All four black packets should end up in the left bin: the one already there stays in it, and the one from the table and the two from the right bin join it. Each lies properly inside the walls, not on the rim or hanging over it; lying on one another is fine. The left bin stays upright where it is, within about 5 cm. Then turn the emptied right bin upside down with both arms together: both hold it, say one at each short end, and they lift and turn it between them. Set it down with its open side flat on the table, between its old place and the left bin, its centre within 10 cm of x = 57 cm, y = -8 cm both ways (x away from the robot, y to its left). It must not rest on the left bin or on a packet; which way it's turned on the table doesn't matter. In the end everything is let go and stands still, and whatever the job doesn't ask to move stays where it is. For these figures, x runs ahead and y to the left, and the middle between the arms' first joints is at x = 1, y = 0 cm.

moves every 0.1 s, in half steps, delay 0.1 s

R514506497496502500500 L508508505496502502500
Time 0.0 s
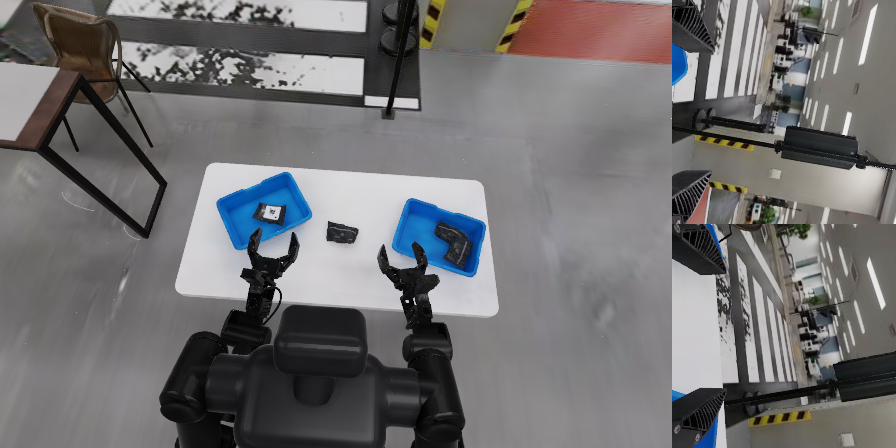C565 R555759360482505598596522516105e565746211 L463749366518490598597484480104e431749221

R528512494492504499500 L519518508490504505500
R561524485482508498489e559476487 L542534521481508512488e455510536
R587534479472512498489e575470484 L559548531471512516488e445516561
R606540473465514495482 L577556538465516519478
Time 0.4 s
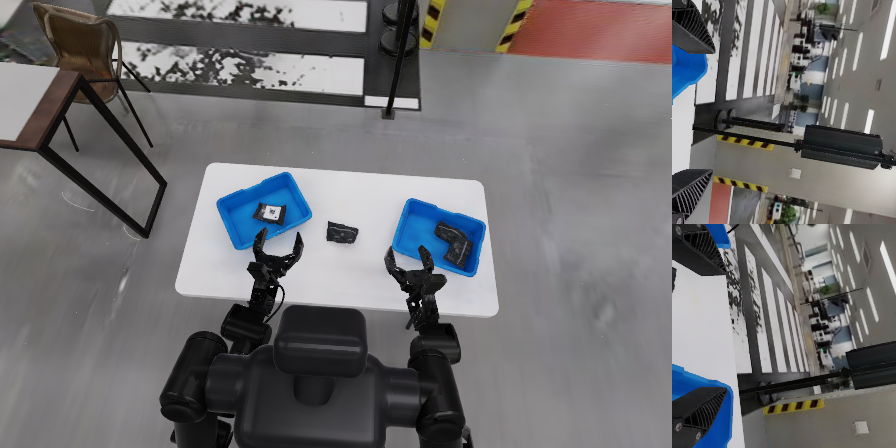C565 R567765357488518598597524507098e572743209 L470759370523507597597489478097e427751228

R616542472463516495487 L586560543461516519484
R624542471465518495483 L588562547460518521479e501526628
R624540471465518495488 L588560549462518521486e507518648
R624540473463516495482e552486526 L584562549462518523480
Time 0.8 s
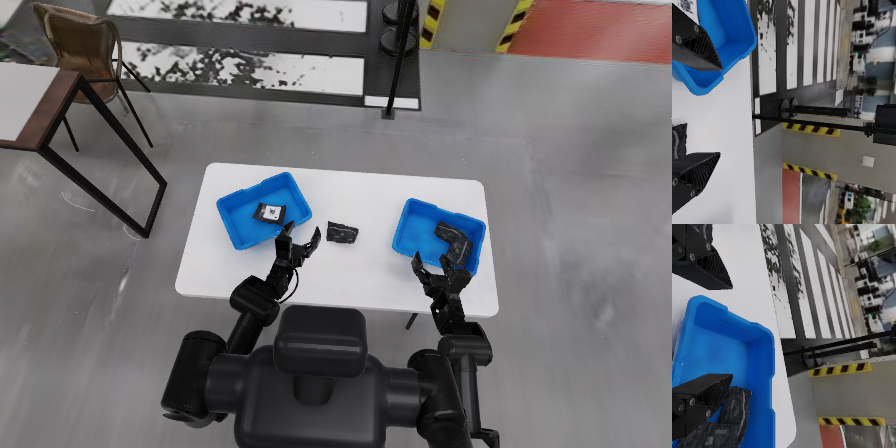C565 R593777349501548588597521488077e583739211 L489777379531544584595496468070e430754254

R626540475463516495487 L588566549460518521486
R628542475463518495482 L589564551460516521479
R626542475463518495488 L586568549460516523485e566452661
R619536478468516497484 L580562543462516521482e555436650
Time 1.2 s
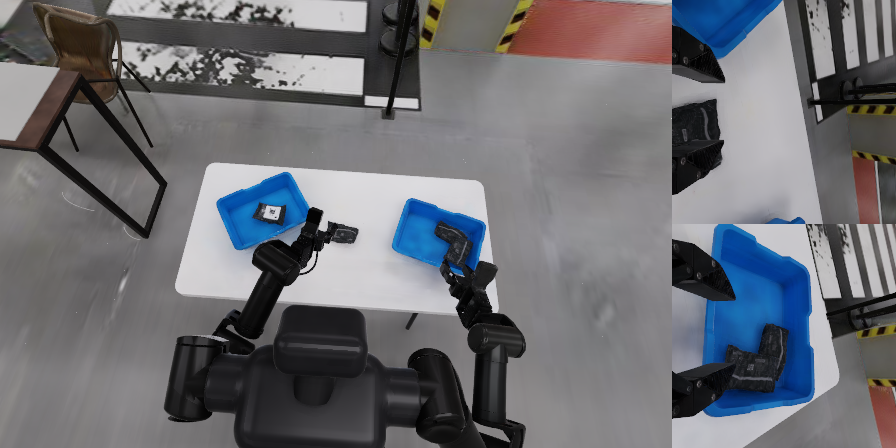C565 R614786344511568573595514473059e592737218 L506790386531569565591498458050e440751279

R609532481472516496489 L560556545468514521488
R577524485480512498491 L547538528477508514490
R546514494488508499495 L522524522487504511495
R520506498494504501500 L509512511494502504500
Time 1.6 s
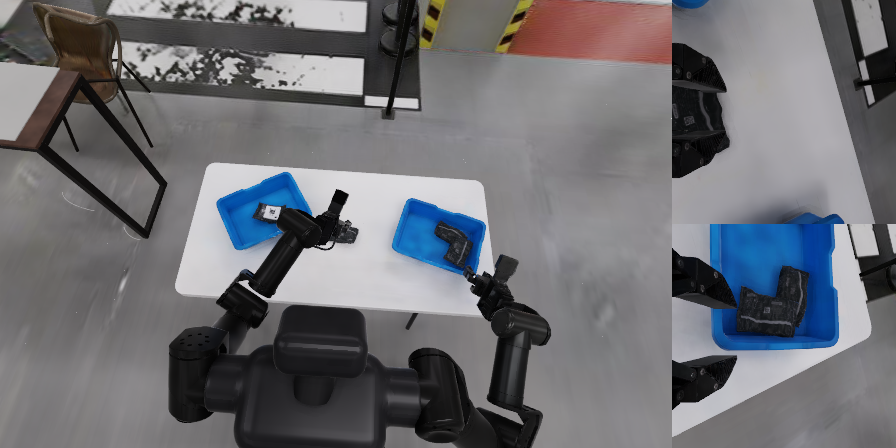C565 R631792340518578560593507463047e599736226 L515799392527583549588500452036e447739301

R506500501 L501504506
hold
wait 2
L502516500
L504532498
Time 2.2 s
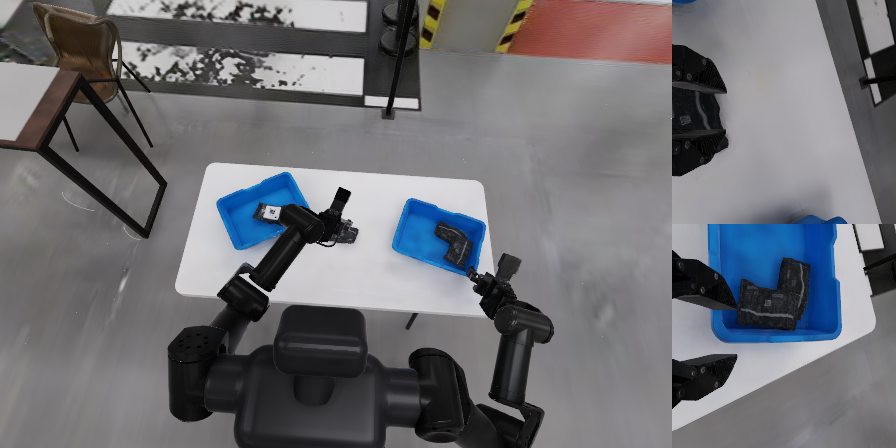C565 R631792340518578560593507463047e599736228 L516800393527583550588500452036e448737303

L506564496498502500500
L509588493e499494508
L503580494e499490510
L492560499
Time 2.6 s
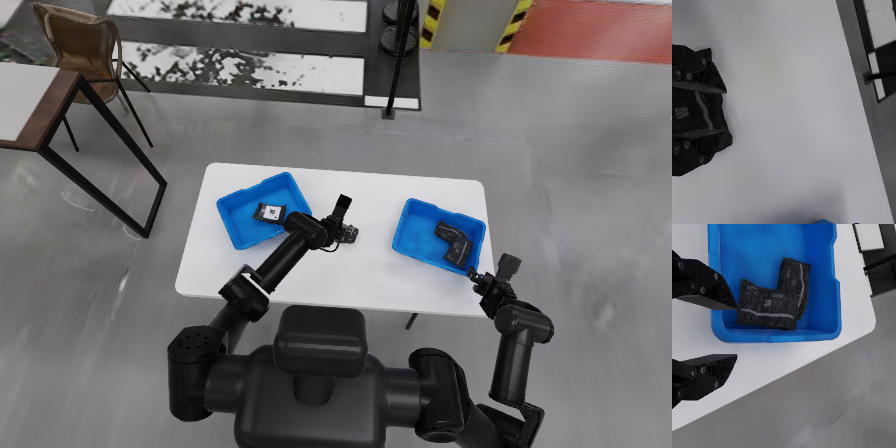C565 R631792340518578560593507463047e599736228 L517814392528583549587499452036e448737303

L487536489500492502500
L480530474500482502500
L468526449496470500500
L458520433494460501500e473546442
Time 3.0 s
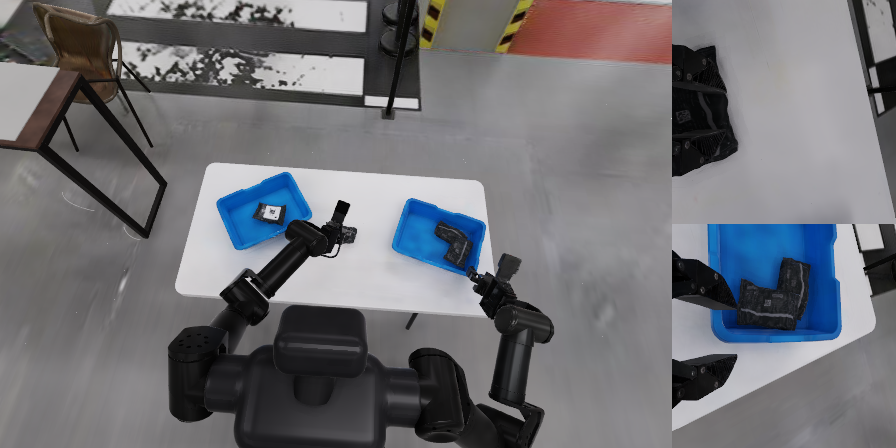C565 R631792340518578560593507463047e599736228 L514818390521582554593501463036e447741298

L458516429496458500500e473544438
L456516433498460502500
L471484444496480498500
L481454459496500498500
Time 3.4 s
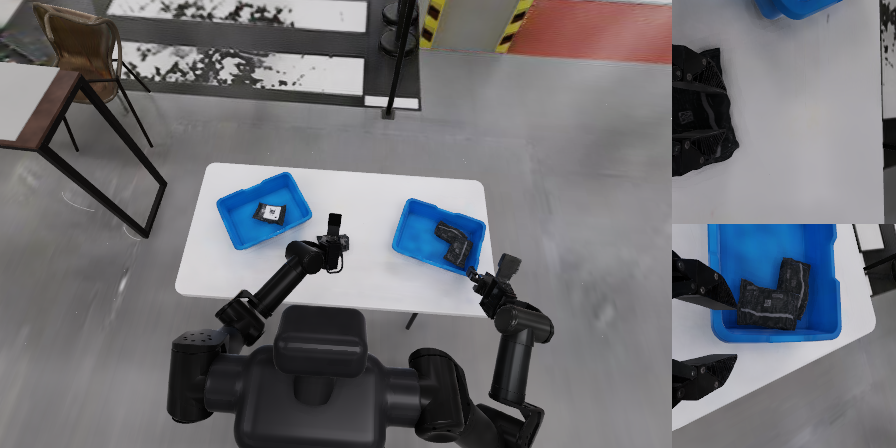C565 R631792340518578560593507463047e599736228 L506816377507583555599500487036e439747290

L481450488502532498514e416488523
L490464497504558496514e388466550
L476478504508568501523
L490482499506570498516
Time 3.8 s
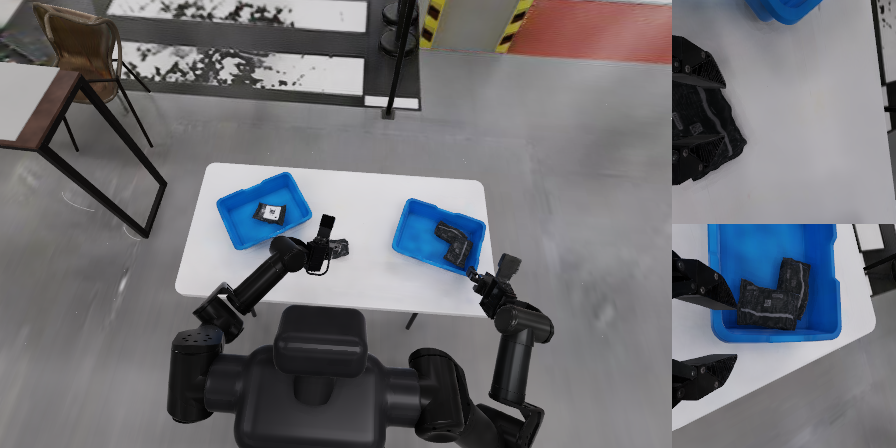C565 R631792340518578560593507463047e599736228 L504810375531582549586497449055e423741294

L484490497506570499522
L482490498506568501515
L484492495504568500522
L484494495504568500515
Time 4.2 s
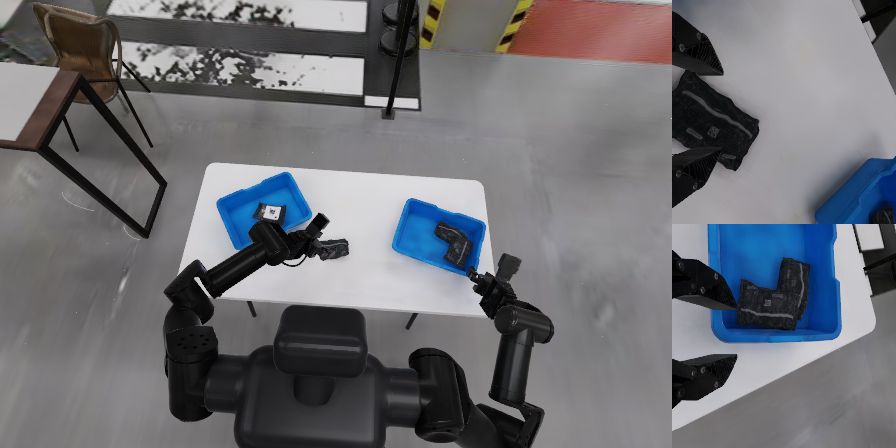C565 R631792340518578560593507463047e599736228 L502808373552580532555497417076e411731302

L478500498504564502520
L480500498504558500514
L484500501504540500512
L486504501502524502507
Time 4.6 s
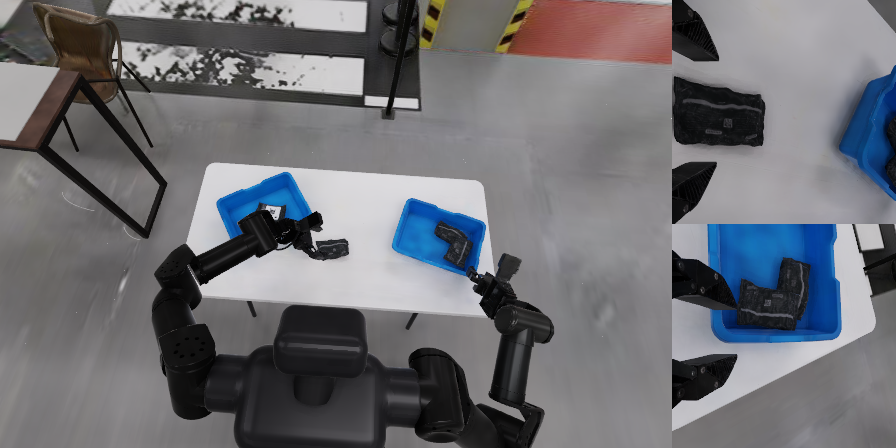C565 R631792340518578560593507463047e599736228 L498808373561578511518500402097e407723308

L496502500500512500500
hold
hold
hold
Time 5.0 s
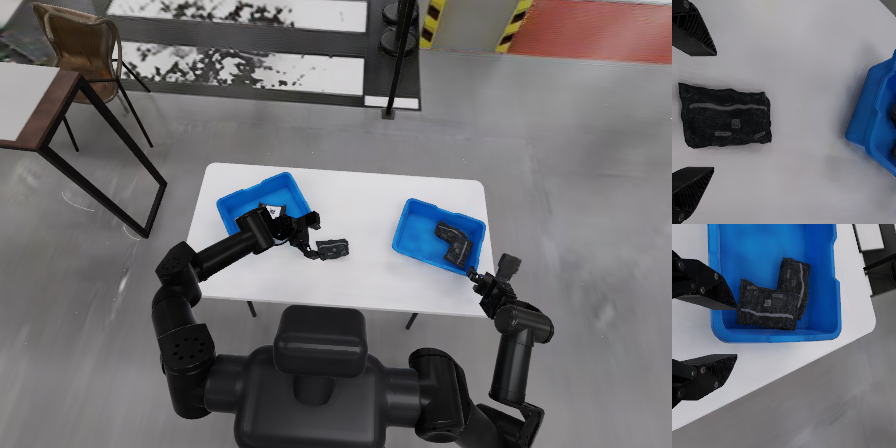C565 R631792340518578560593507463047e600736228 L498808373561579508513500401100e408722309

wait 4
R505512508 L508508497
R511522515 L518518496
R519546531 L534542495500498500500
R524562544 L544564494
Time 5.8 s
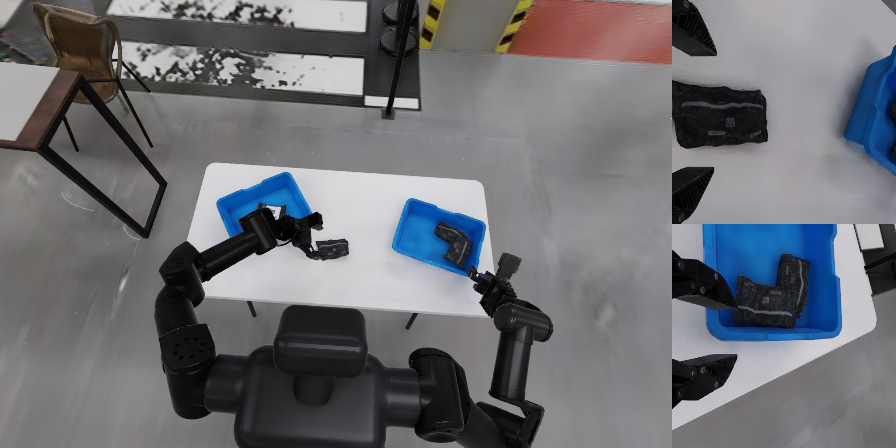C565 R634796344518578560593507463047e600736231 L502811373562578508513501401100e412724309

R516566543 L540570493
R510560541 L528568500
R505546532 L518550504
R504534526 L514538501
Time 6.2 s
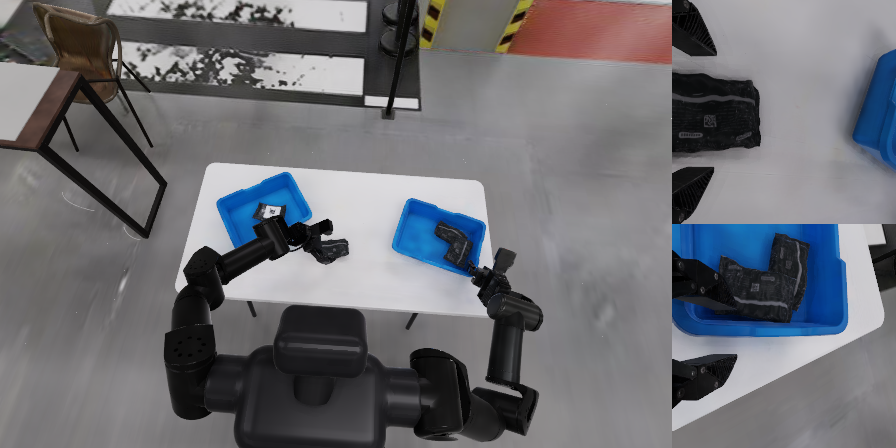C565 R637808352518578560593507463047e601736239 L510824372562578508513500401100e422729309

R503516514500500500460 L506512501500498500460
R500504504500500500460 L500496498498498500460
R500500500500500500464 L498486500500498500460
R500500500500500500482 L500500500500500500460
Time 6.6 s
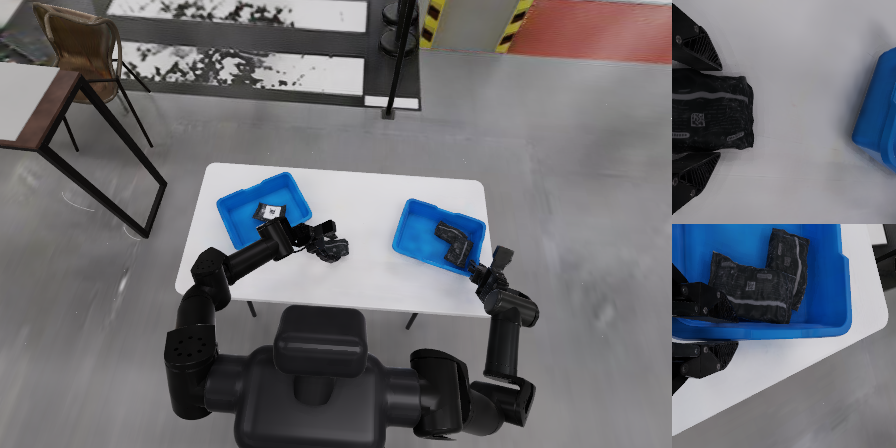C565 R637809354517578560593508463019e601737242 L512823372563577508512500401065e425730309

R500500500500500500482 L500500500500500500460
R500500500500500500482 L500500500500500500460
L498500500500500500460
hold
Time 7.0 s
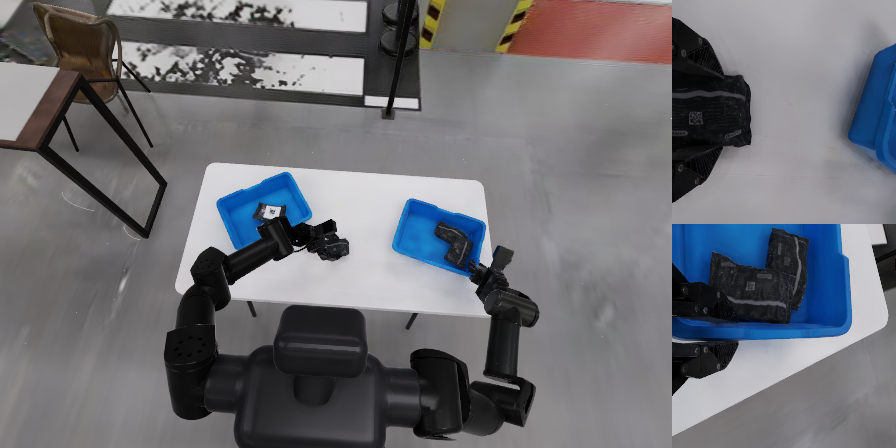C565 R637809354517578560593508463019e601737242 L512823372563577508512500401065e424729310

hold
L498486500
L498470500
L498426504
L499392506
R486500495 L469392537504486498490
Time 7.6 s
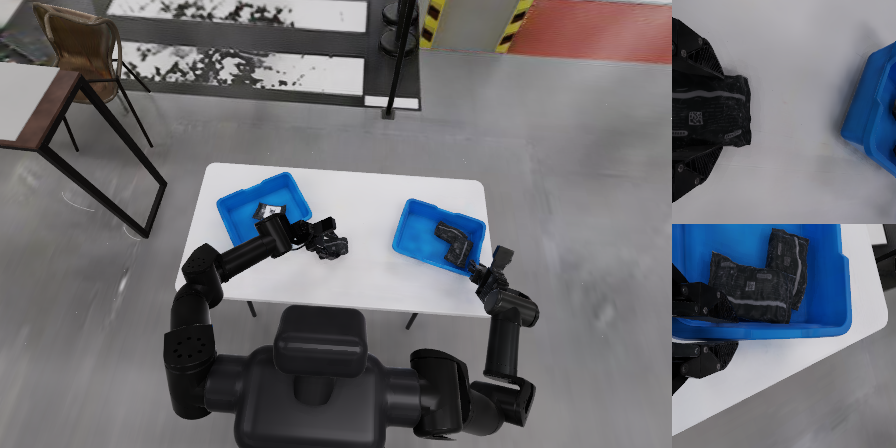C565 R637809354518578560592508463019e600737241 L510808373563578509514499401065e416725310

R471500492500498500490 L437414558502476498490
R434502481500492500490 L402458575500468500490
R407504472500490502490 L397482585502464500490
R393506467498488502490 L389500584500462500490
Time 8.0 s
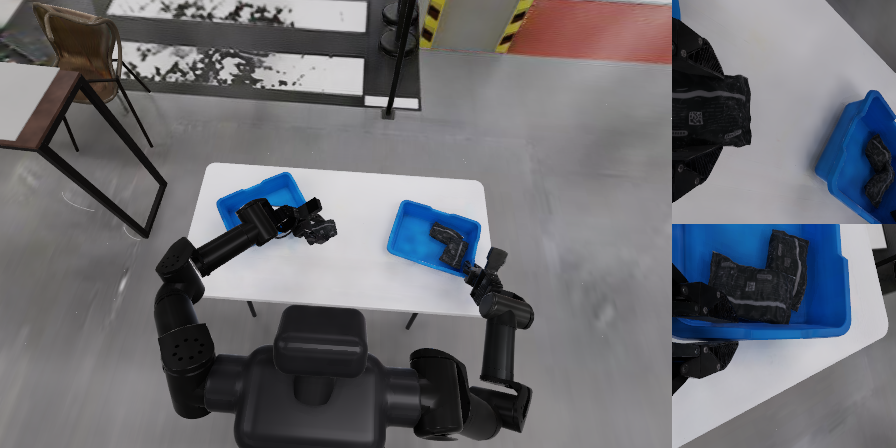C565 R627809351516578561594508466019e598739236 L494800386560577521533500406065e408721310

R393504467498488500490 L387502584500462500490e483506485
R391504467500488502490 L387500586500462500490e491506491
R387506465498488502490 L389500584500462500490
R389506465498490502490 L387504584500462500490
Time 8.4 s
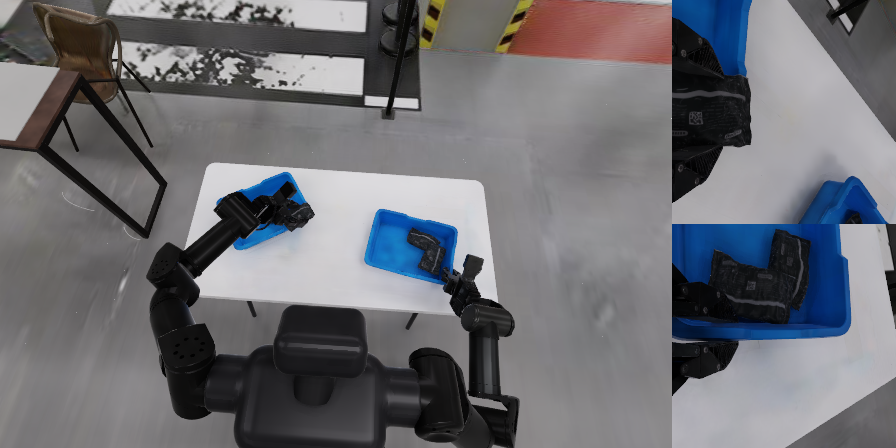C565 R607809345512578561596507473019e592741228 L472800403552577536556500417065e406721309

R389504467498488502490 L388506582500462500490
R389504465498488502490 L417534563500472498490
R391502467500488500490 L444564545500480498490
R387504467500488502490 L469568517498488500490
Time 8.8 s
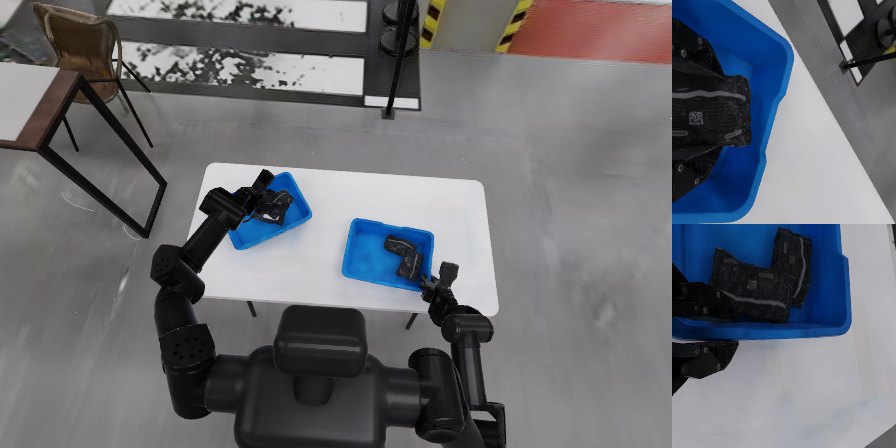C565 R586809339508578562598507480019e586743221 L455807417545577546572500430065e411721311

R387504465498488502490 L484552503
R389502467498488502490 L496524500498500500519
R387504465498488502490 L498508498498500500519
R391504465500490502490 L498496504502500500516
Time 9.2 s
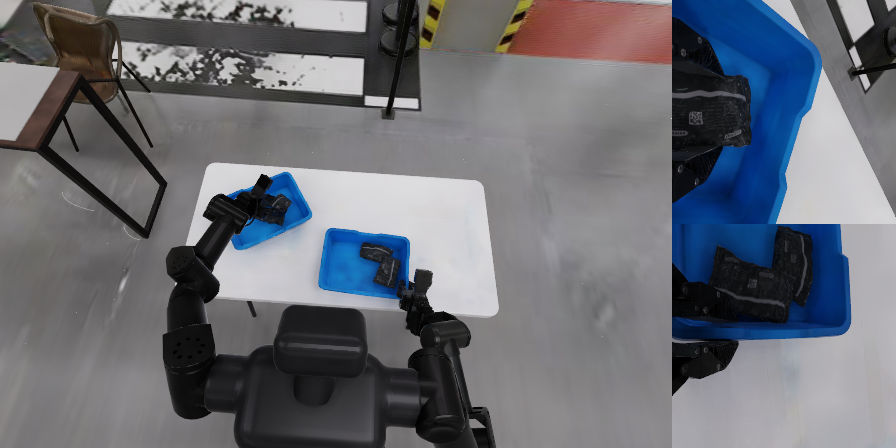C565 R566809334503578562599506487019e580744216 L453813417544577546573499432076e417723312

R391504465498490504490 L498498502502500500507
R415504471498490504490
R440504479498492502490
R471502488498496500522
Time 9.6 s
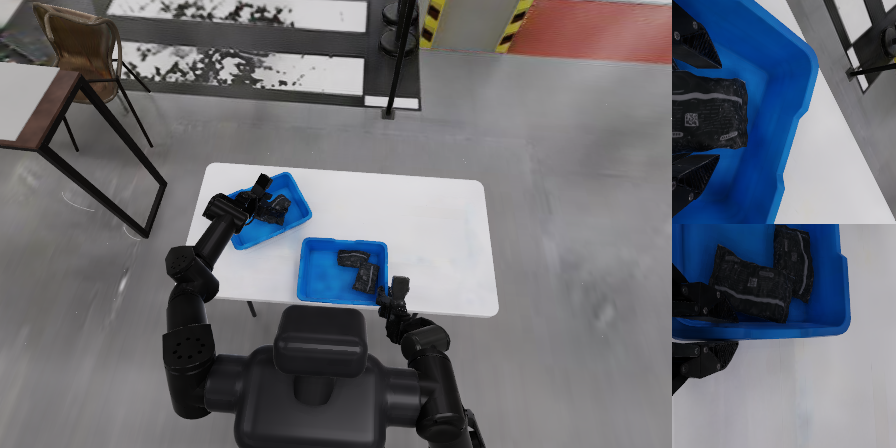C565 R550809329499578563599507492019e576744213 L453813417544577546573500432082e417723312

R485500493498498502522
R494500497500500502519
R498498500500500502508
R496498498
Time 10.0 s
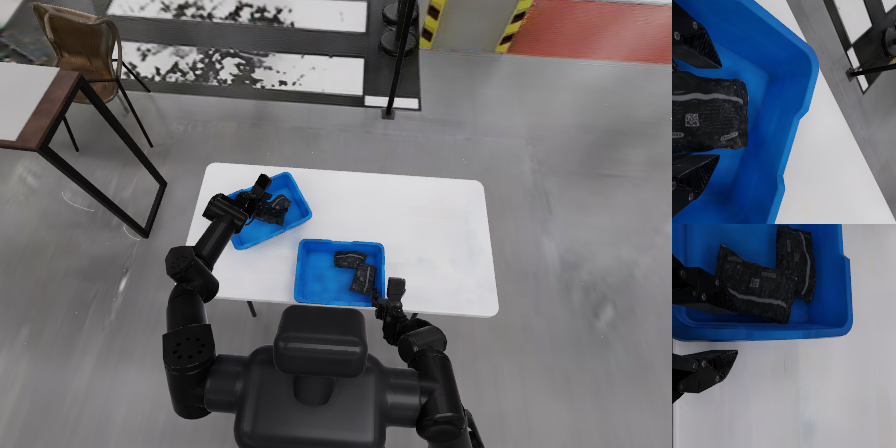C565 R548809328499579562599508493039e575744213 L453813417544577547573500432082e417723312

hold
hold
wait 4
R500486500 L502484498
R500470500 L504466498
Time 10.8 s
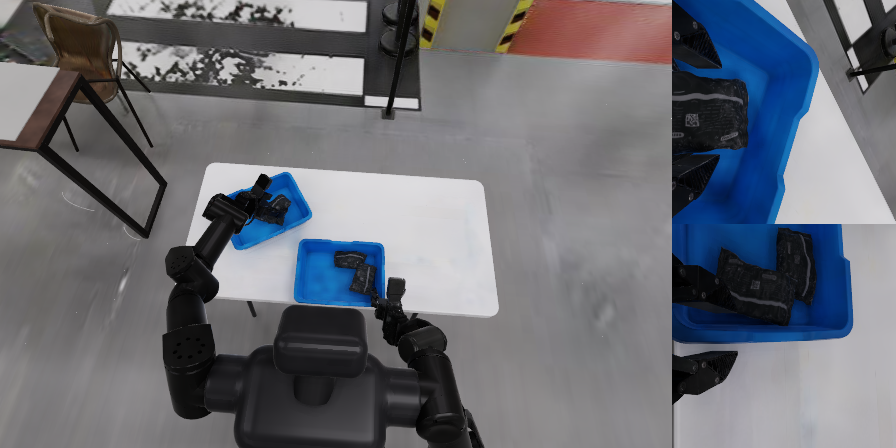C565 R548808328498579562599508493040e575745214 L453812417543577547573500432082e414723311

R507434507498500500500 L528444478500496500500
R513408515496500500500 L554430453498492500500
R554430564484498505500 L590452424498494496500
R586474595471496509500e515542705 L609480409500492496500
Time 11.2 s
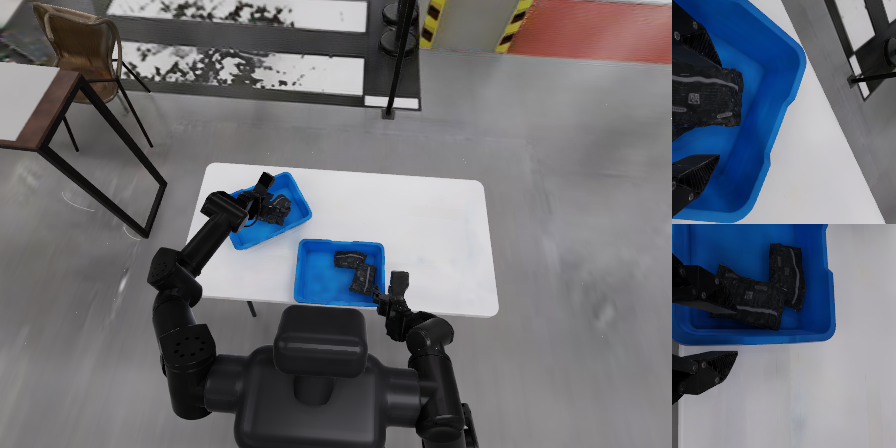C565 R549797329493584554599511495040e575747226 L461801410540577549578500437082e406724306

R613486623467498511500e593488725 L611504394498490498500
R614498619461496511500e633434716 L610500396498490496500
R614500615459496512500e627398700 L612498396498490496506
R605500604461496509500e606370680 L608500397498488496506e548568448
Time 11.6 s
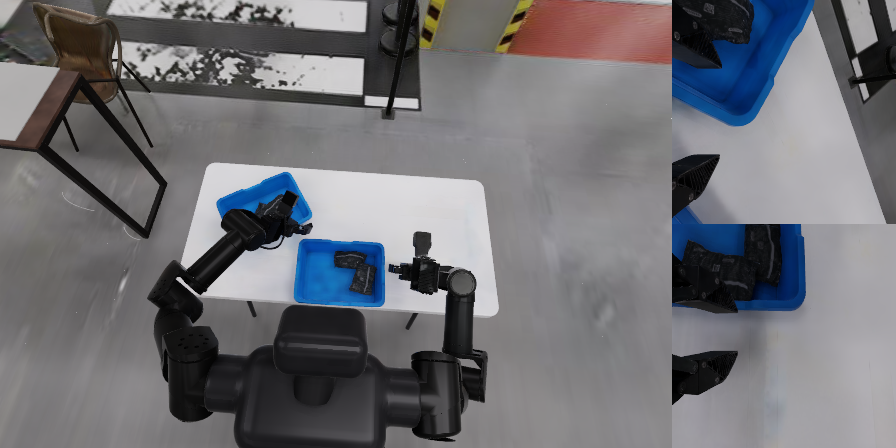C565 R567796351483593532598519495040e587743260 L482801389535578552584499445083e408734297

R572500568474498504500 L610502396498488496506e561570443
R547500538484498499500 L608502397496488494500
R515504513492498501500e519458533 L606502397496488494500
R512500505 L604502399496488496500
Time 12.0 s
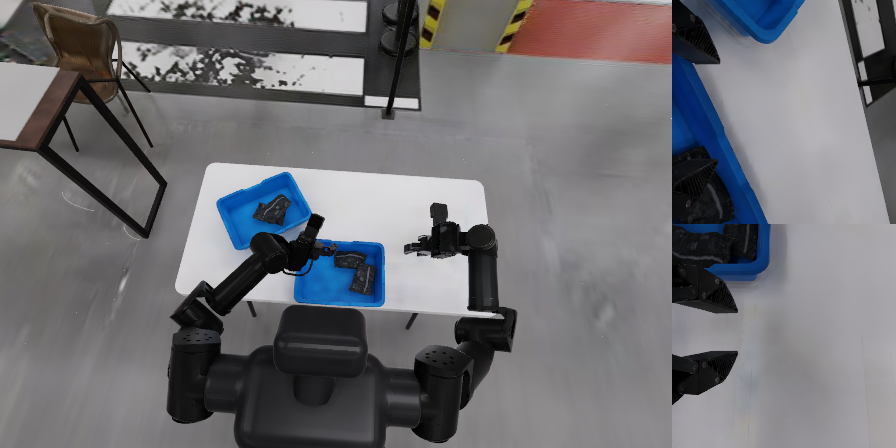C565 R577795361480596520597522494040e598728280 L502802369531578554589497454089e420746286

R504504496 L608502397496488496500
Re518482498 L610502396496488496500
Re522476498 L602504401496488496505
R508502497 L594504406498490496505
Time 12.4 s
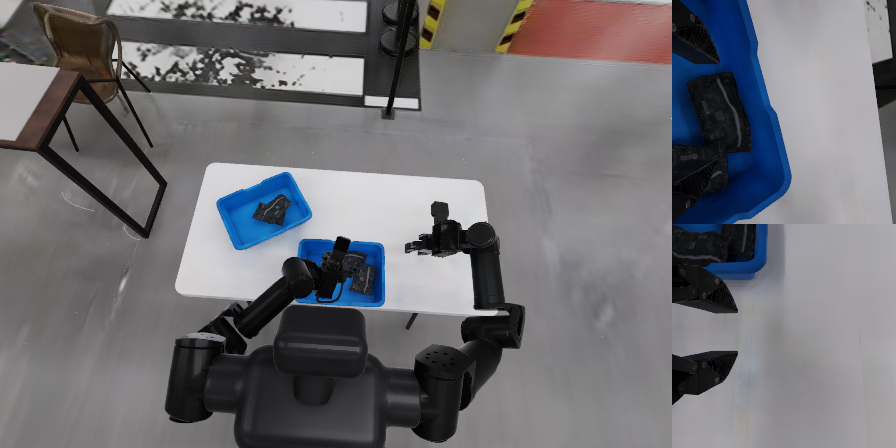C565 R578796361481596519598520494040e600725281 L522802350526579556593495464090e434753276

L568504430498494498500e533504485
L546506452496498500500e513498509
Re520476498 L517502487
Re520476500 L509500493
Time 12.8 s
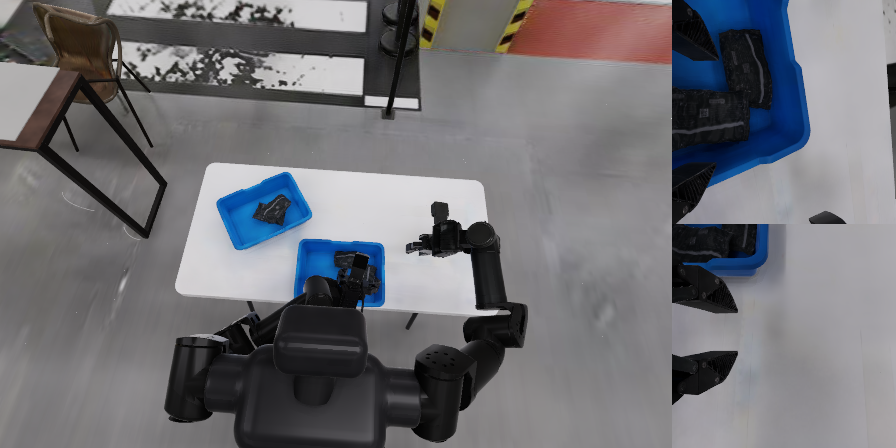C565 R577796361480596519597522494040e602723281 L532802340524579556594494467094e441754272

R506502498
hold
hold
hold
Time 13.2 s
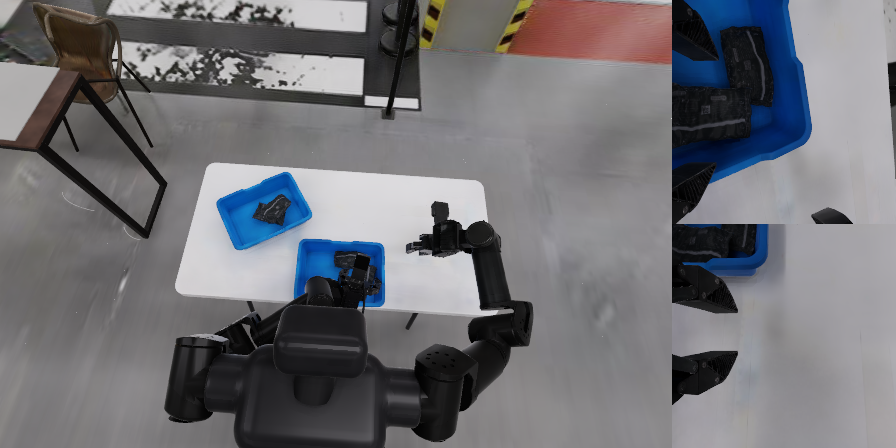C565 R578796361481596519598520494040e603721280 L532802340524579556594495467094e441754272

hold
hold
hold
hold
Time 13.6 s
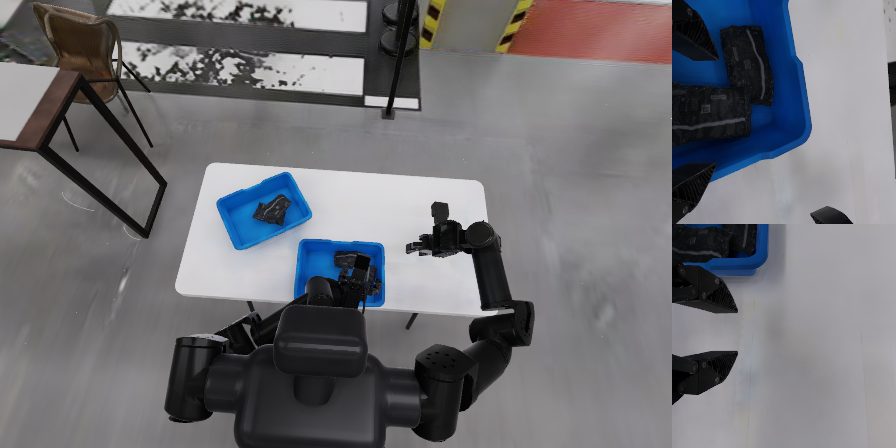C565 R578796361481596519598521494040e604721280 L532802340524579556594494467094e441754272

hold
L500512500
L500524502502498502500
L496552502
L498574498e491496515
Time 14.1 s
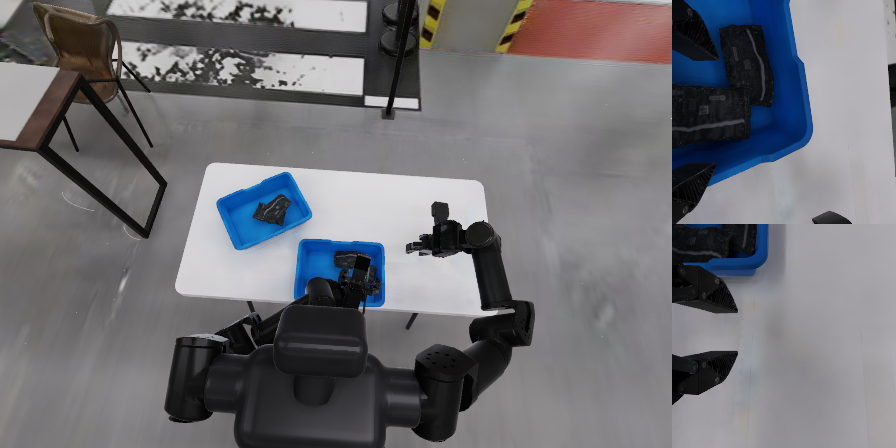C565 R578796361481596519598521494040e604721280 L533807341524578557594495467094e441754273

L494580495e490496519
L494572501
L498552500
L498540498
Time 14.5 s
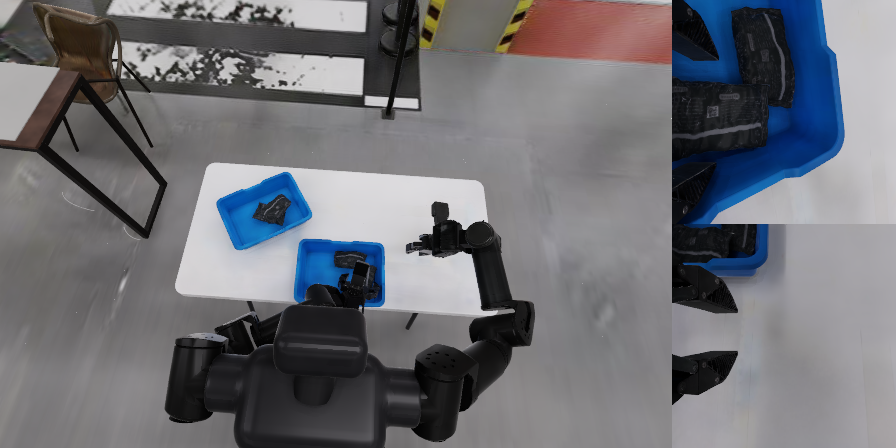C565 R578796361481596519598521494040e604721280 L532821341523579557594495468094e440753274

L500512498500500502460
L498496498500500502460e494494521
L502486500500500500460e490492525
L498488504500500500460
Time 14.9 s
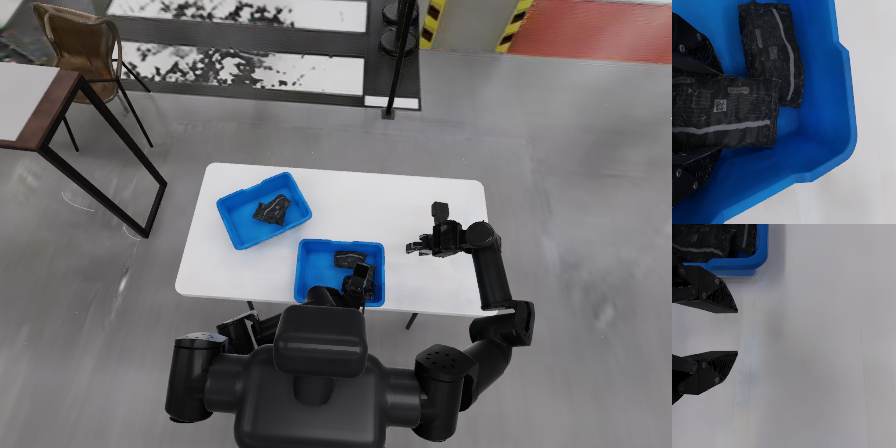C565 R578796361481596519598521494040e604721280 L532821340523579557595496468066e440753276

L500492500500500500460
L498496502502500500460
L498498502500500500460
hold
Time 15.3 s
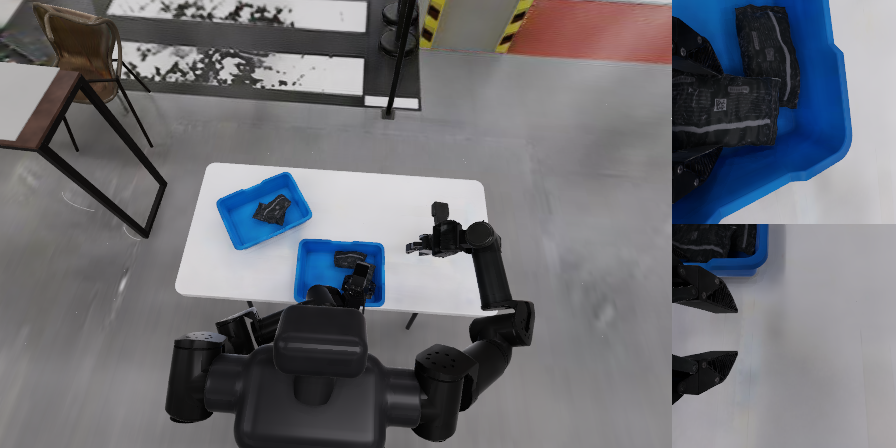C565 R578796361481596519598521494040e604721280 L532820340523579556595496468066e440753277

hold
hold
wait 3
L498484500
L498470500
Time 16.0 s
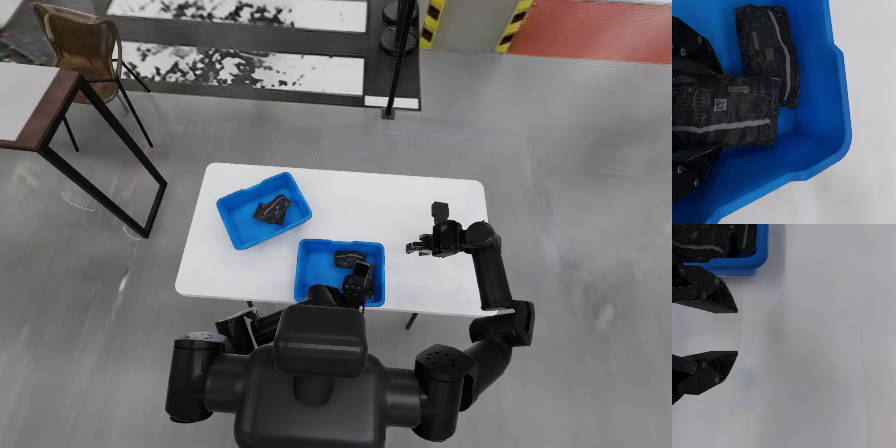C565 R578796361481596519598521494040e604721280 L532819340522580556595496468066e439753277

L500430502
L498398502
L466396525504492498490e472490524
L429416542502482498490e456490520
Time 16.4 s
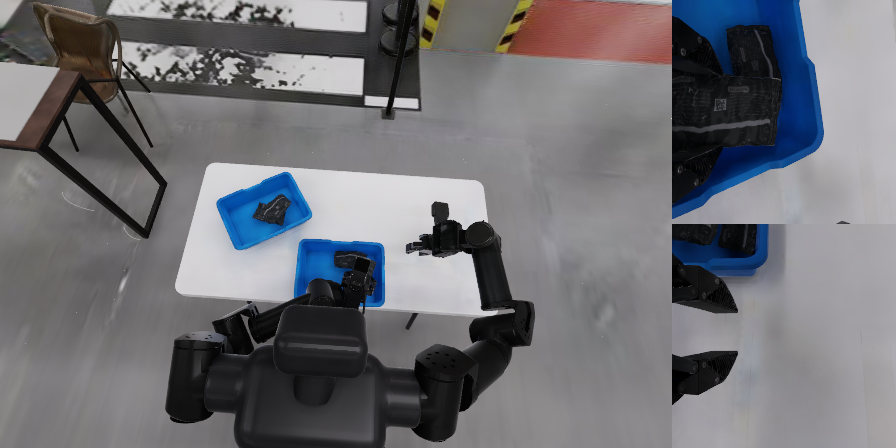C565 R578796361481596519598521494040e604721280 L529803341521580557595496470066e435752279

L396456557502474500490
L389482562502472498490
L377504559498472500490
L379500560500472500490
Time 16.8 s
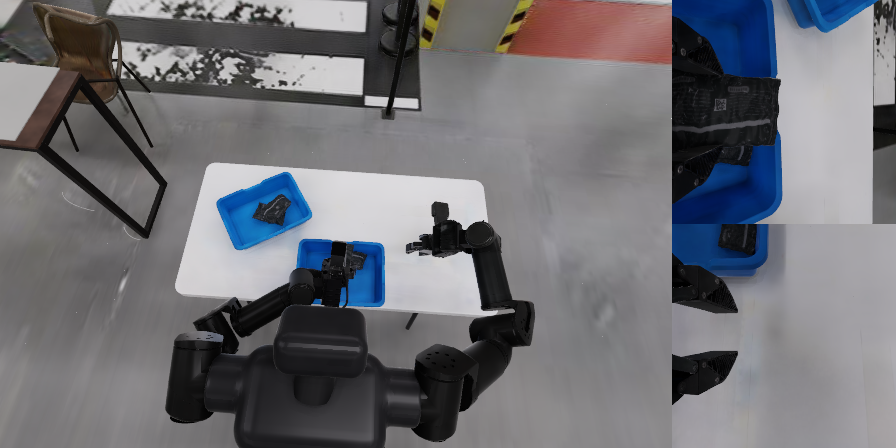C565 R578796361481596519598521494040e604721280 L503797355509579560600496491066e423750280

L379498560500470500490
L378502558500470500490
L377500561500470500490
L377502559500472500490e471494486
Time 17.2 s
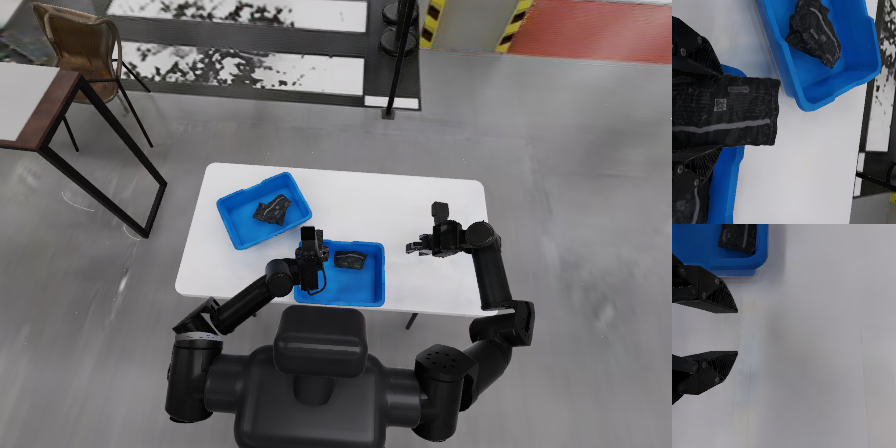C565 R578796361481596519598521494040e604721280 L482797366497579561599496509066e415748279

L375502561500472500490e477496490
L374506557498470500490
L373504559498470500490
L377502561500470500490
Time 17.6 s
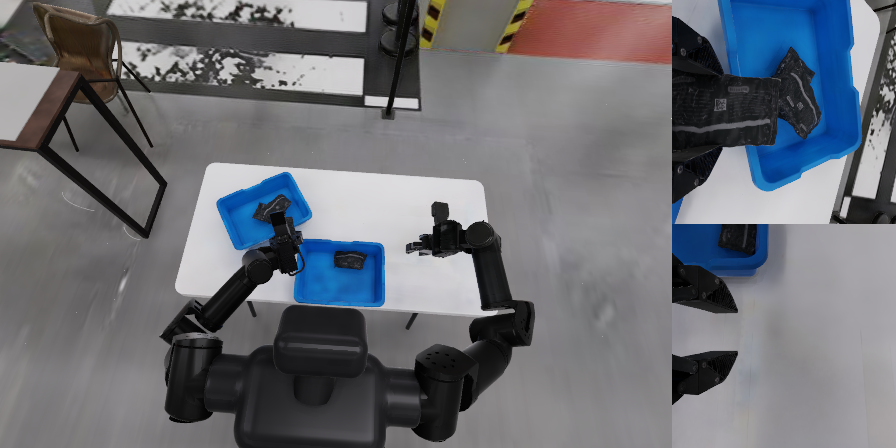C565 R578796361481596519598521494040e604721280 L457797378485579559596496529066e410746279

L373500563500470500490
L377502561500470498490
L394528553500474500490
L417556541500480500490
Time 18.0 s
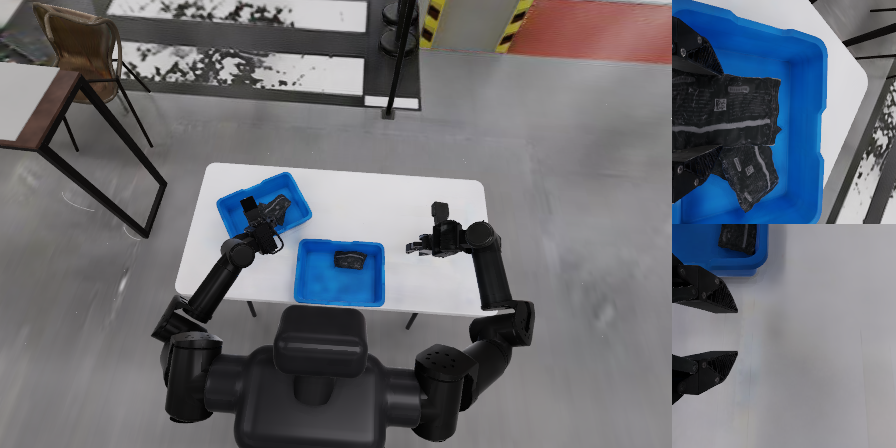C565 R578796361481596519598521494040e604721280 L432799391474579556588496548066e408744282

L455580518498490500490e524510504
L482588504e532516497
L499576494
L497556492
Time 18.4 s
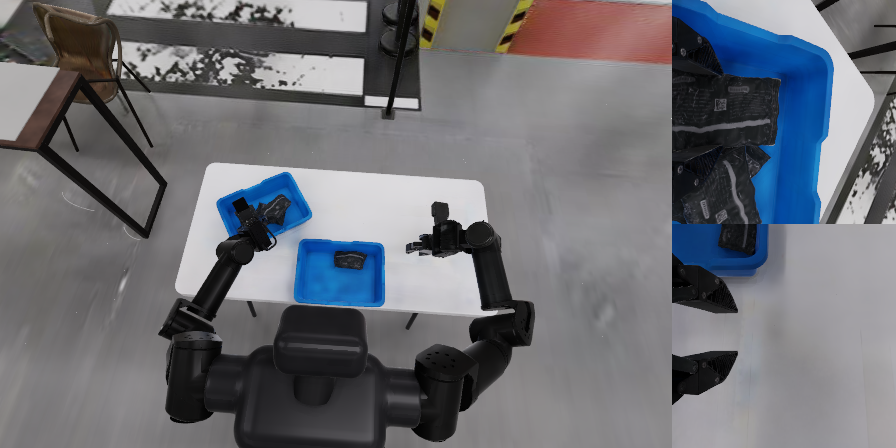C565 R578796361481596519598521494040e604721280 L427814393471579554586496551066e411745283

L502526496500498500515
L504508498500498500515
L504502498498500500514
L502502498498500500506
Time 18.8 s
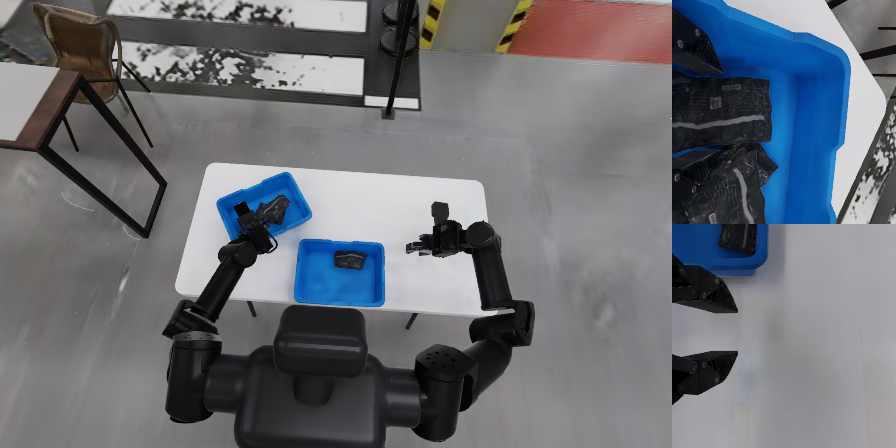C565 R578796361481596519598521494040e604721280 L426816393471579554585496552079e412745283

L502502498
L502504498
L502504498
L502502498
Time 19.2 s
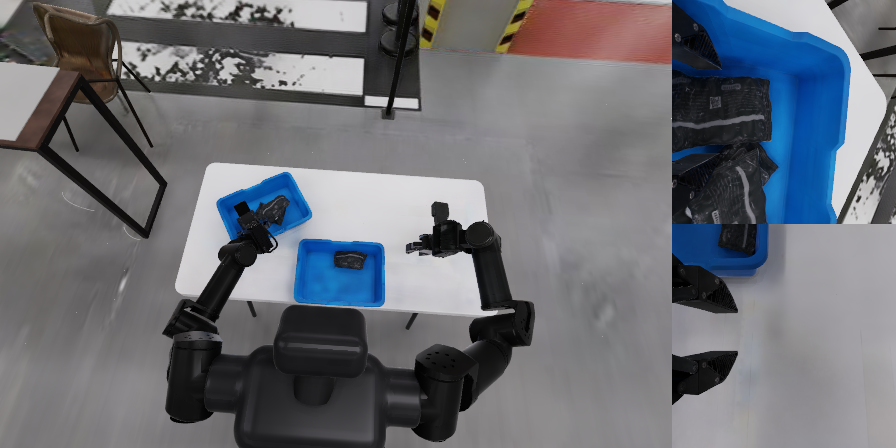C565 R578796361481596519598521494040e604721280 L426817393471579554585496552080e413745283

hold
hold
L502486500
L502470500
L506432499502506500500
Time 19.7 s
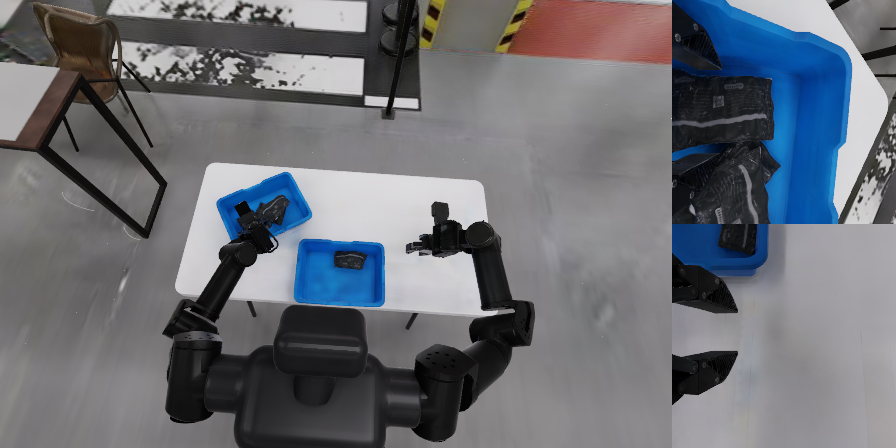C565 R578796361481596519598521494040e604721280 L427814393471580553585496552080e411745283

L514402495500512502500
L555420483500536504500
L594450470499558508500
L613484454495568510500
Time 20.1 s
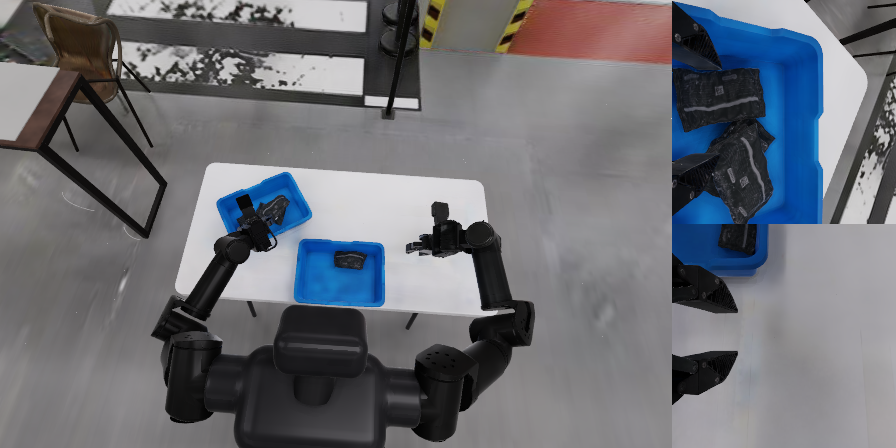C565 R578796361481596519598521494040e604721280 L438800389482580558595500530080e405742283

L615496456495568508500
L611500457495568510500
L609498459497568510500
L609498459497568510500
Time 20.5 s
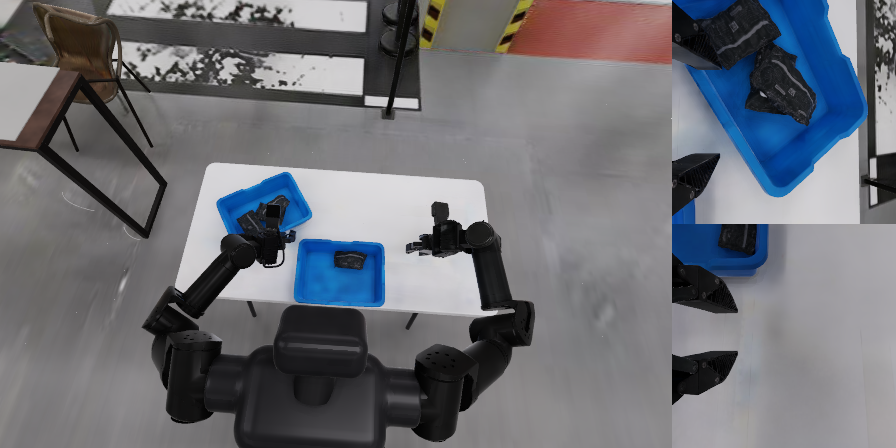C565 R578796361481596519598521494040e604721280 L465801378509582556596507474080e403738288

L609498457497566510500e518484543
L609498457495568510505e526482550
L613498456495568510505
L609496461497566510505
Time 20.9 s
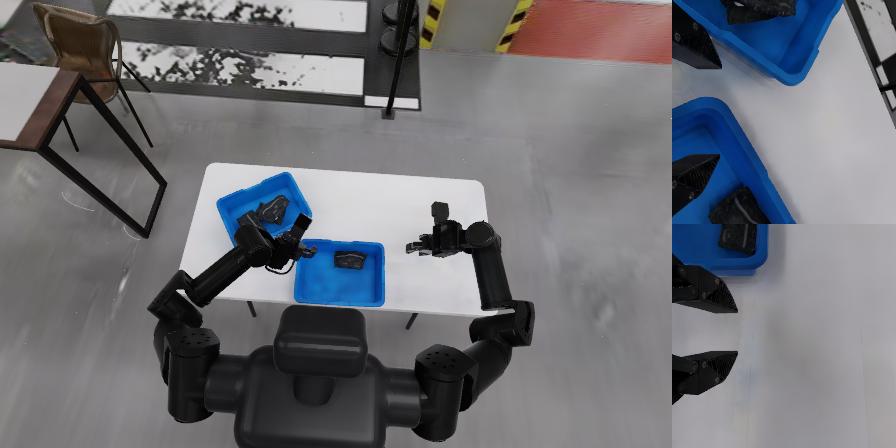C565 R578796361481596519598521494040e604721280 L485801369526585546576511436084e406733296

L613500456497568510500
L607500457497568510500
L607502457497568512500
L597502464497562512500
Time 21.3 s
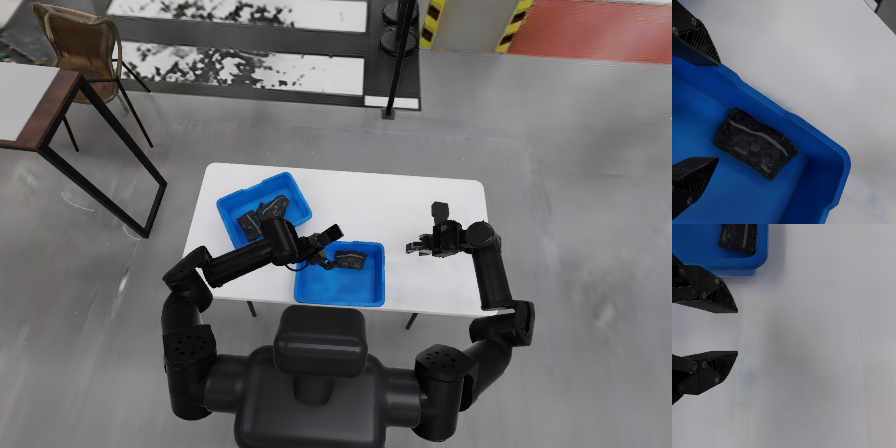C565 R578796361481596519598521494040e604721280 L509801359539588525535511407086e416725310

L589502466497558510500
L557502481501538508500
L533502491501524506500
L512502497500510502500
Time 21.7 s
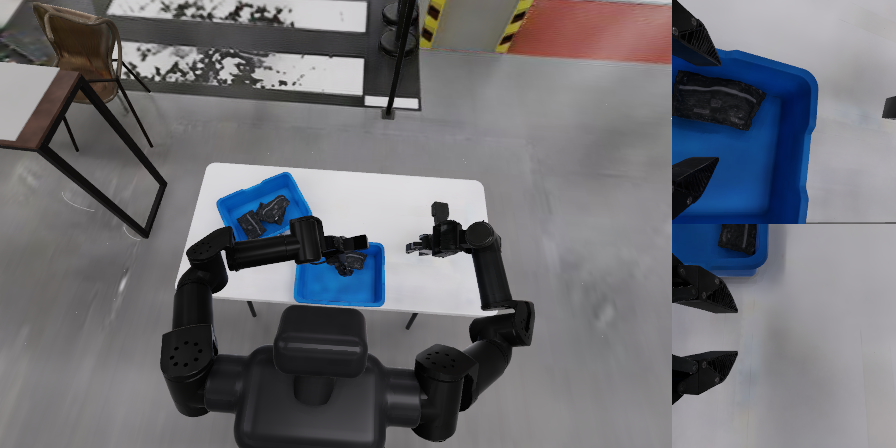C565 R578796361481596519598521494040e604721280 L523802353541591511505510401086e426717318

L502498504
L496500502
hold
hold
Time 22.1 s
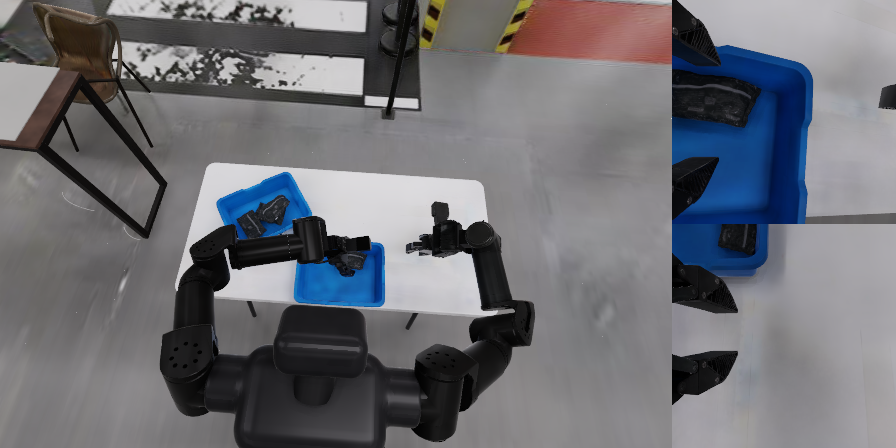C565 R578796361481596519598521494040e604721280 L523802353541591511504511401086e427717319

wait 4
L500512502
L500526500
L500554498498498500500
L502576496
L499580494
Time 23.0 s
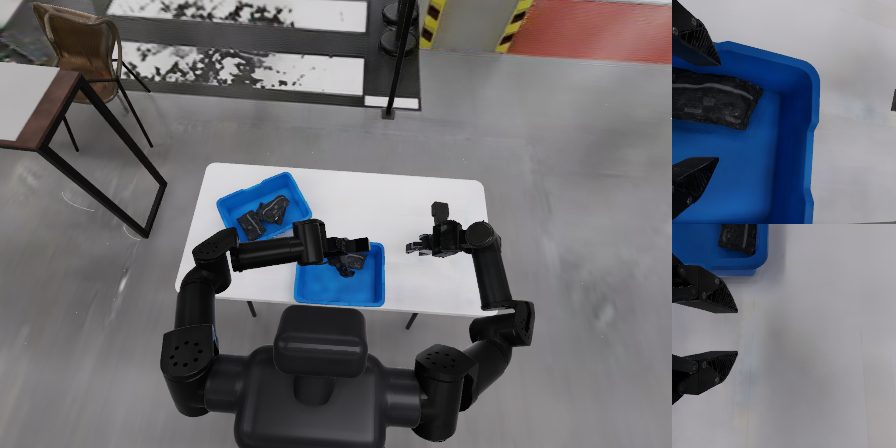C565 R578796361481596519598521494040e604721280 L524810354541590512505511401086e429720317

L497574492
L500554496
L498542496
L499522484
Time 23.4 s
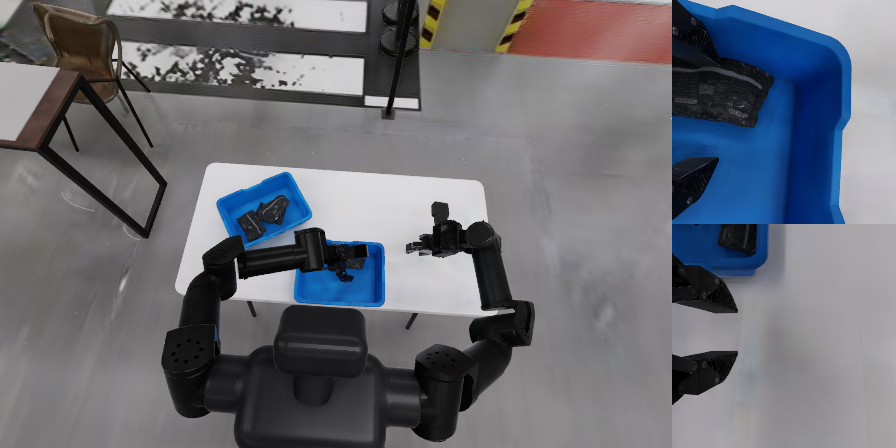C565 R578796361481596519598521494040e604721280 L524821354541590512505511401086e431724315

L493512466
L489508447
L491504437e476522480
L497476464492504501500e484500497
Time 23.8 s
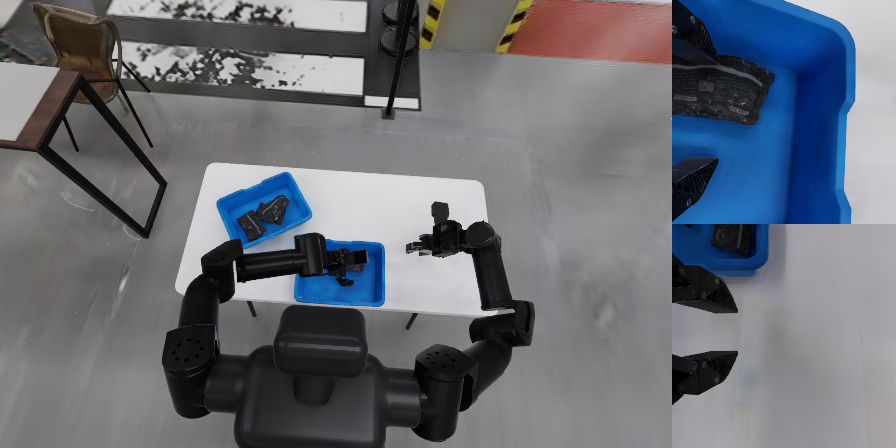C565 R578796361481596519598521494040e604721280 L523821348541590513506512401087e430725314

L502448498488508499500
L505452534488512499491
L504474544486514499492
L498496528492508501493
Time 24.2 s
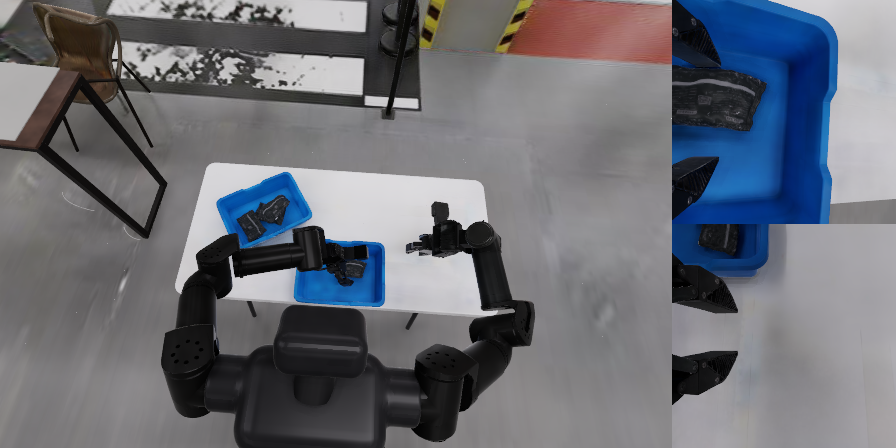C565 R578796361481596519598521494040e604721280 L524814349542591499497500400081e429722316

L495500516
hold
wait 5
L502518500
L504538500500502496500
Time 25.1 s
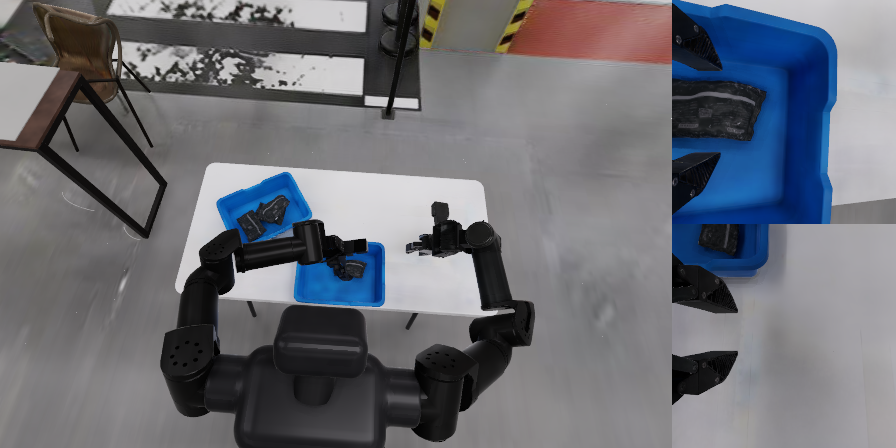C565 R578796361481596519598521494040e604721280 L524816351543590499496500400079e431721317

L500550496500500498504
L494552497
L500524496500500500460
L498502498498500500460
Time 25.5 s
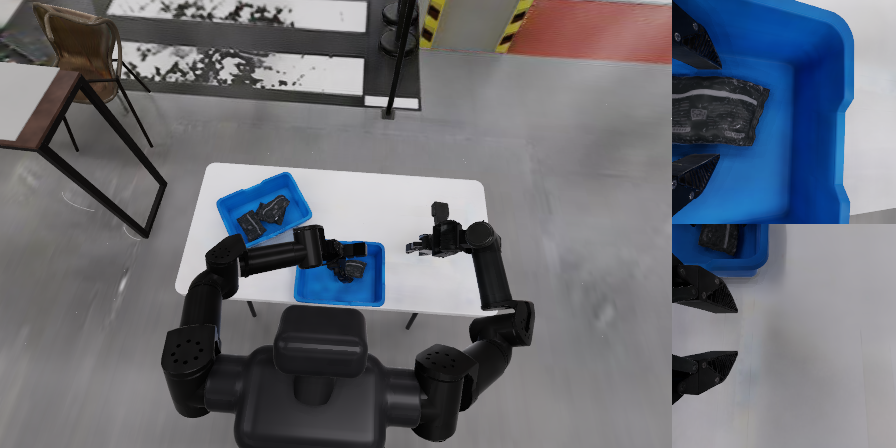C565 R578796361481596519598521494040e604721280 L524823350543590499496500400075e433723316

L498490500500500500460
L496488502500498500460
L496492502500498500460
L498494504500500500460
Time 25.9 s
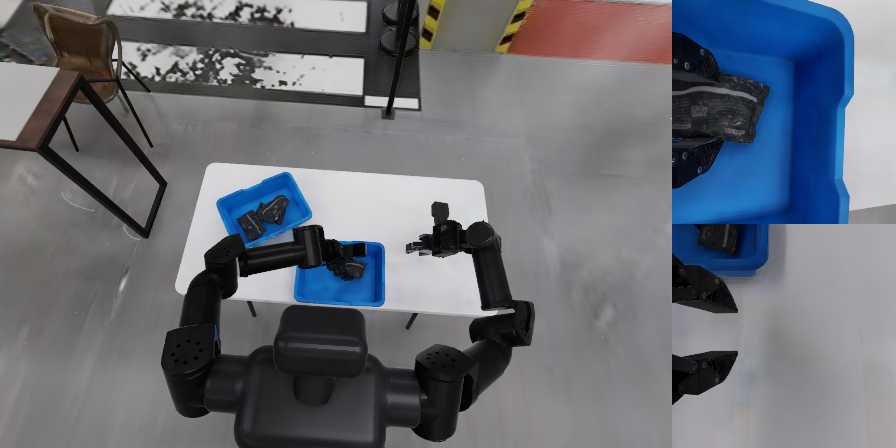C565 R578796361481596519598521494040e604721280 L524821350543590498496500400050e432723316

L500498502500500500460
hold
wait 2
L500484500
L500468500
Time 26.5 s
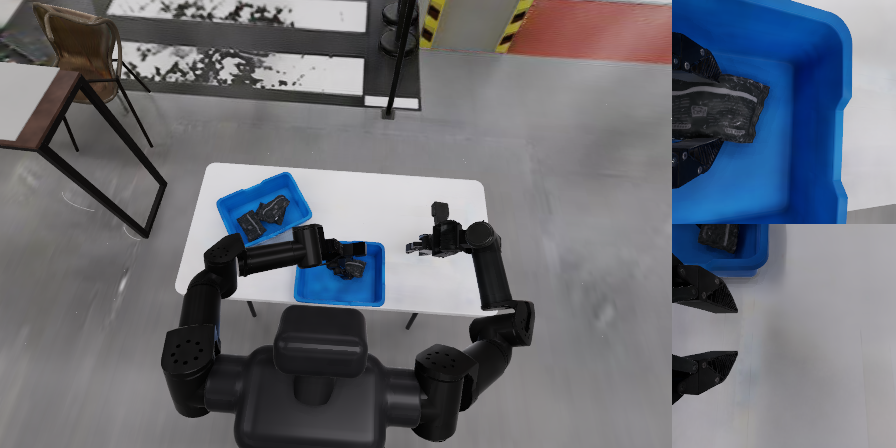C565 R578796361481596519598521494040e604721280 L523819350543590498496499400050e430721317

L499424506
L495394506
L458400530504492498490
L418424545502486498490
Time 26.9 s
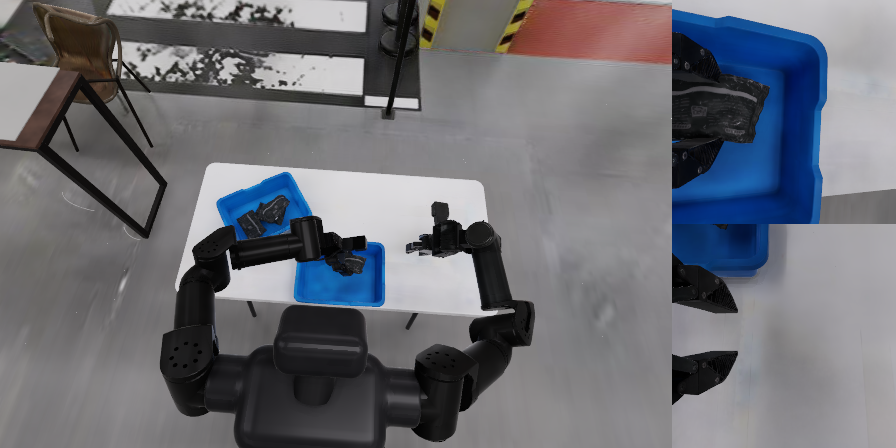C565 R578796361481596519598521494040e604721280 L520803352543590499498500400050e424716318

L382466558500482502490
L383484560502482500490
L376498557500480500490e421496467
L376498557500480500490e429496466
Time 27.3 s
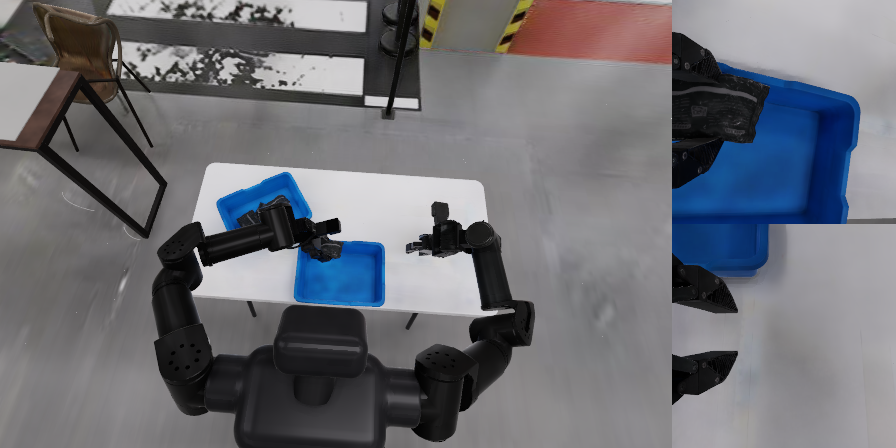C565 R578796361481596519598521494040e604721280 L495799364542591505512500401050e408711315

L380500554500480498490
L375500559500480500490
L373500561500480500490
L375500561500480500490
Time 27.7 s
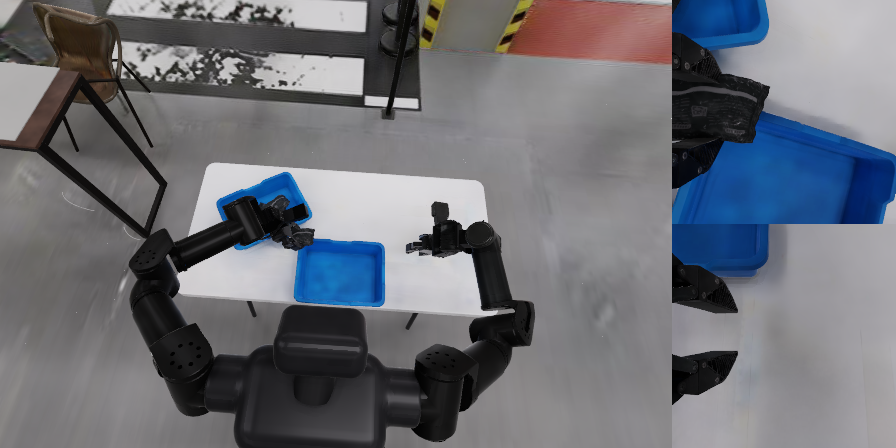C565 R578796361481596519598521494040e604721280 L470799375542590511525500403050e396709309

L371500561500478500490
L371500561500478500490
L371502561500480502490
L373504559500480502490
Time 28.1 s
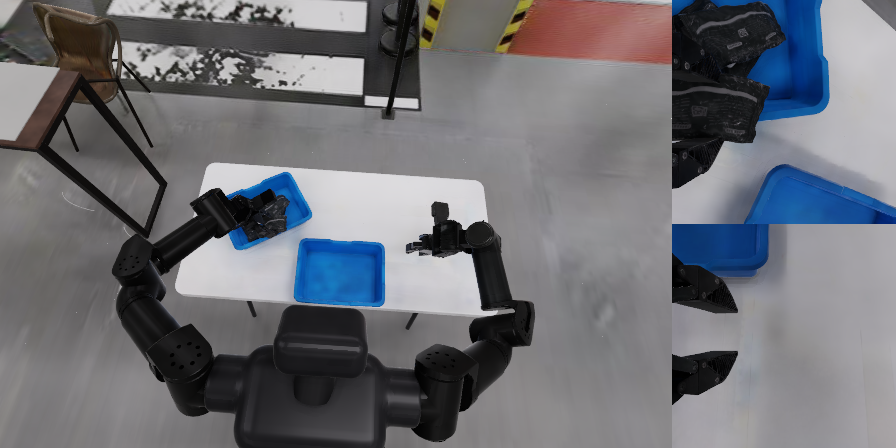C565 R578796361481596519598521494040e604721280 L445799387540590516538499408050e392707306

L398532549502484500490e510522497
L421560537502486500490e526540504
L463566509496492498490
L484550501
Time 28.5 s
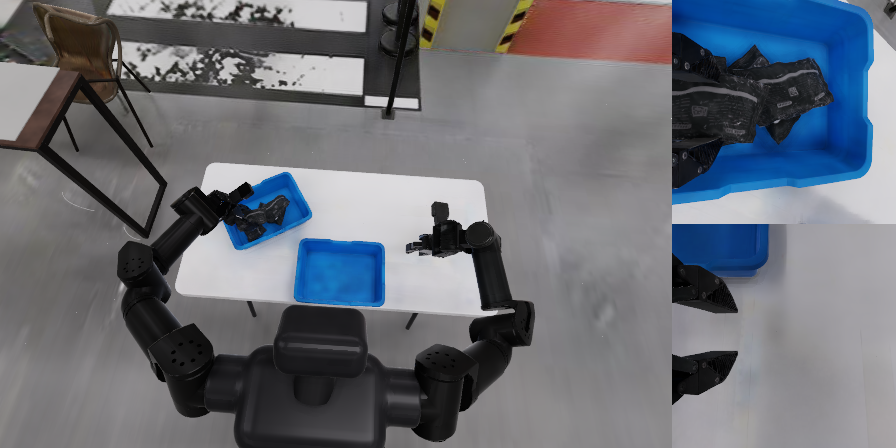C565 R578796361481596519598521494040e604721280 L429808395538590520546500411050e394711306

L496522502500500500521
L496508498500500502521
L498500500500500500519
L498498500500500500508
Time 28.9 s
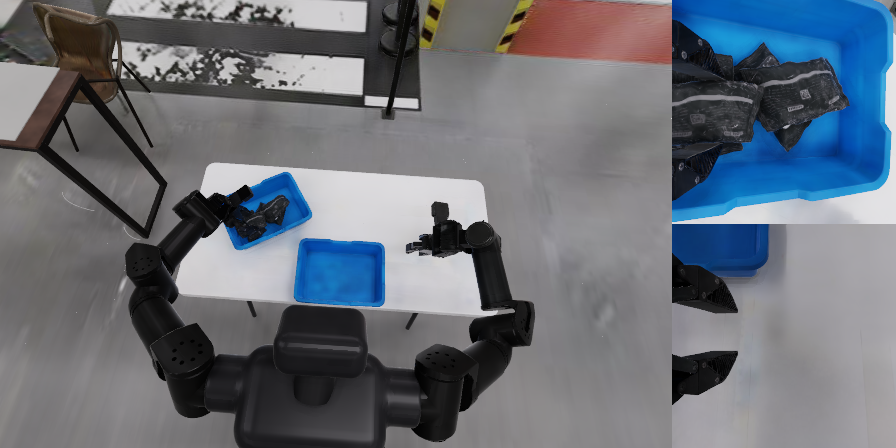C565 R578796361481596519598521494040e604721280 L429811395538590520546500411069e396713307

hold
hold
hold
hold
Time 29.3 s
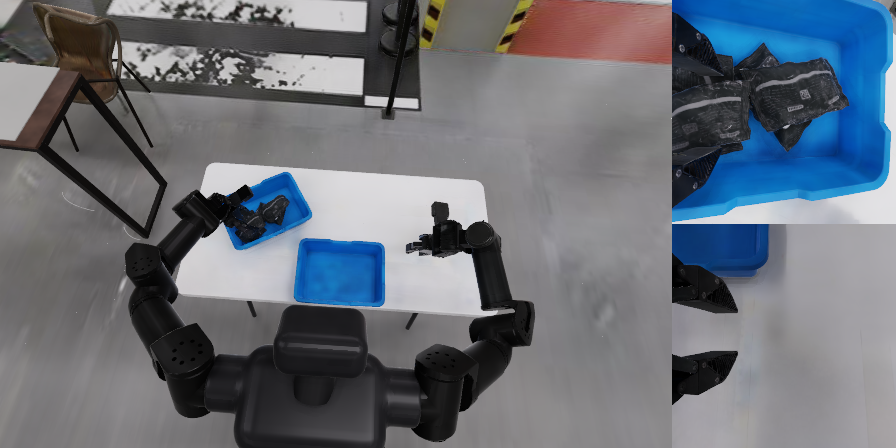C565 R578796361481596519598521494040e603721281 L429811395538590520546500411070e395712307

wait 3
R496500500498500500500 L502486498
R492500501496500500500 L504472498498498500500
R482502500492498501500 L529452486490484503496
R474504500488496501500e495478533 L554438471480470506500
R462504501486496501500e486472545 L587450459472462506490
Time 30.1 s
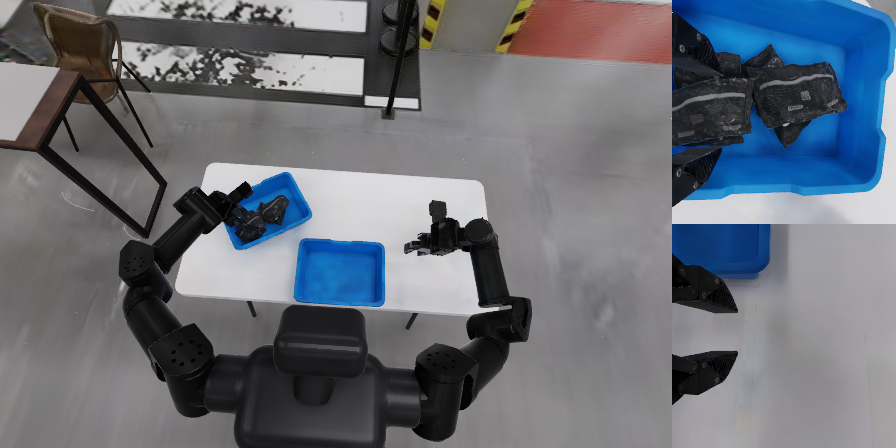C565 R573796361479597512598521494040e600719286 L434802390531594515561492421067e397710309

R464506501482496500500 L596472452468454507492
R448510500478496502500 L604486443464452507487
R442506503476496500500 L598488444464450507491
R446504503478496500500e438462572 L598492444462448505488
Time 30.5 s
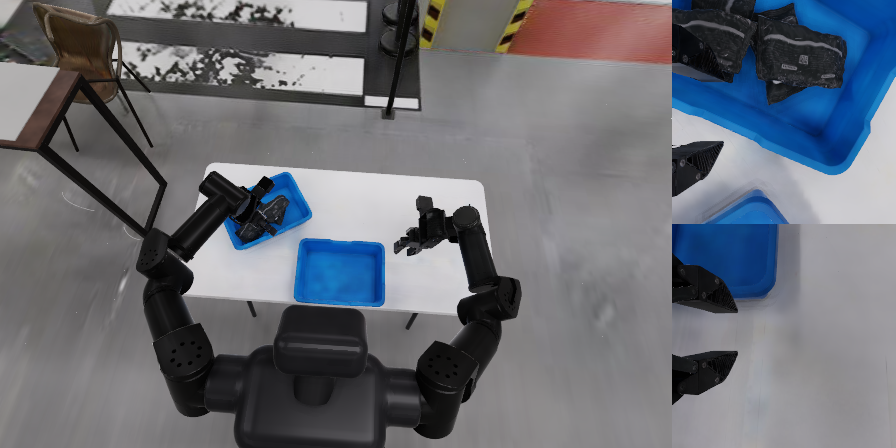C565 R564798361479598499598521494040e593715296 L451799380521598503583484447055e408711315

R452504504480496502500e437454568 L597494440462446503492
R474506502484496497500 L584494445463446509489e592504524
R474502502486498497500 L593492438459442510493e587522509
R484500501492500499500 L581492443462450507493e568526500
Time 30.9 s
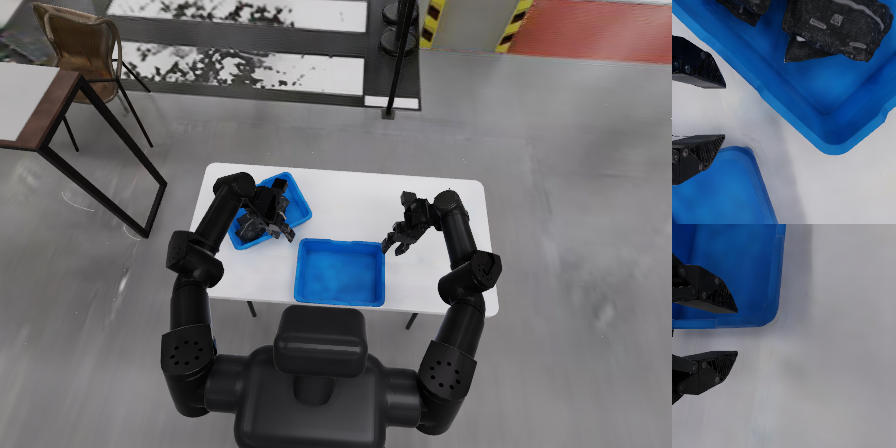C565 R555799361478597486598521494040e581709308 L466798373520598493594479473043e423715319

R490498501496500500500 L562496447464458507500e548528494
L533500459472472506500e530520493
L510506477486488505500
L499506494
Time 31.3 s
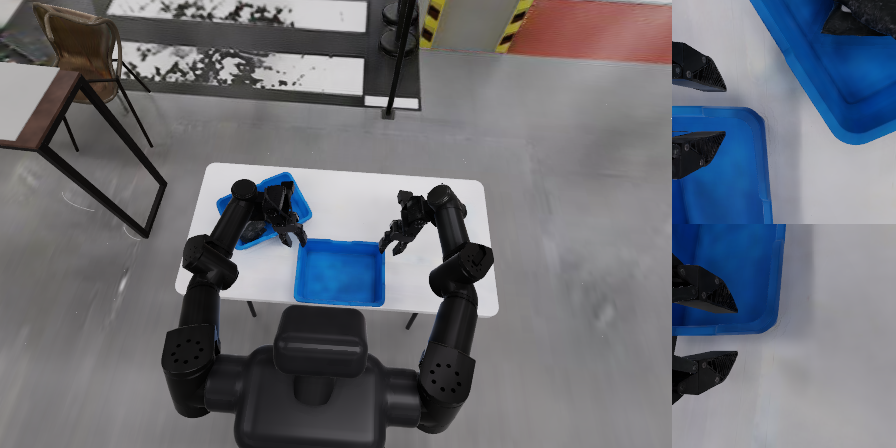C565 R554798361478596485597521494040e577706311 L473798366519596481598480494039e429717319

hold
hold
hold
R492514499 L504516496
R486530499 L507532493
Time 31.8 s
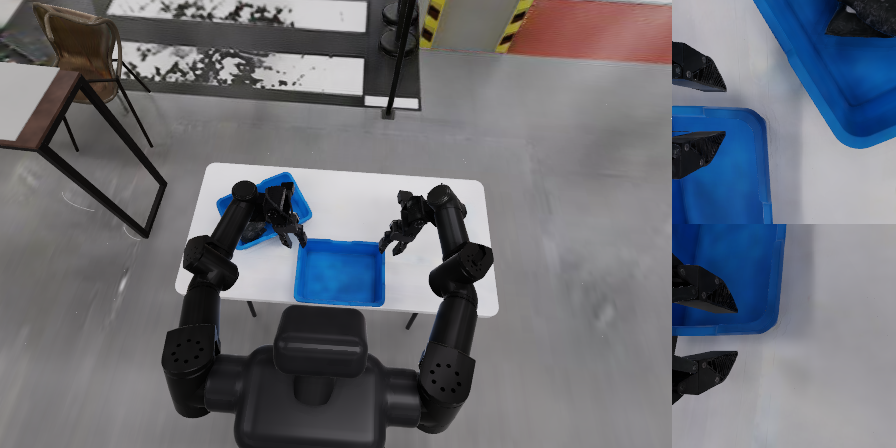C565 R554799361478596485597521494040e576707311 L473799366519596482598480494039e430718319

R481554494 L513552487
R483570487 L517566483
R487562485 L513558485
R491548487 L509544487e517492507
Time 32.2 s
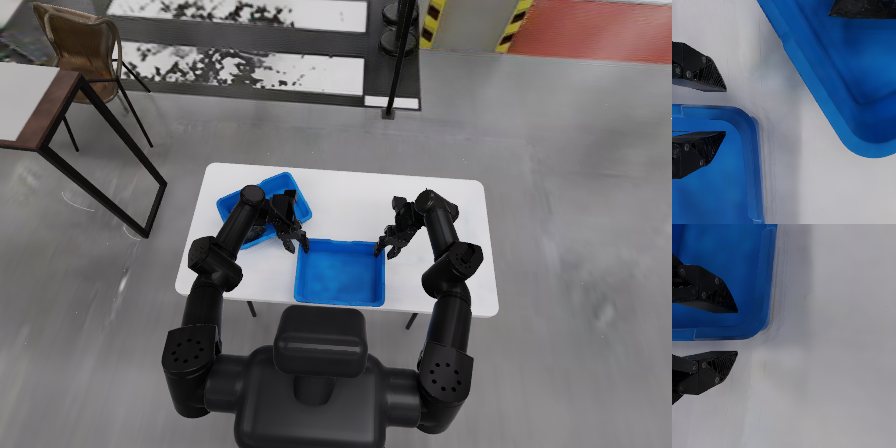C565 R550810360478596484597522494040e572709311 L476811363519596481598479494039e432719318

R498524494500500498493 L504520496500500500493
R502508496498500498493 L492508499500502504493
R500500500500500500486e498494504 L496500502500500502486
R500498502500500500486 L500498500500500500486
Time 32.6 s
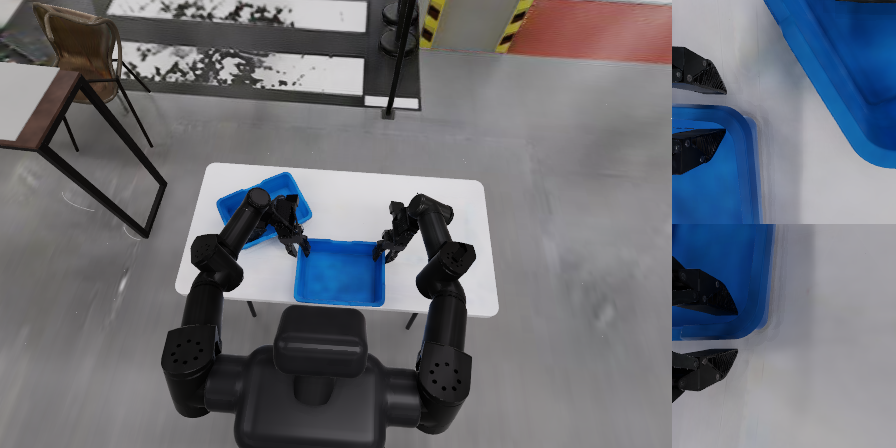C565 R549813359477596484597522493029e569710312 L476813363519596481598480494028e433718319

R510502499500500498486 L502498500500500500486
R504500502500500498486 L502500500500500500486
R498500498500500500487 L500500500500500500487
R500502498500500500489 L498500500500500500489
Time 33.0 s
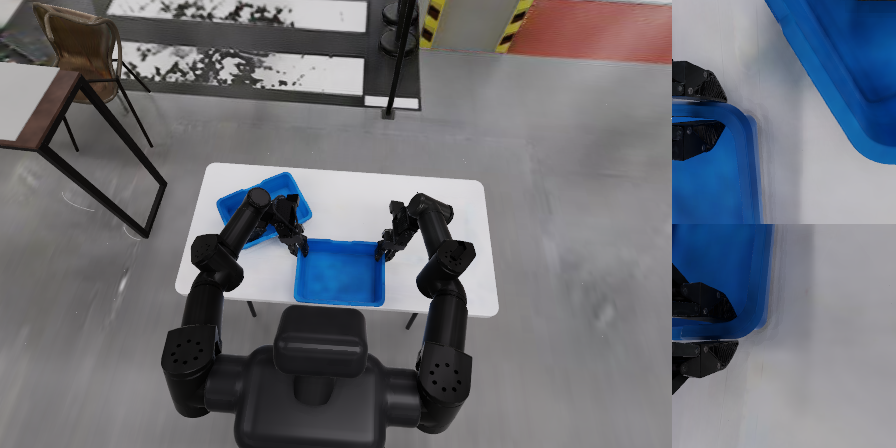C565 R550813359479596484598520494017e569710312 L477813363520596481598479494017e433718319

R500502498500500502490 L498500500500500500489
R500500500500500500493 L498500500500500500493
R500500500500500500493 L498500500500500500493
L498500500500500500493
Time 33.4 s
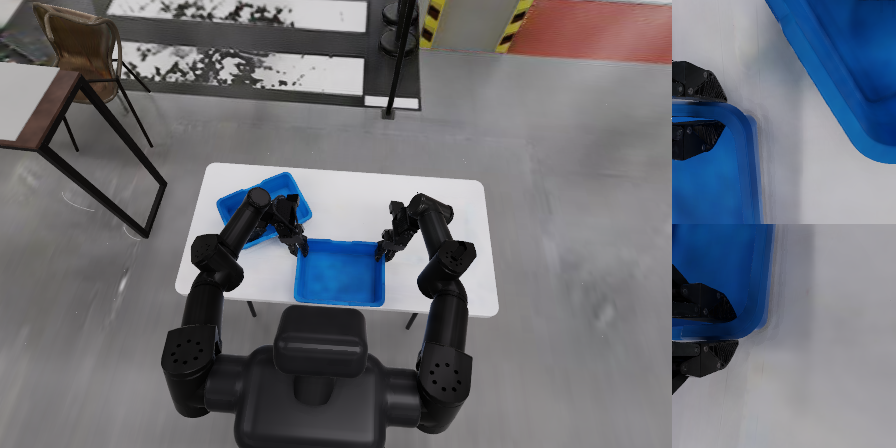C565 R549813359478596484598521494017e570710312 L477813363520596481598479494017e433718319

R502488500500500500507 L498488500500500500507
R502474500 L498474502
R506450505508500499500 L504452506508500499500
R509434507514500499500 L507436507514500499500
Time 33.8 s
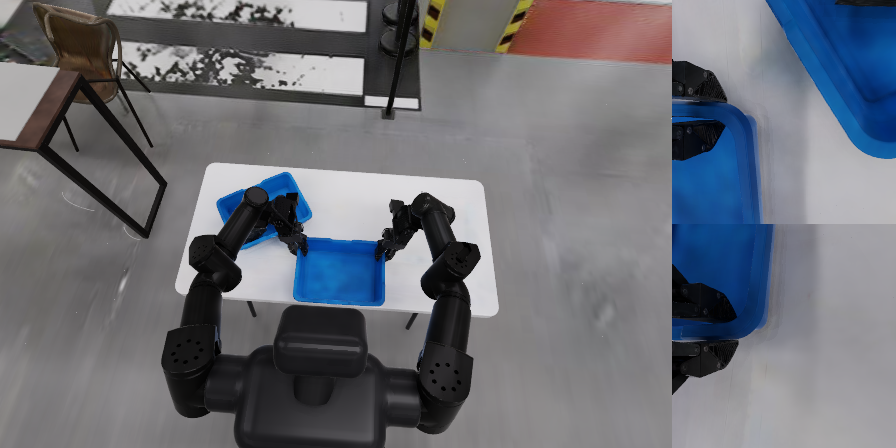C565 R549808359479597485598520494017e577711308 L476807363519597483598480494017e428720317

R519422514528500500500e620518426 L519428512526502496500
R526420526538500499500 L526422522536502497500e423514466
R541412535548498496500 L541412533548502496500e429506470
R548406544556500495500 L548408544556502497500
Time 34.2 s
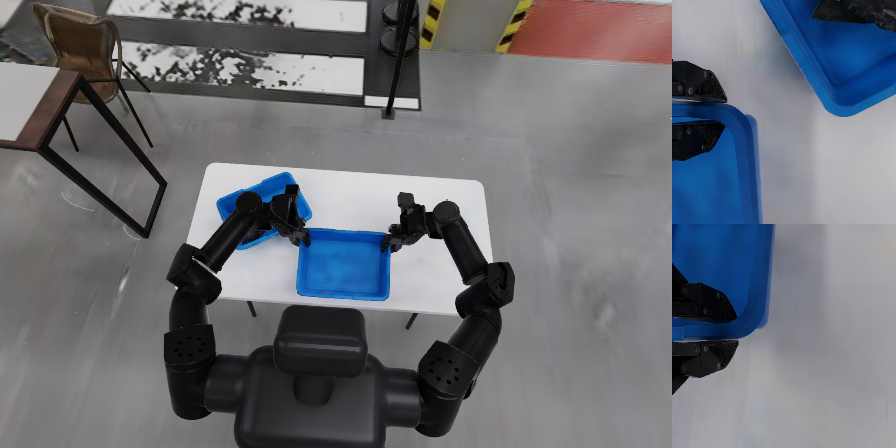C565 R554792365479597510598521498018e598712293 L481791369521598507597480489018e416725310

R555410556560500495500 L557412553560502495500
R553416562562500495500 L553418560560502495500
R548430566562500495500 L548432564560502495500
R544442569562500495500 L544444569560502495500
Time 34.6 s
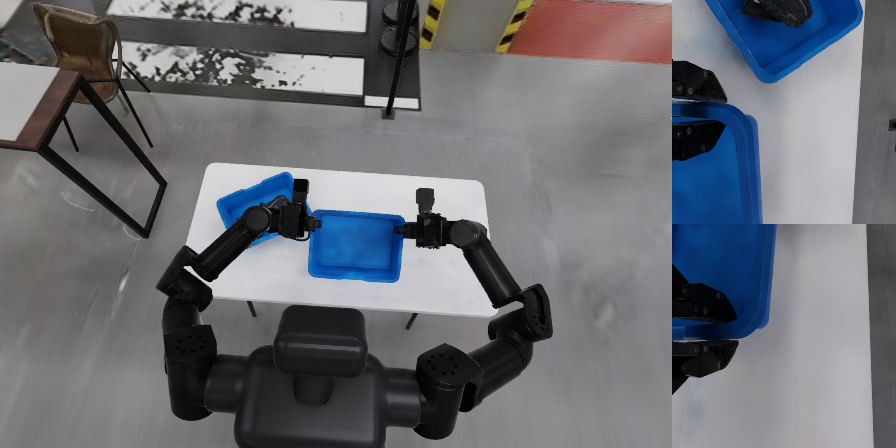C565 R565775379483584552598517506017e612711277 L492774383524584549597484480017e411728305

R534462565560500495500 L534464565558502495500
R525474564558502495500 L525476564558500495500
R517490559558502495500 L517492559558500495500
R513500555558500497500 L513500555558500495500
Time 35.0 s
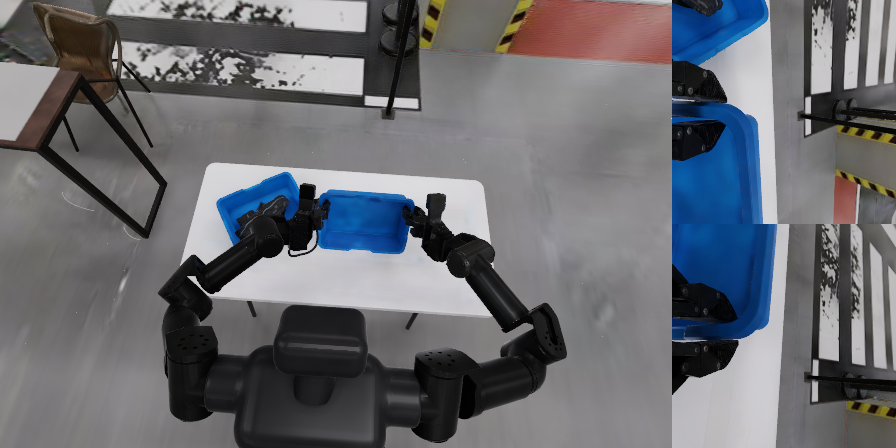C565 R571766394486552584599508511017e614715266 L498767399527552581596491474017e412734300

R508510545556500497500 L508508547556500495500
R508510542556502497500e439588491 L508510542556500495500
R507518532554502497500e420596501 L505520532552500496500
R508528523550502498500 L504530522550500496500
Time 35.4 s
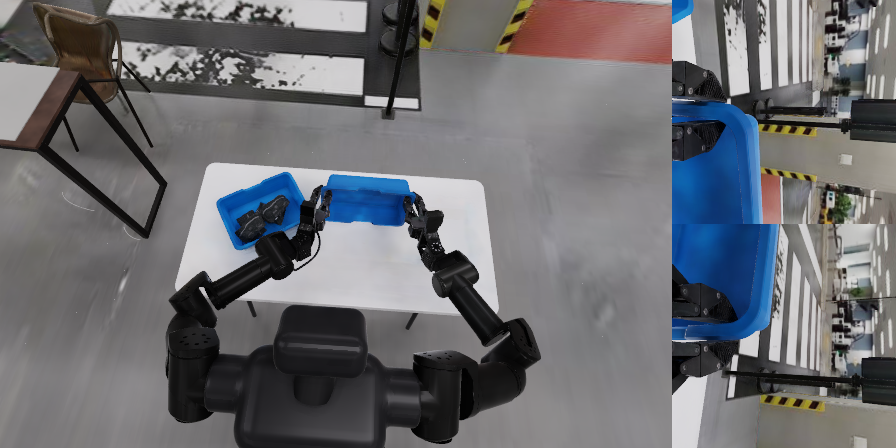C565 R572766404486512598599500514017e604729265 L499765409528512595596500472018e417740294

R505540514536502499500 L501542512536500497500
R504548506524502500500 L500550504522500498500
R503532494516502499500 L499538490514498499500
R502524482508502495500 L498530478508498501500
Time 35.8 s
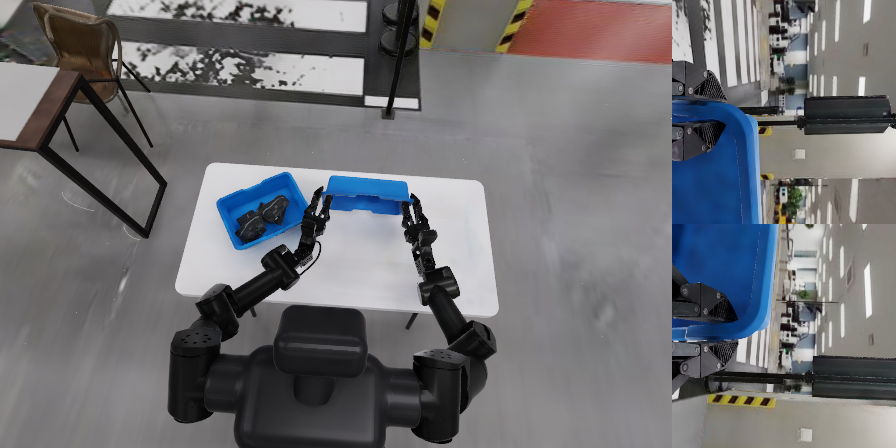C565 R572773404487491599599496513018e589741268 L499773409528491596596504472018e428745291

R501516460504502496500 L498520458502498504500
R499516440501502494500 L497516442500498504500
R496518434499502494500 L496516434500498504500
R496522434499504494500 L494522434501498506500
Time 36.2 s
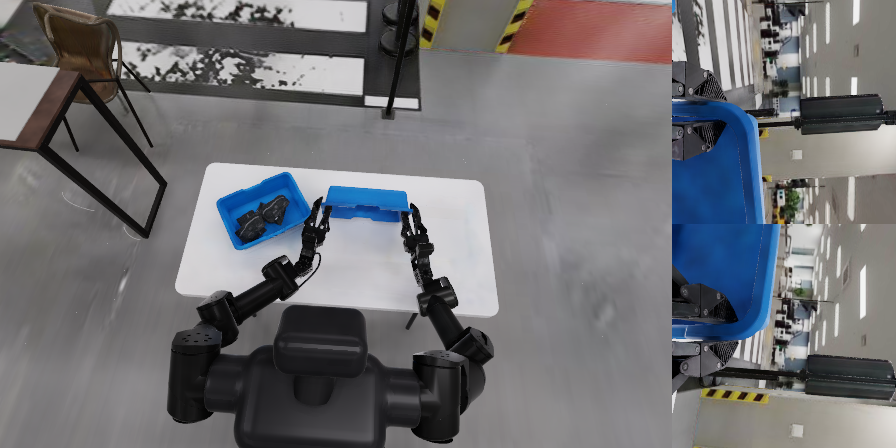C565 R572777393488490599599491511017e590743262 L498776397527490596596509474017e426748286

R495528436499504494500 L495530436499496506500
R495532438499502494500 L497534438499496506500
R497538440499504494500 L497540440498496504500
R497542442499504494500 L497544442498496504500
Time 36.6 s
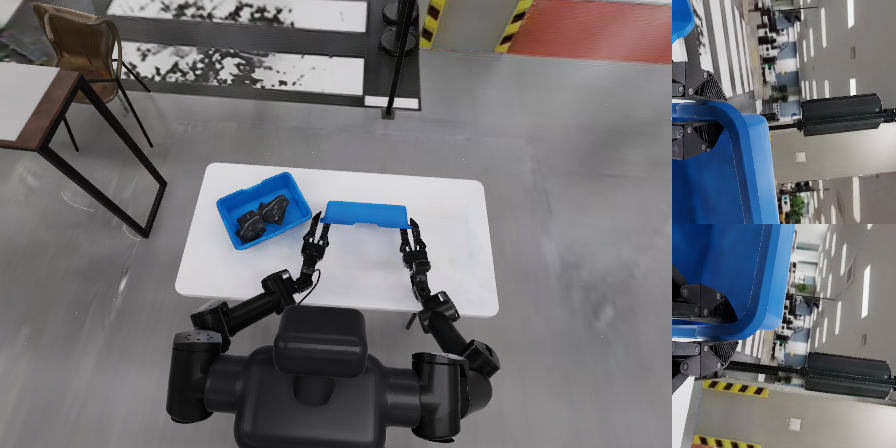C565 R571782382490490599599487509017e591743256 L497781387525490596596513476016e423749281

R497548446498506494500 L497550446499494506500
R498552450498506494500e472520474 L498554448501494506500
R496558454496506496500e466522479 L498560454496494504500
R498562458494508497500 L498568458493494507500
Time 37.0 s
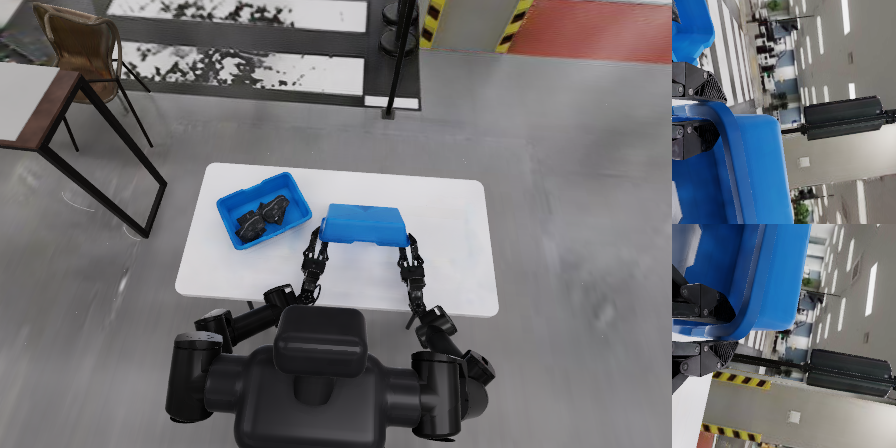C565 R571792372494491599598483505017e587746251 L496791377521491597597517481016e426752277

R499564462488512503500 L501566460486490499500
R499566462483514511500 L500566458481486492500
R495566460479514516514 L500564458477486488514
R491562461479512516510 L501566460475488486509
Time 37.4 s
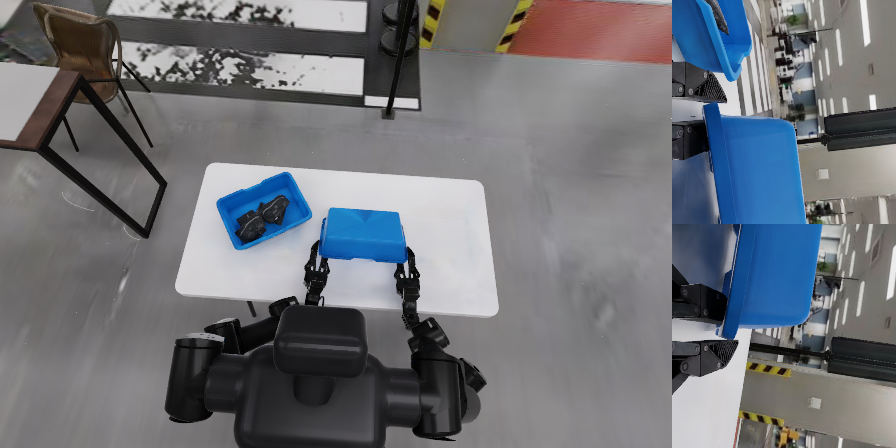C565 R571805364504502600599489497019e583748246 L495804369512502599599512488019e431754272

R489552467481508516507 L501554468479492486506
R492544475483506515500 L504544474481494488500
R492540479483502511500 L500542476481494492500
R492538479483500509500 L504540476481498494500
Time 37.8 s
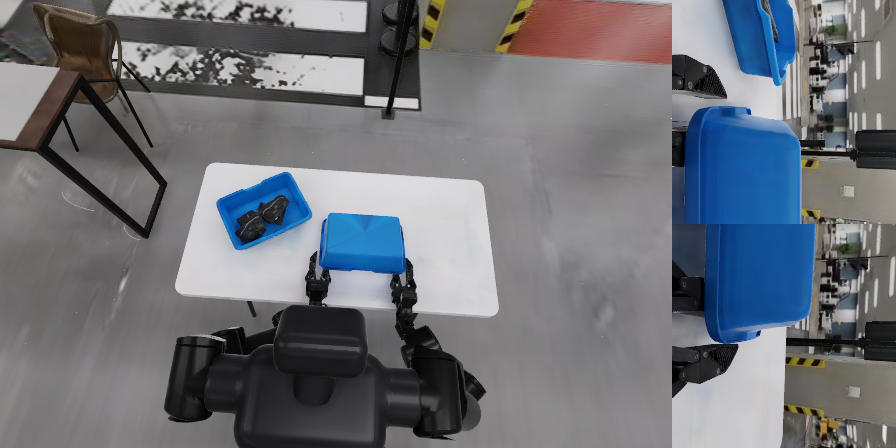C565 R570815358508516598600498492026e584748241 L494815363507516598600502492025e432755267

R493520468478500506500 L505522467476500496500
R492504458474500502500 L500506458474500498500
R491492465470498503500 L507490461470500499500
R486494473466498505500e558456475 L511492469466500499500
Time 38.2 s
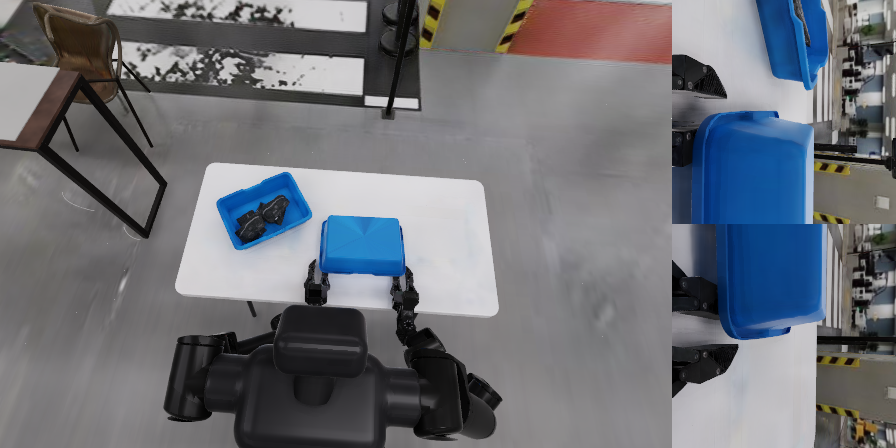C565 R571820351508536593600499491026e593742236 L493820356506536593600502493025e424754265

R486490481466498505500e551458488 L512486479466502499500
R490490481466500505500 L509488483466502499500
R493490483470498503500 L507486487472500498500
R491490487476498502500 L507486487476500500500
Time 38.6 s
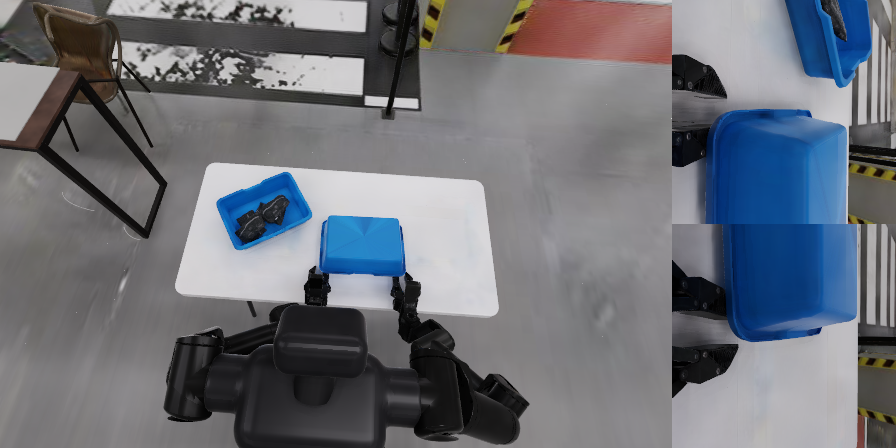C565 R570820346507558581600500492026e603734235 L493820351506558581600500493025e416752266

R493490483482498502500 L504490480480500500500
R494490478486498501500 L502490478486500499500e493500491
R495494470492500501500 L503494468492502499500e494502478
R495494464 L503498460
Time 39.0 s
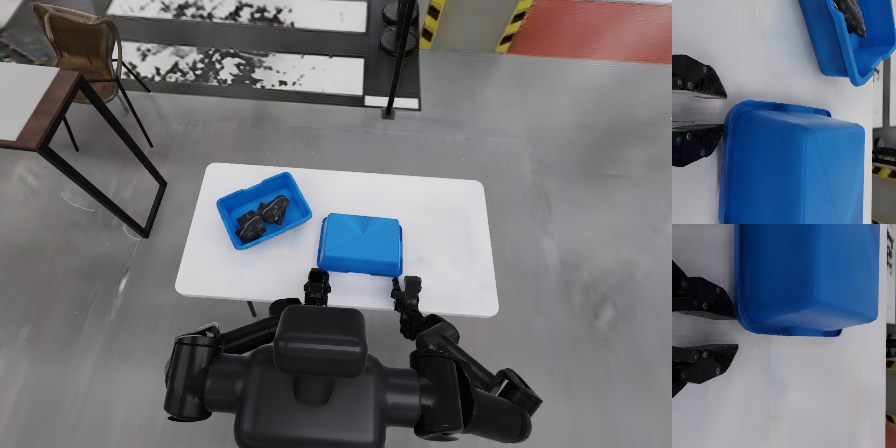C565 R569819340506567574600500492026e607729234 L493819345506567574600500492025e414751265

R493498464 L501500460
R493498468 L501500464
R494498480 L502500478
R497498492 L503500490
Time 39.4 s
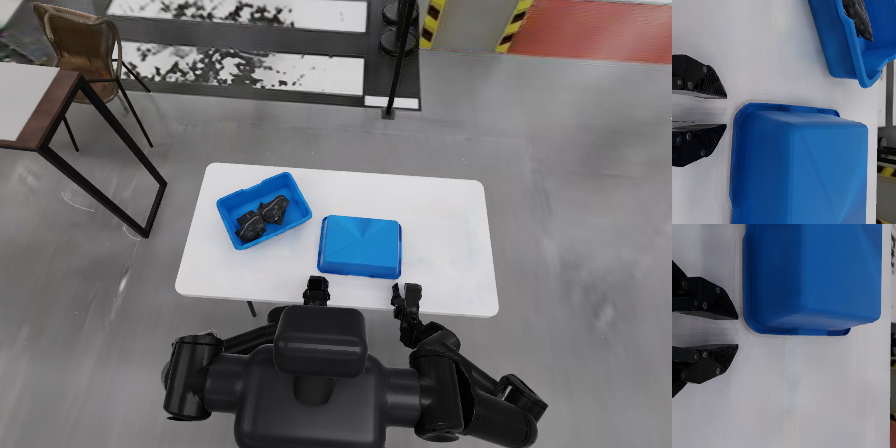C565 R568819335506567574600500492026e608728232 L493819340506567574600500492025e412751263

R498496500 L504498498
R498496502 L504500498
R498496502 L504500498
R498496502 L504500498
L504500498
L504500498
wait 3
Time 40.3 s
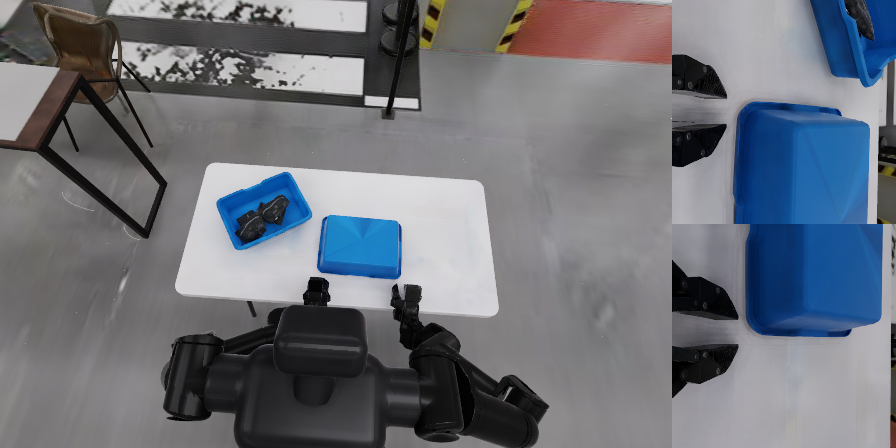C565 R568819335506567574600500492026e610726232 L493819339506567574600500492025e412751262

hold
R499488494 L499486492
R499474486 L499474484
R496440476500498502509 L498440476500500500509
R495412470500498502509 L498412472500500500509
R494394482500500500529 L503390486500500498528
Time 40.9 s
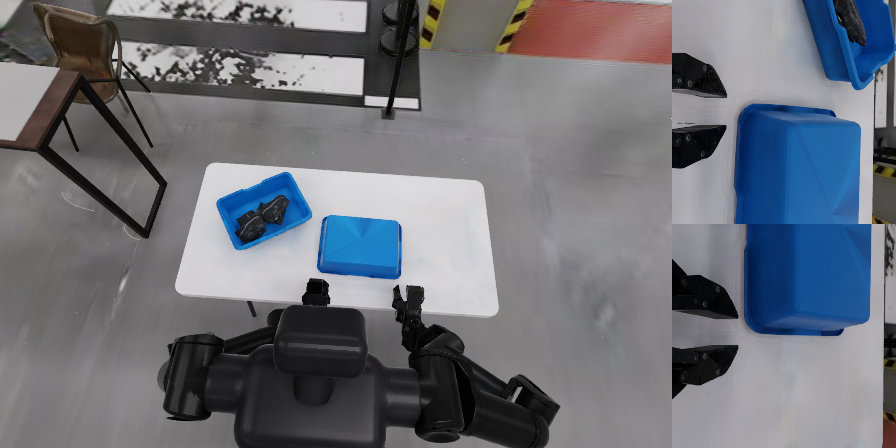C565 R569807331506567574600499492032e615718232 L493808335505567574600500493032e410750261

R491392493500500502524 L500388498500500500524e496498494
R492402501502498502535 L501396510504500500535e505504490
R496418498500498500523 L500414504502498498524
R496448498500498500521 L498444504502500498521
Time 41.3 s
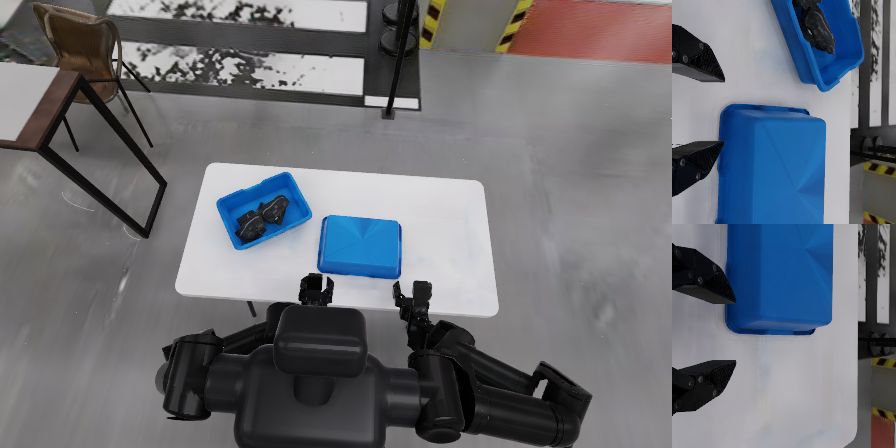C565 R568787330506567574600500492072e622703237 L493787334506568573600500492071e409750261

R494466501502498502511 L501462508502500498511
R498488496500500502506 L496484504500500500505e511506483
L499492506e512506479
hold
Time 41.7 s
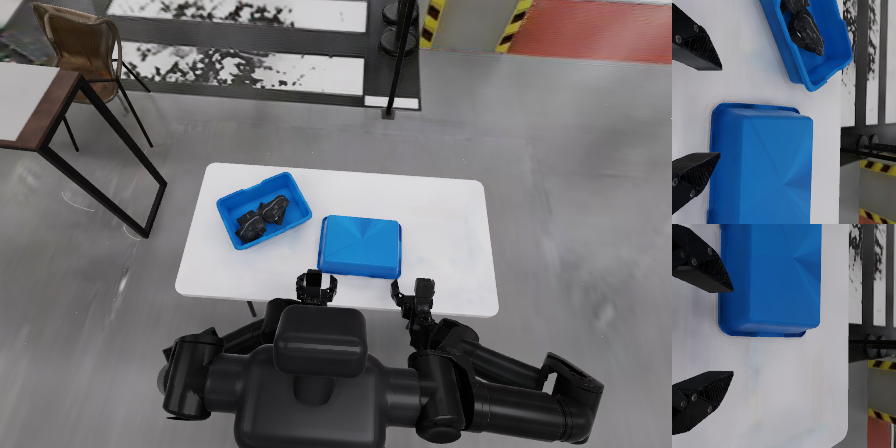C565 R568784330505566575600500493079e624698239 L493784334506568573600499492079e410750260

L496498502
L498498502
hold
hold
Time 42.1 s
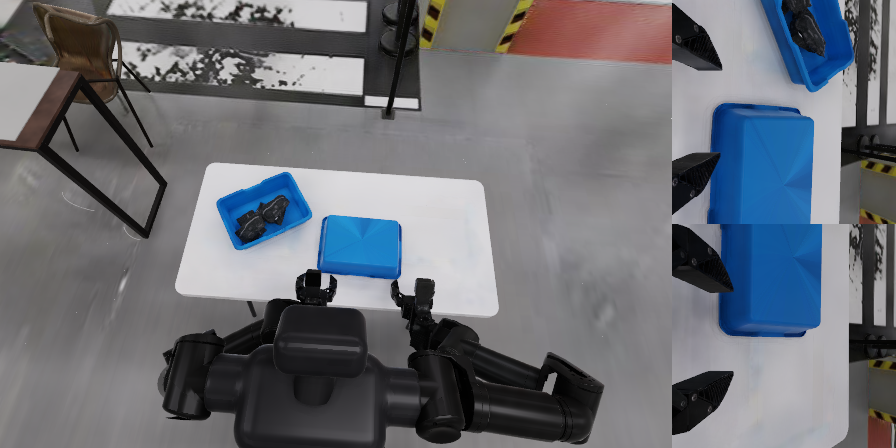C565 R568784330505566575600500493079e624698239 L493784334506567574600499492079e410751259

hold
hold
hold
hold
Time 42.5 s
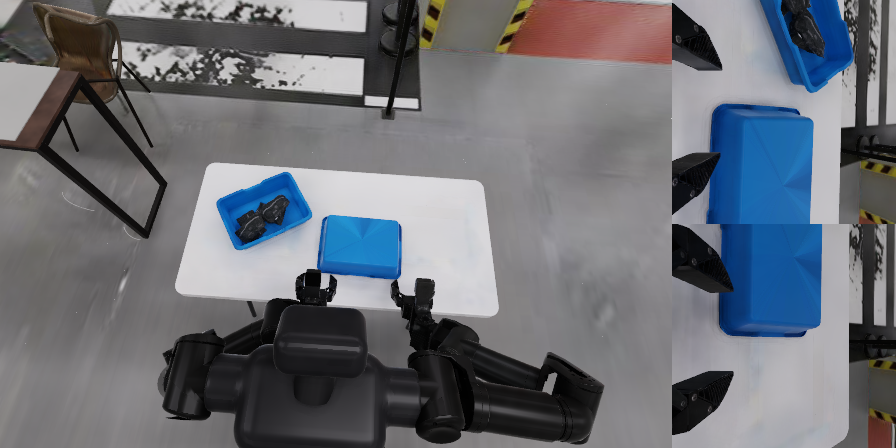C565 R568784330505566574600500492079e624698239 L493784334506567574600499492079e410751259

hold
hold
hold
hold
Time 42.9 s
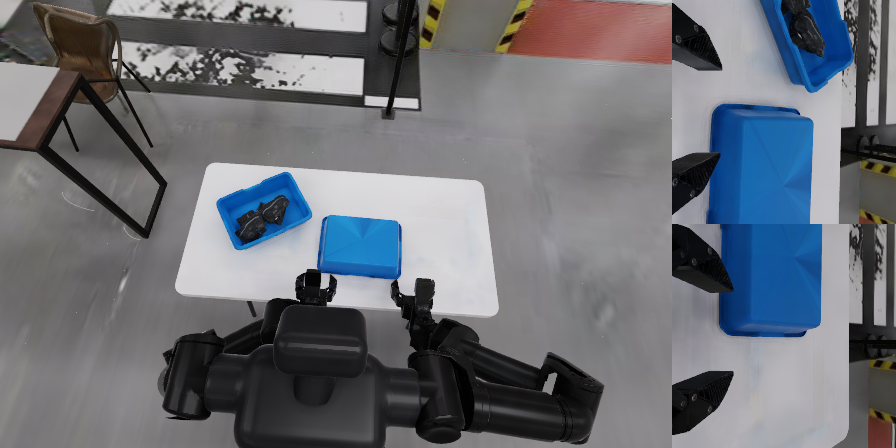C565 R568784330505567574600500492079e624698239 L493784334506567574600499492079e410751259

hold
hold
hold
hold
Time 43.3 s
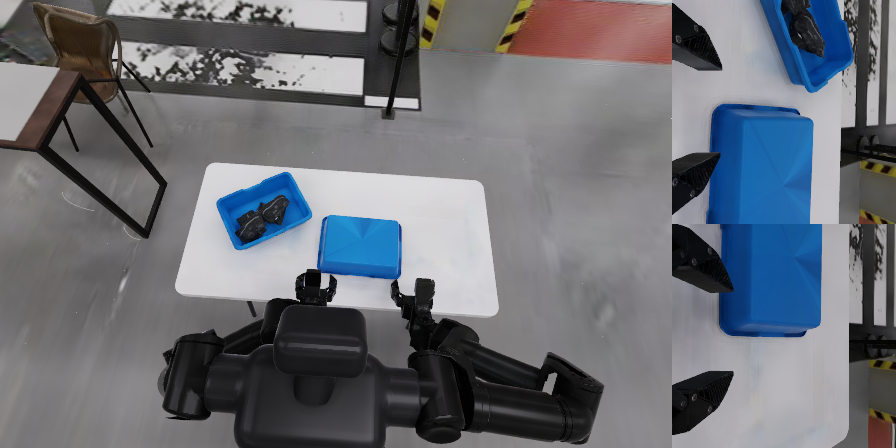C565 R568784330505567574600500492079e624698239 L493784334506567574600499492079e410751259

done
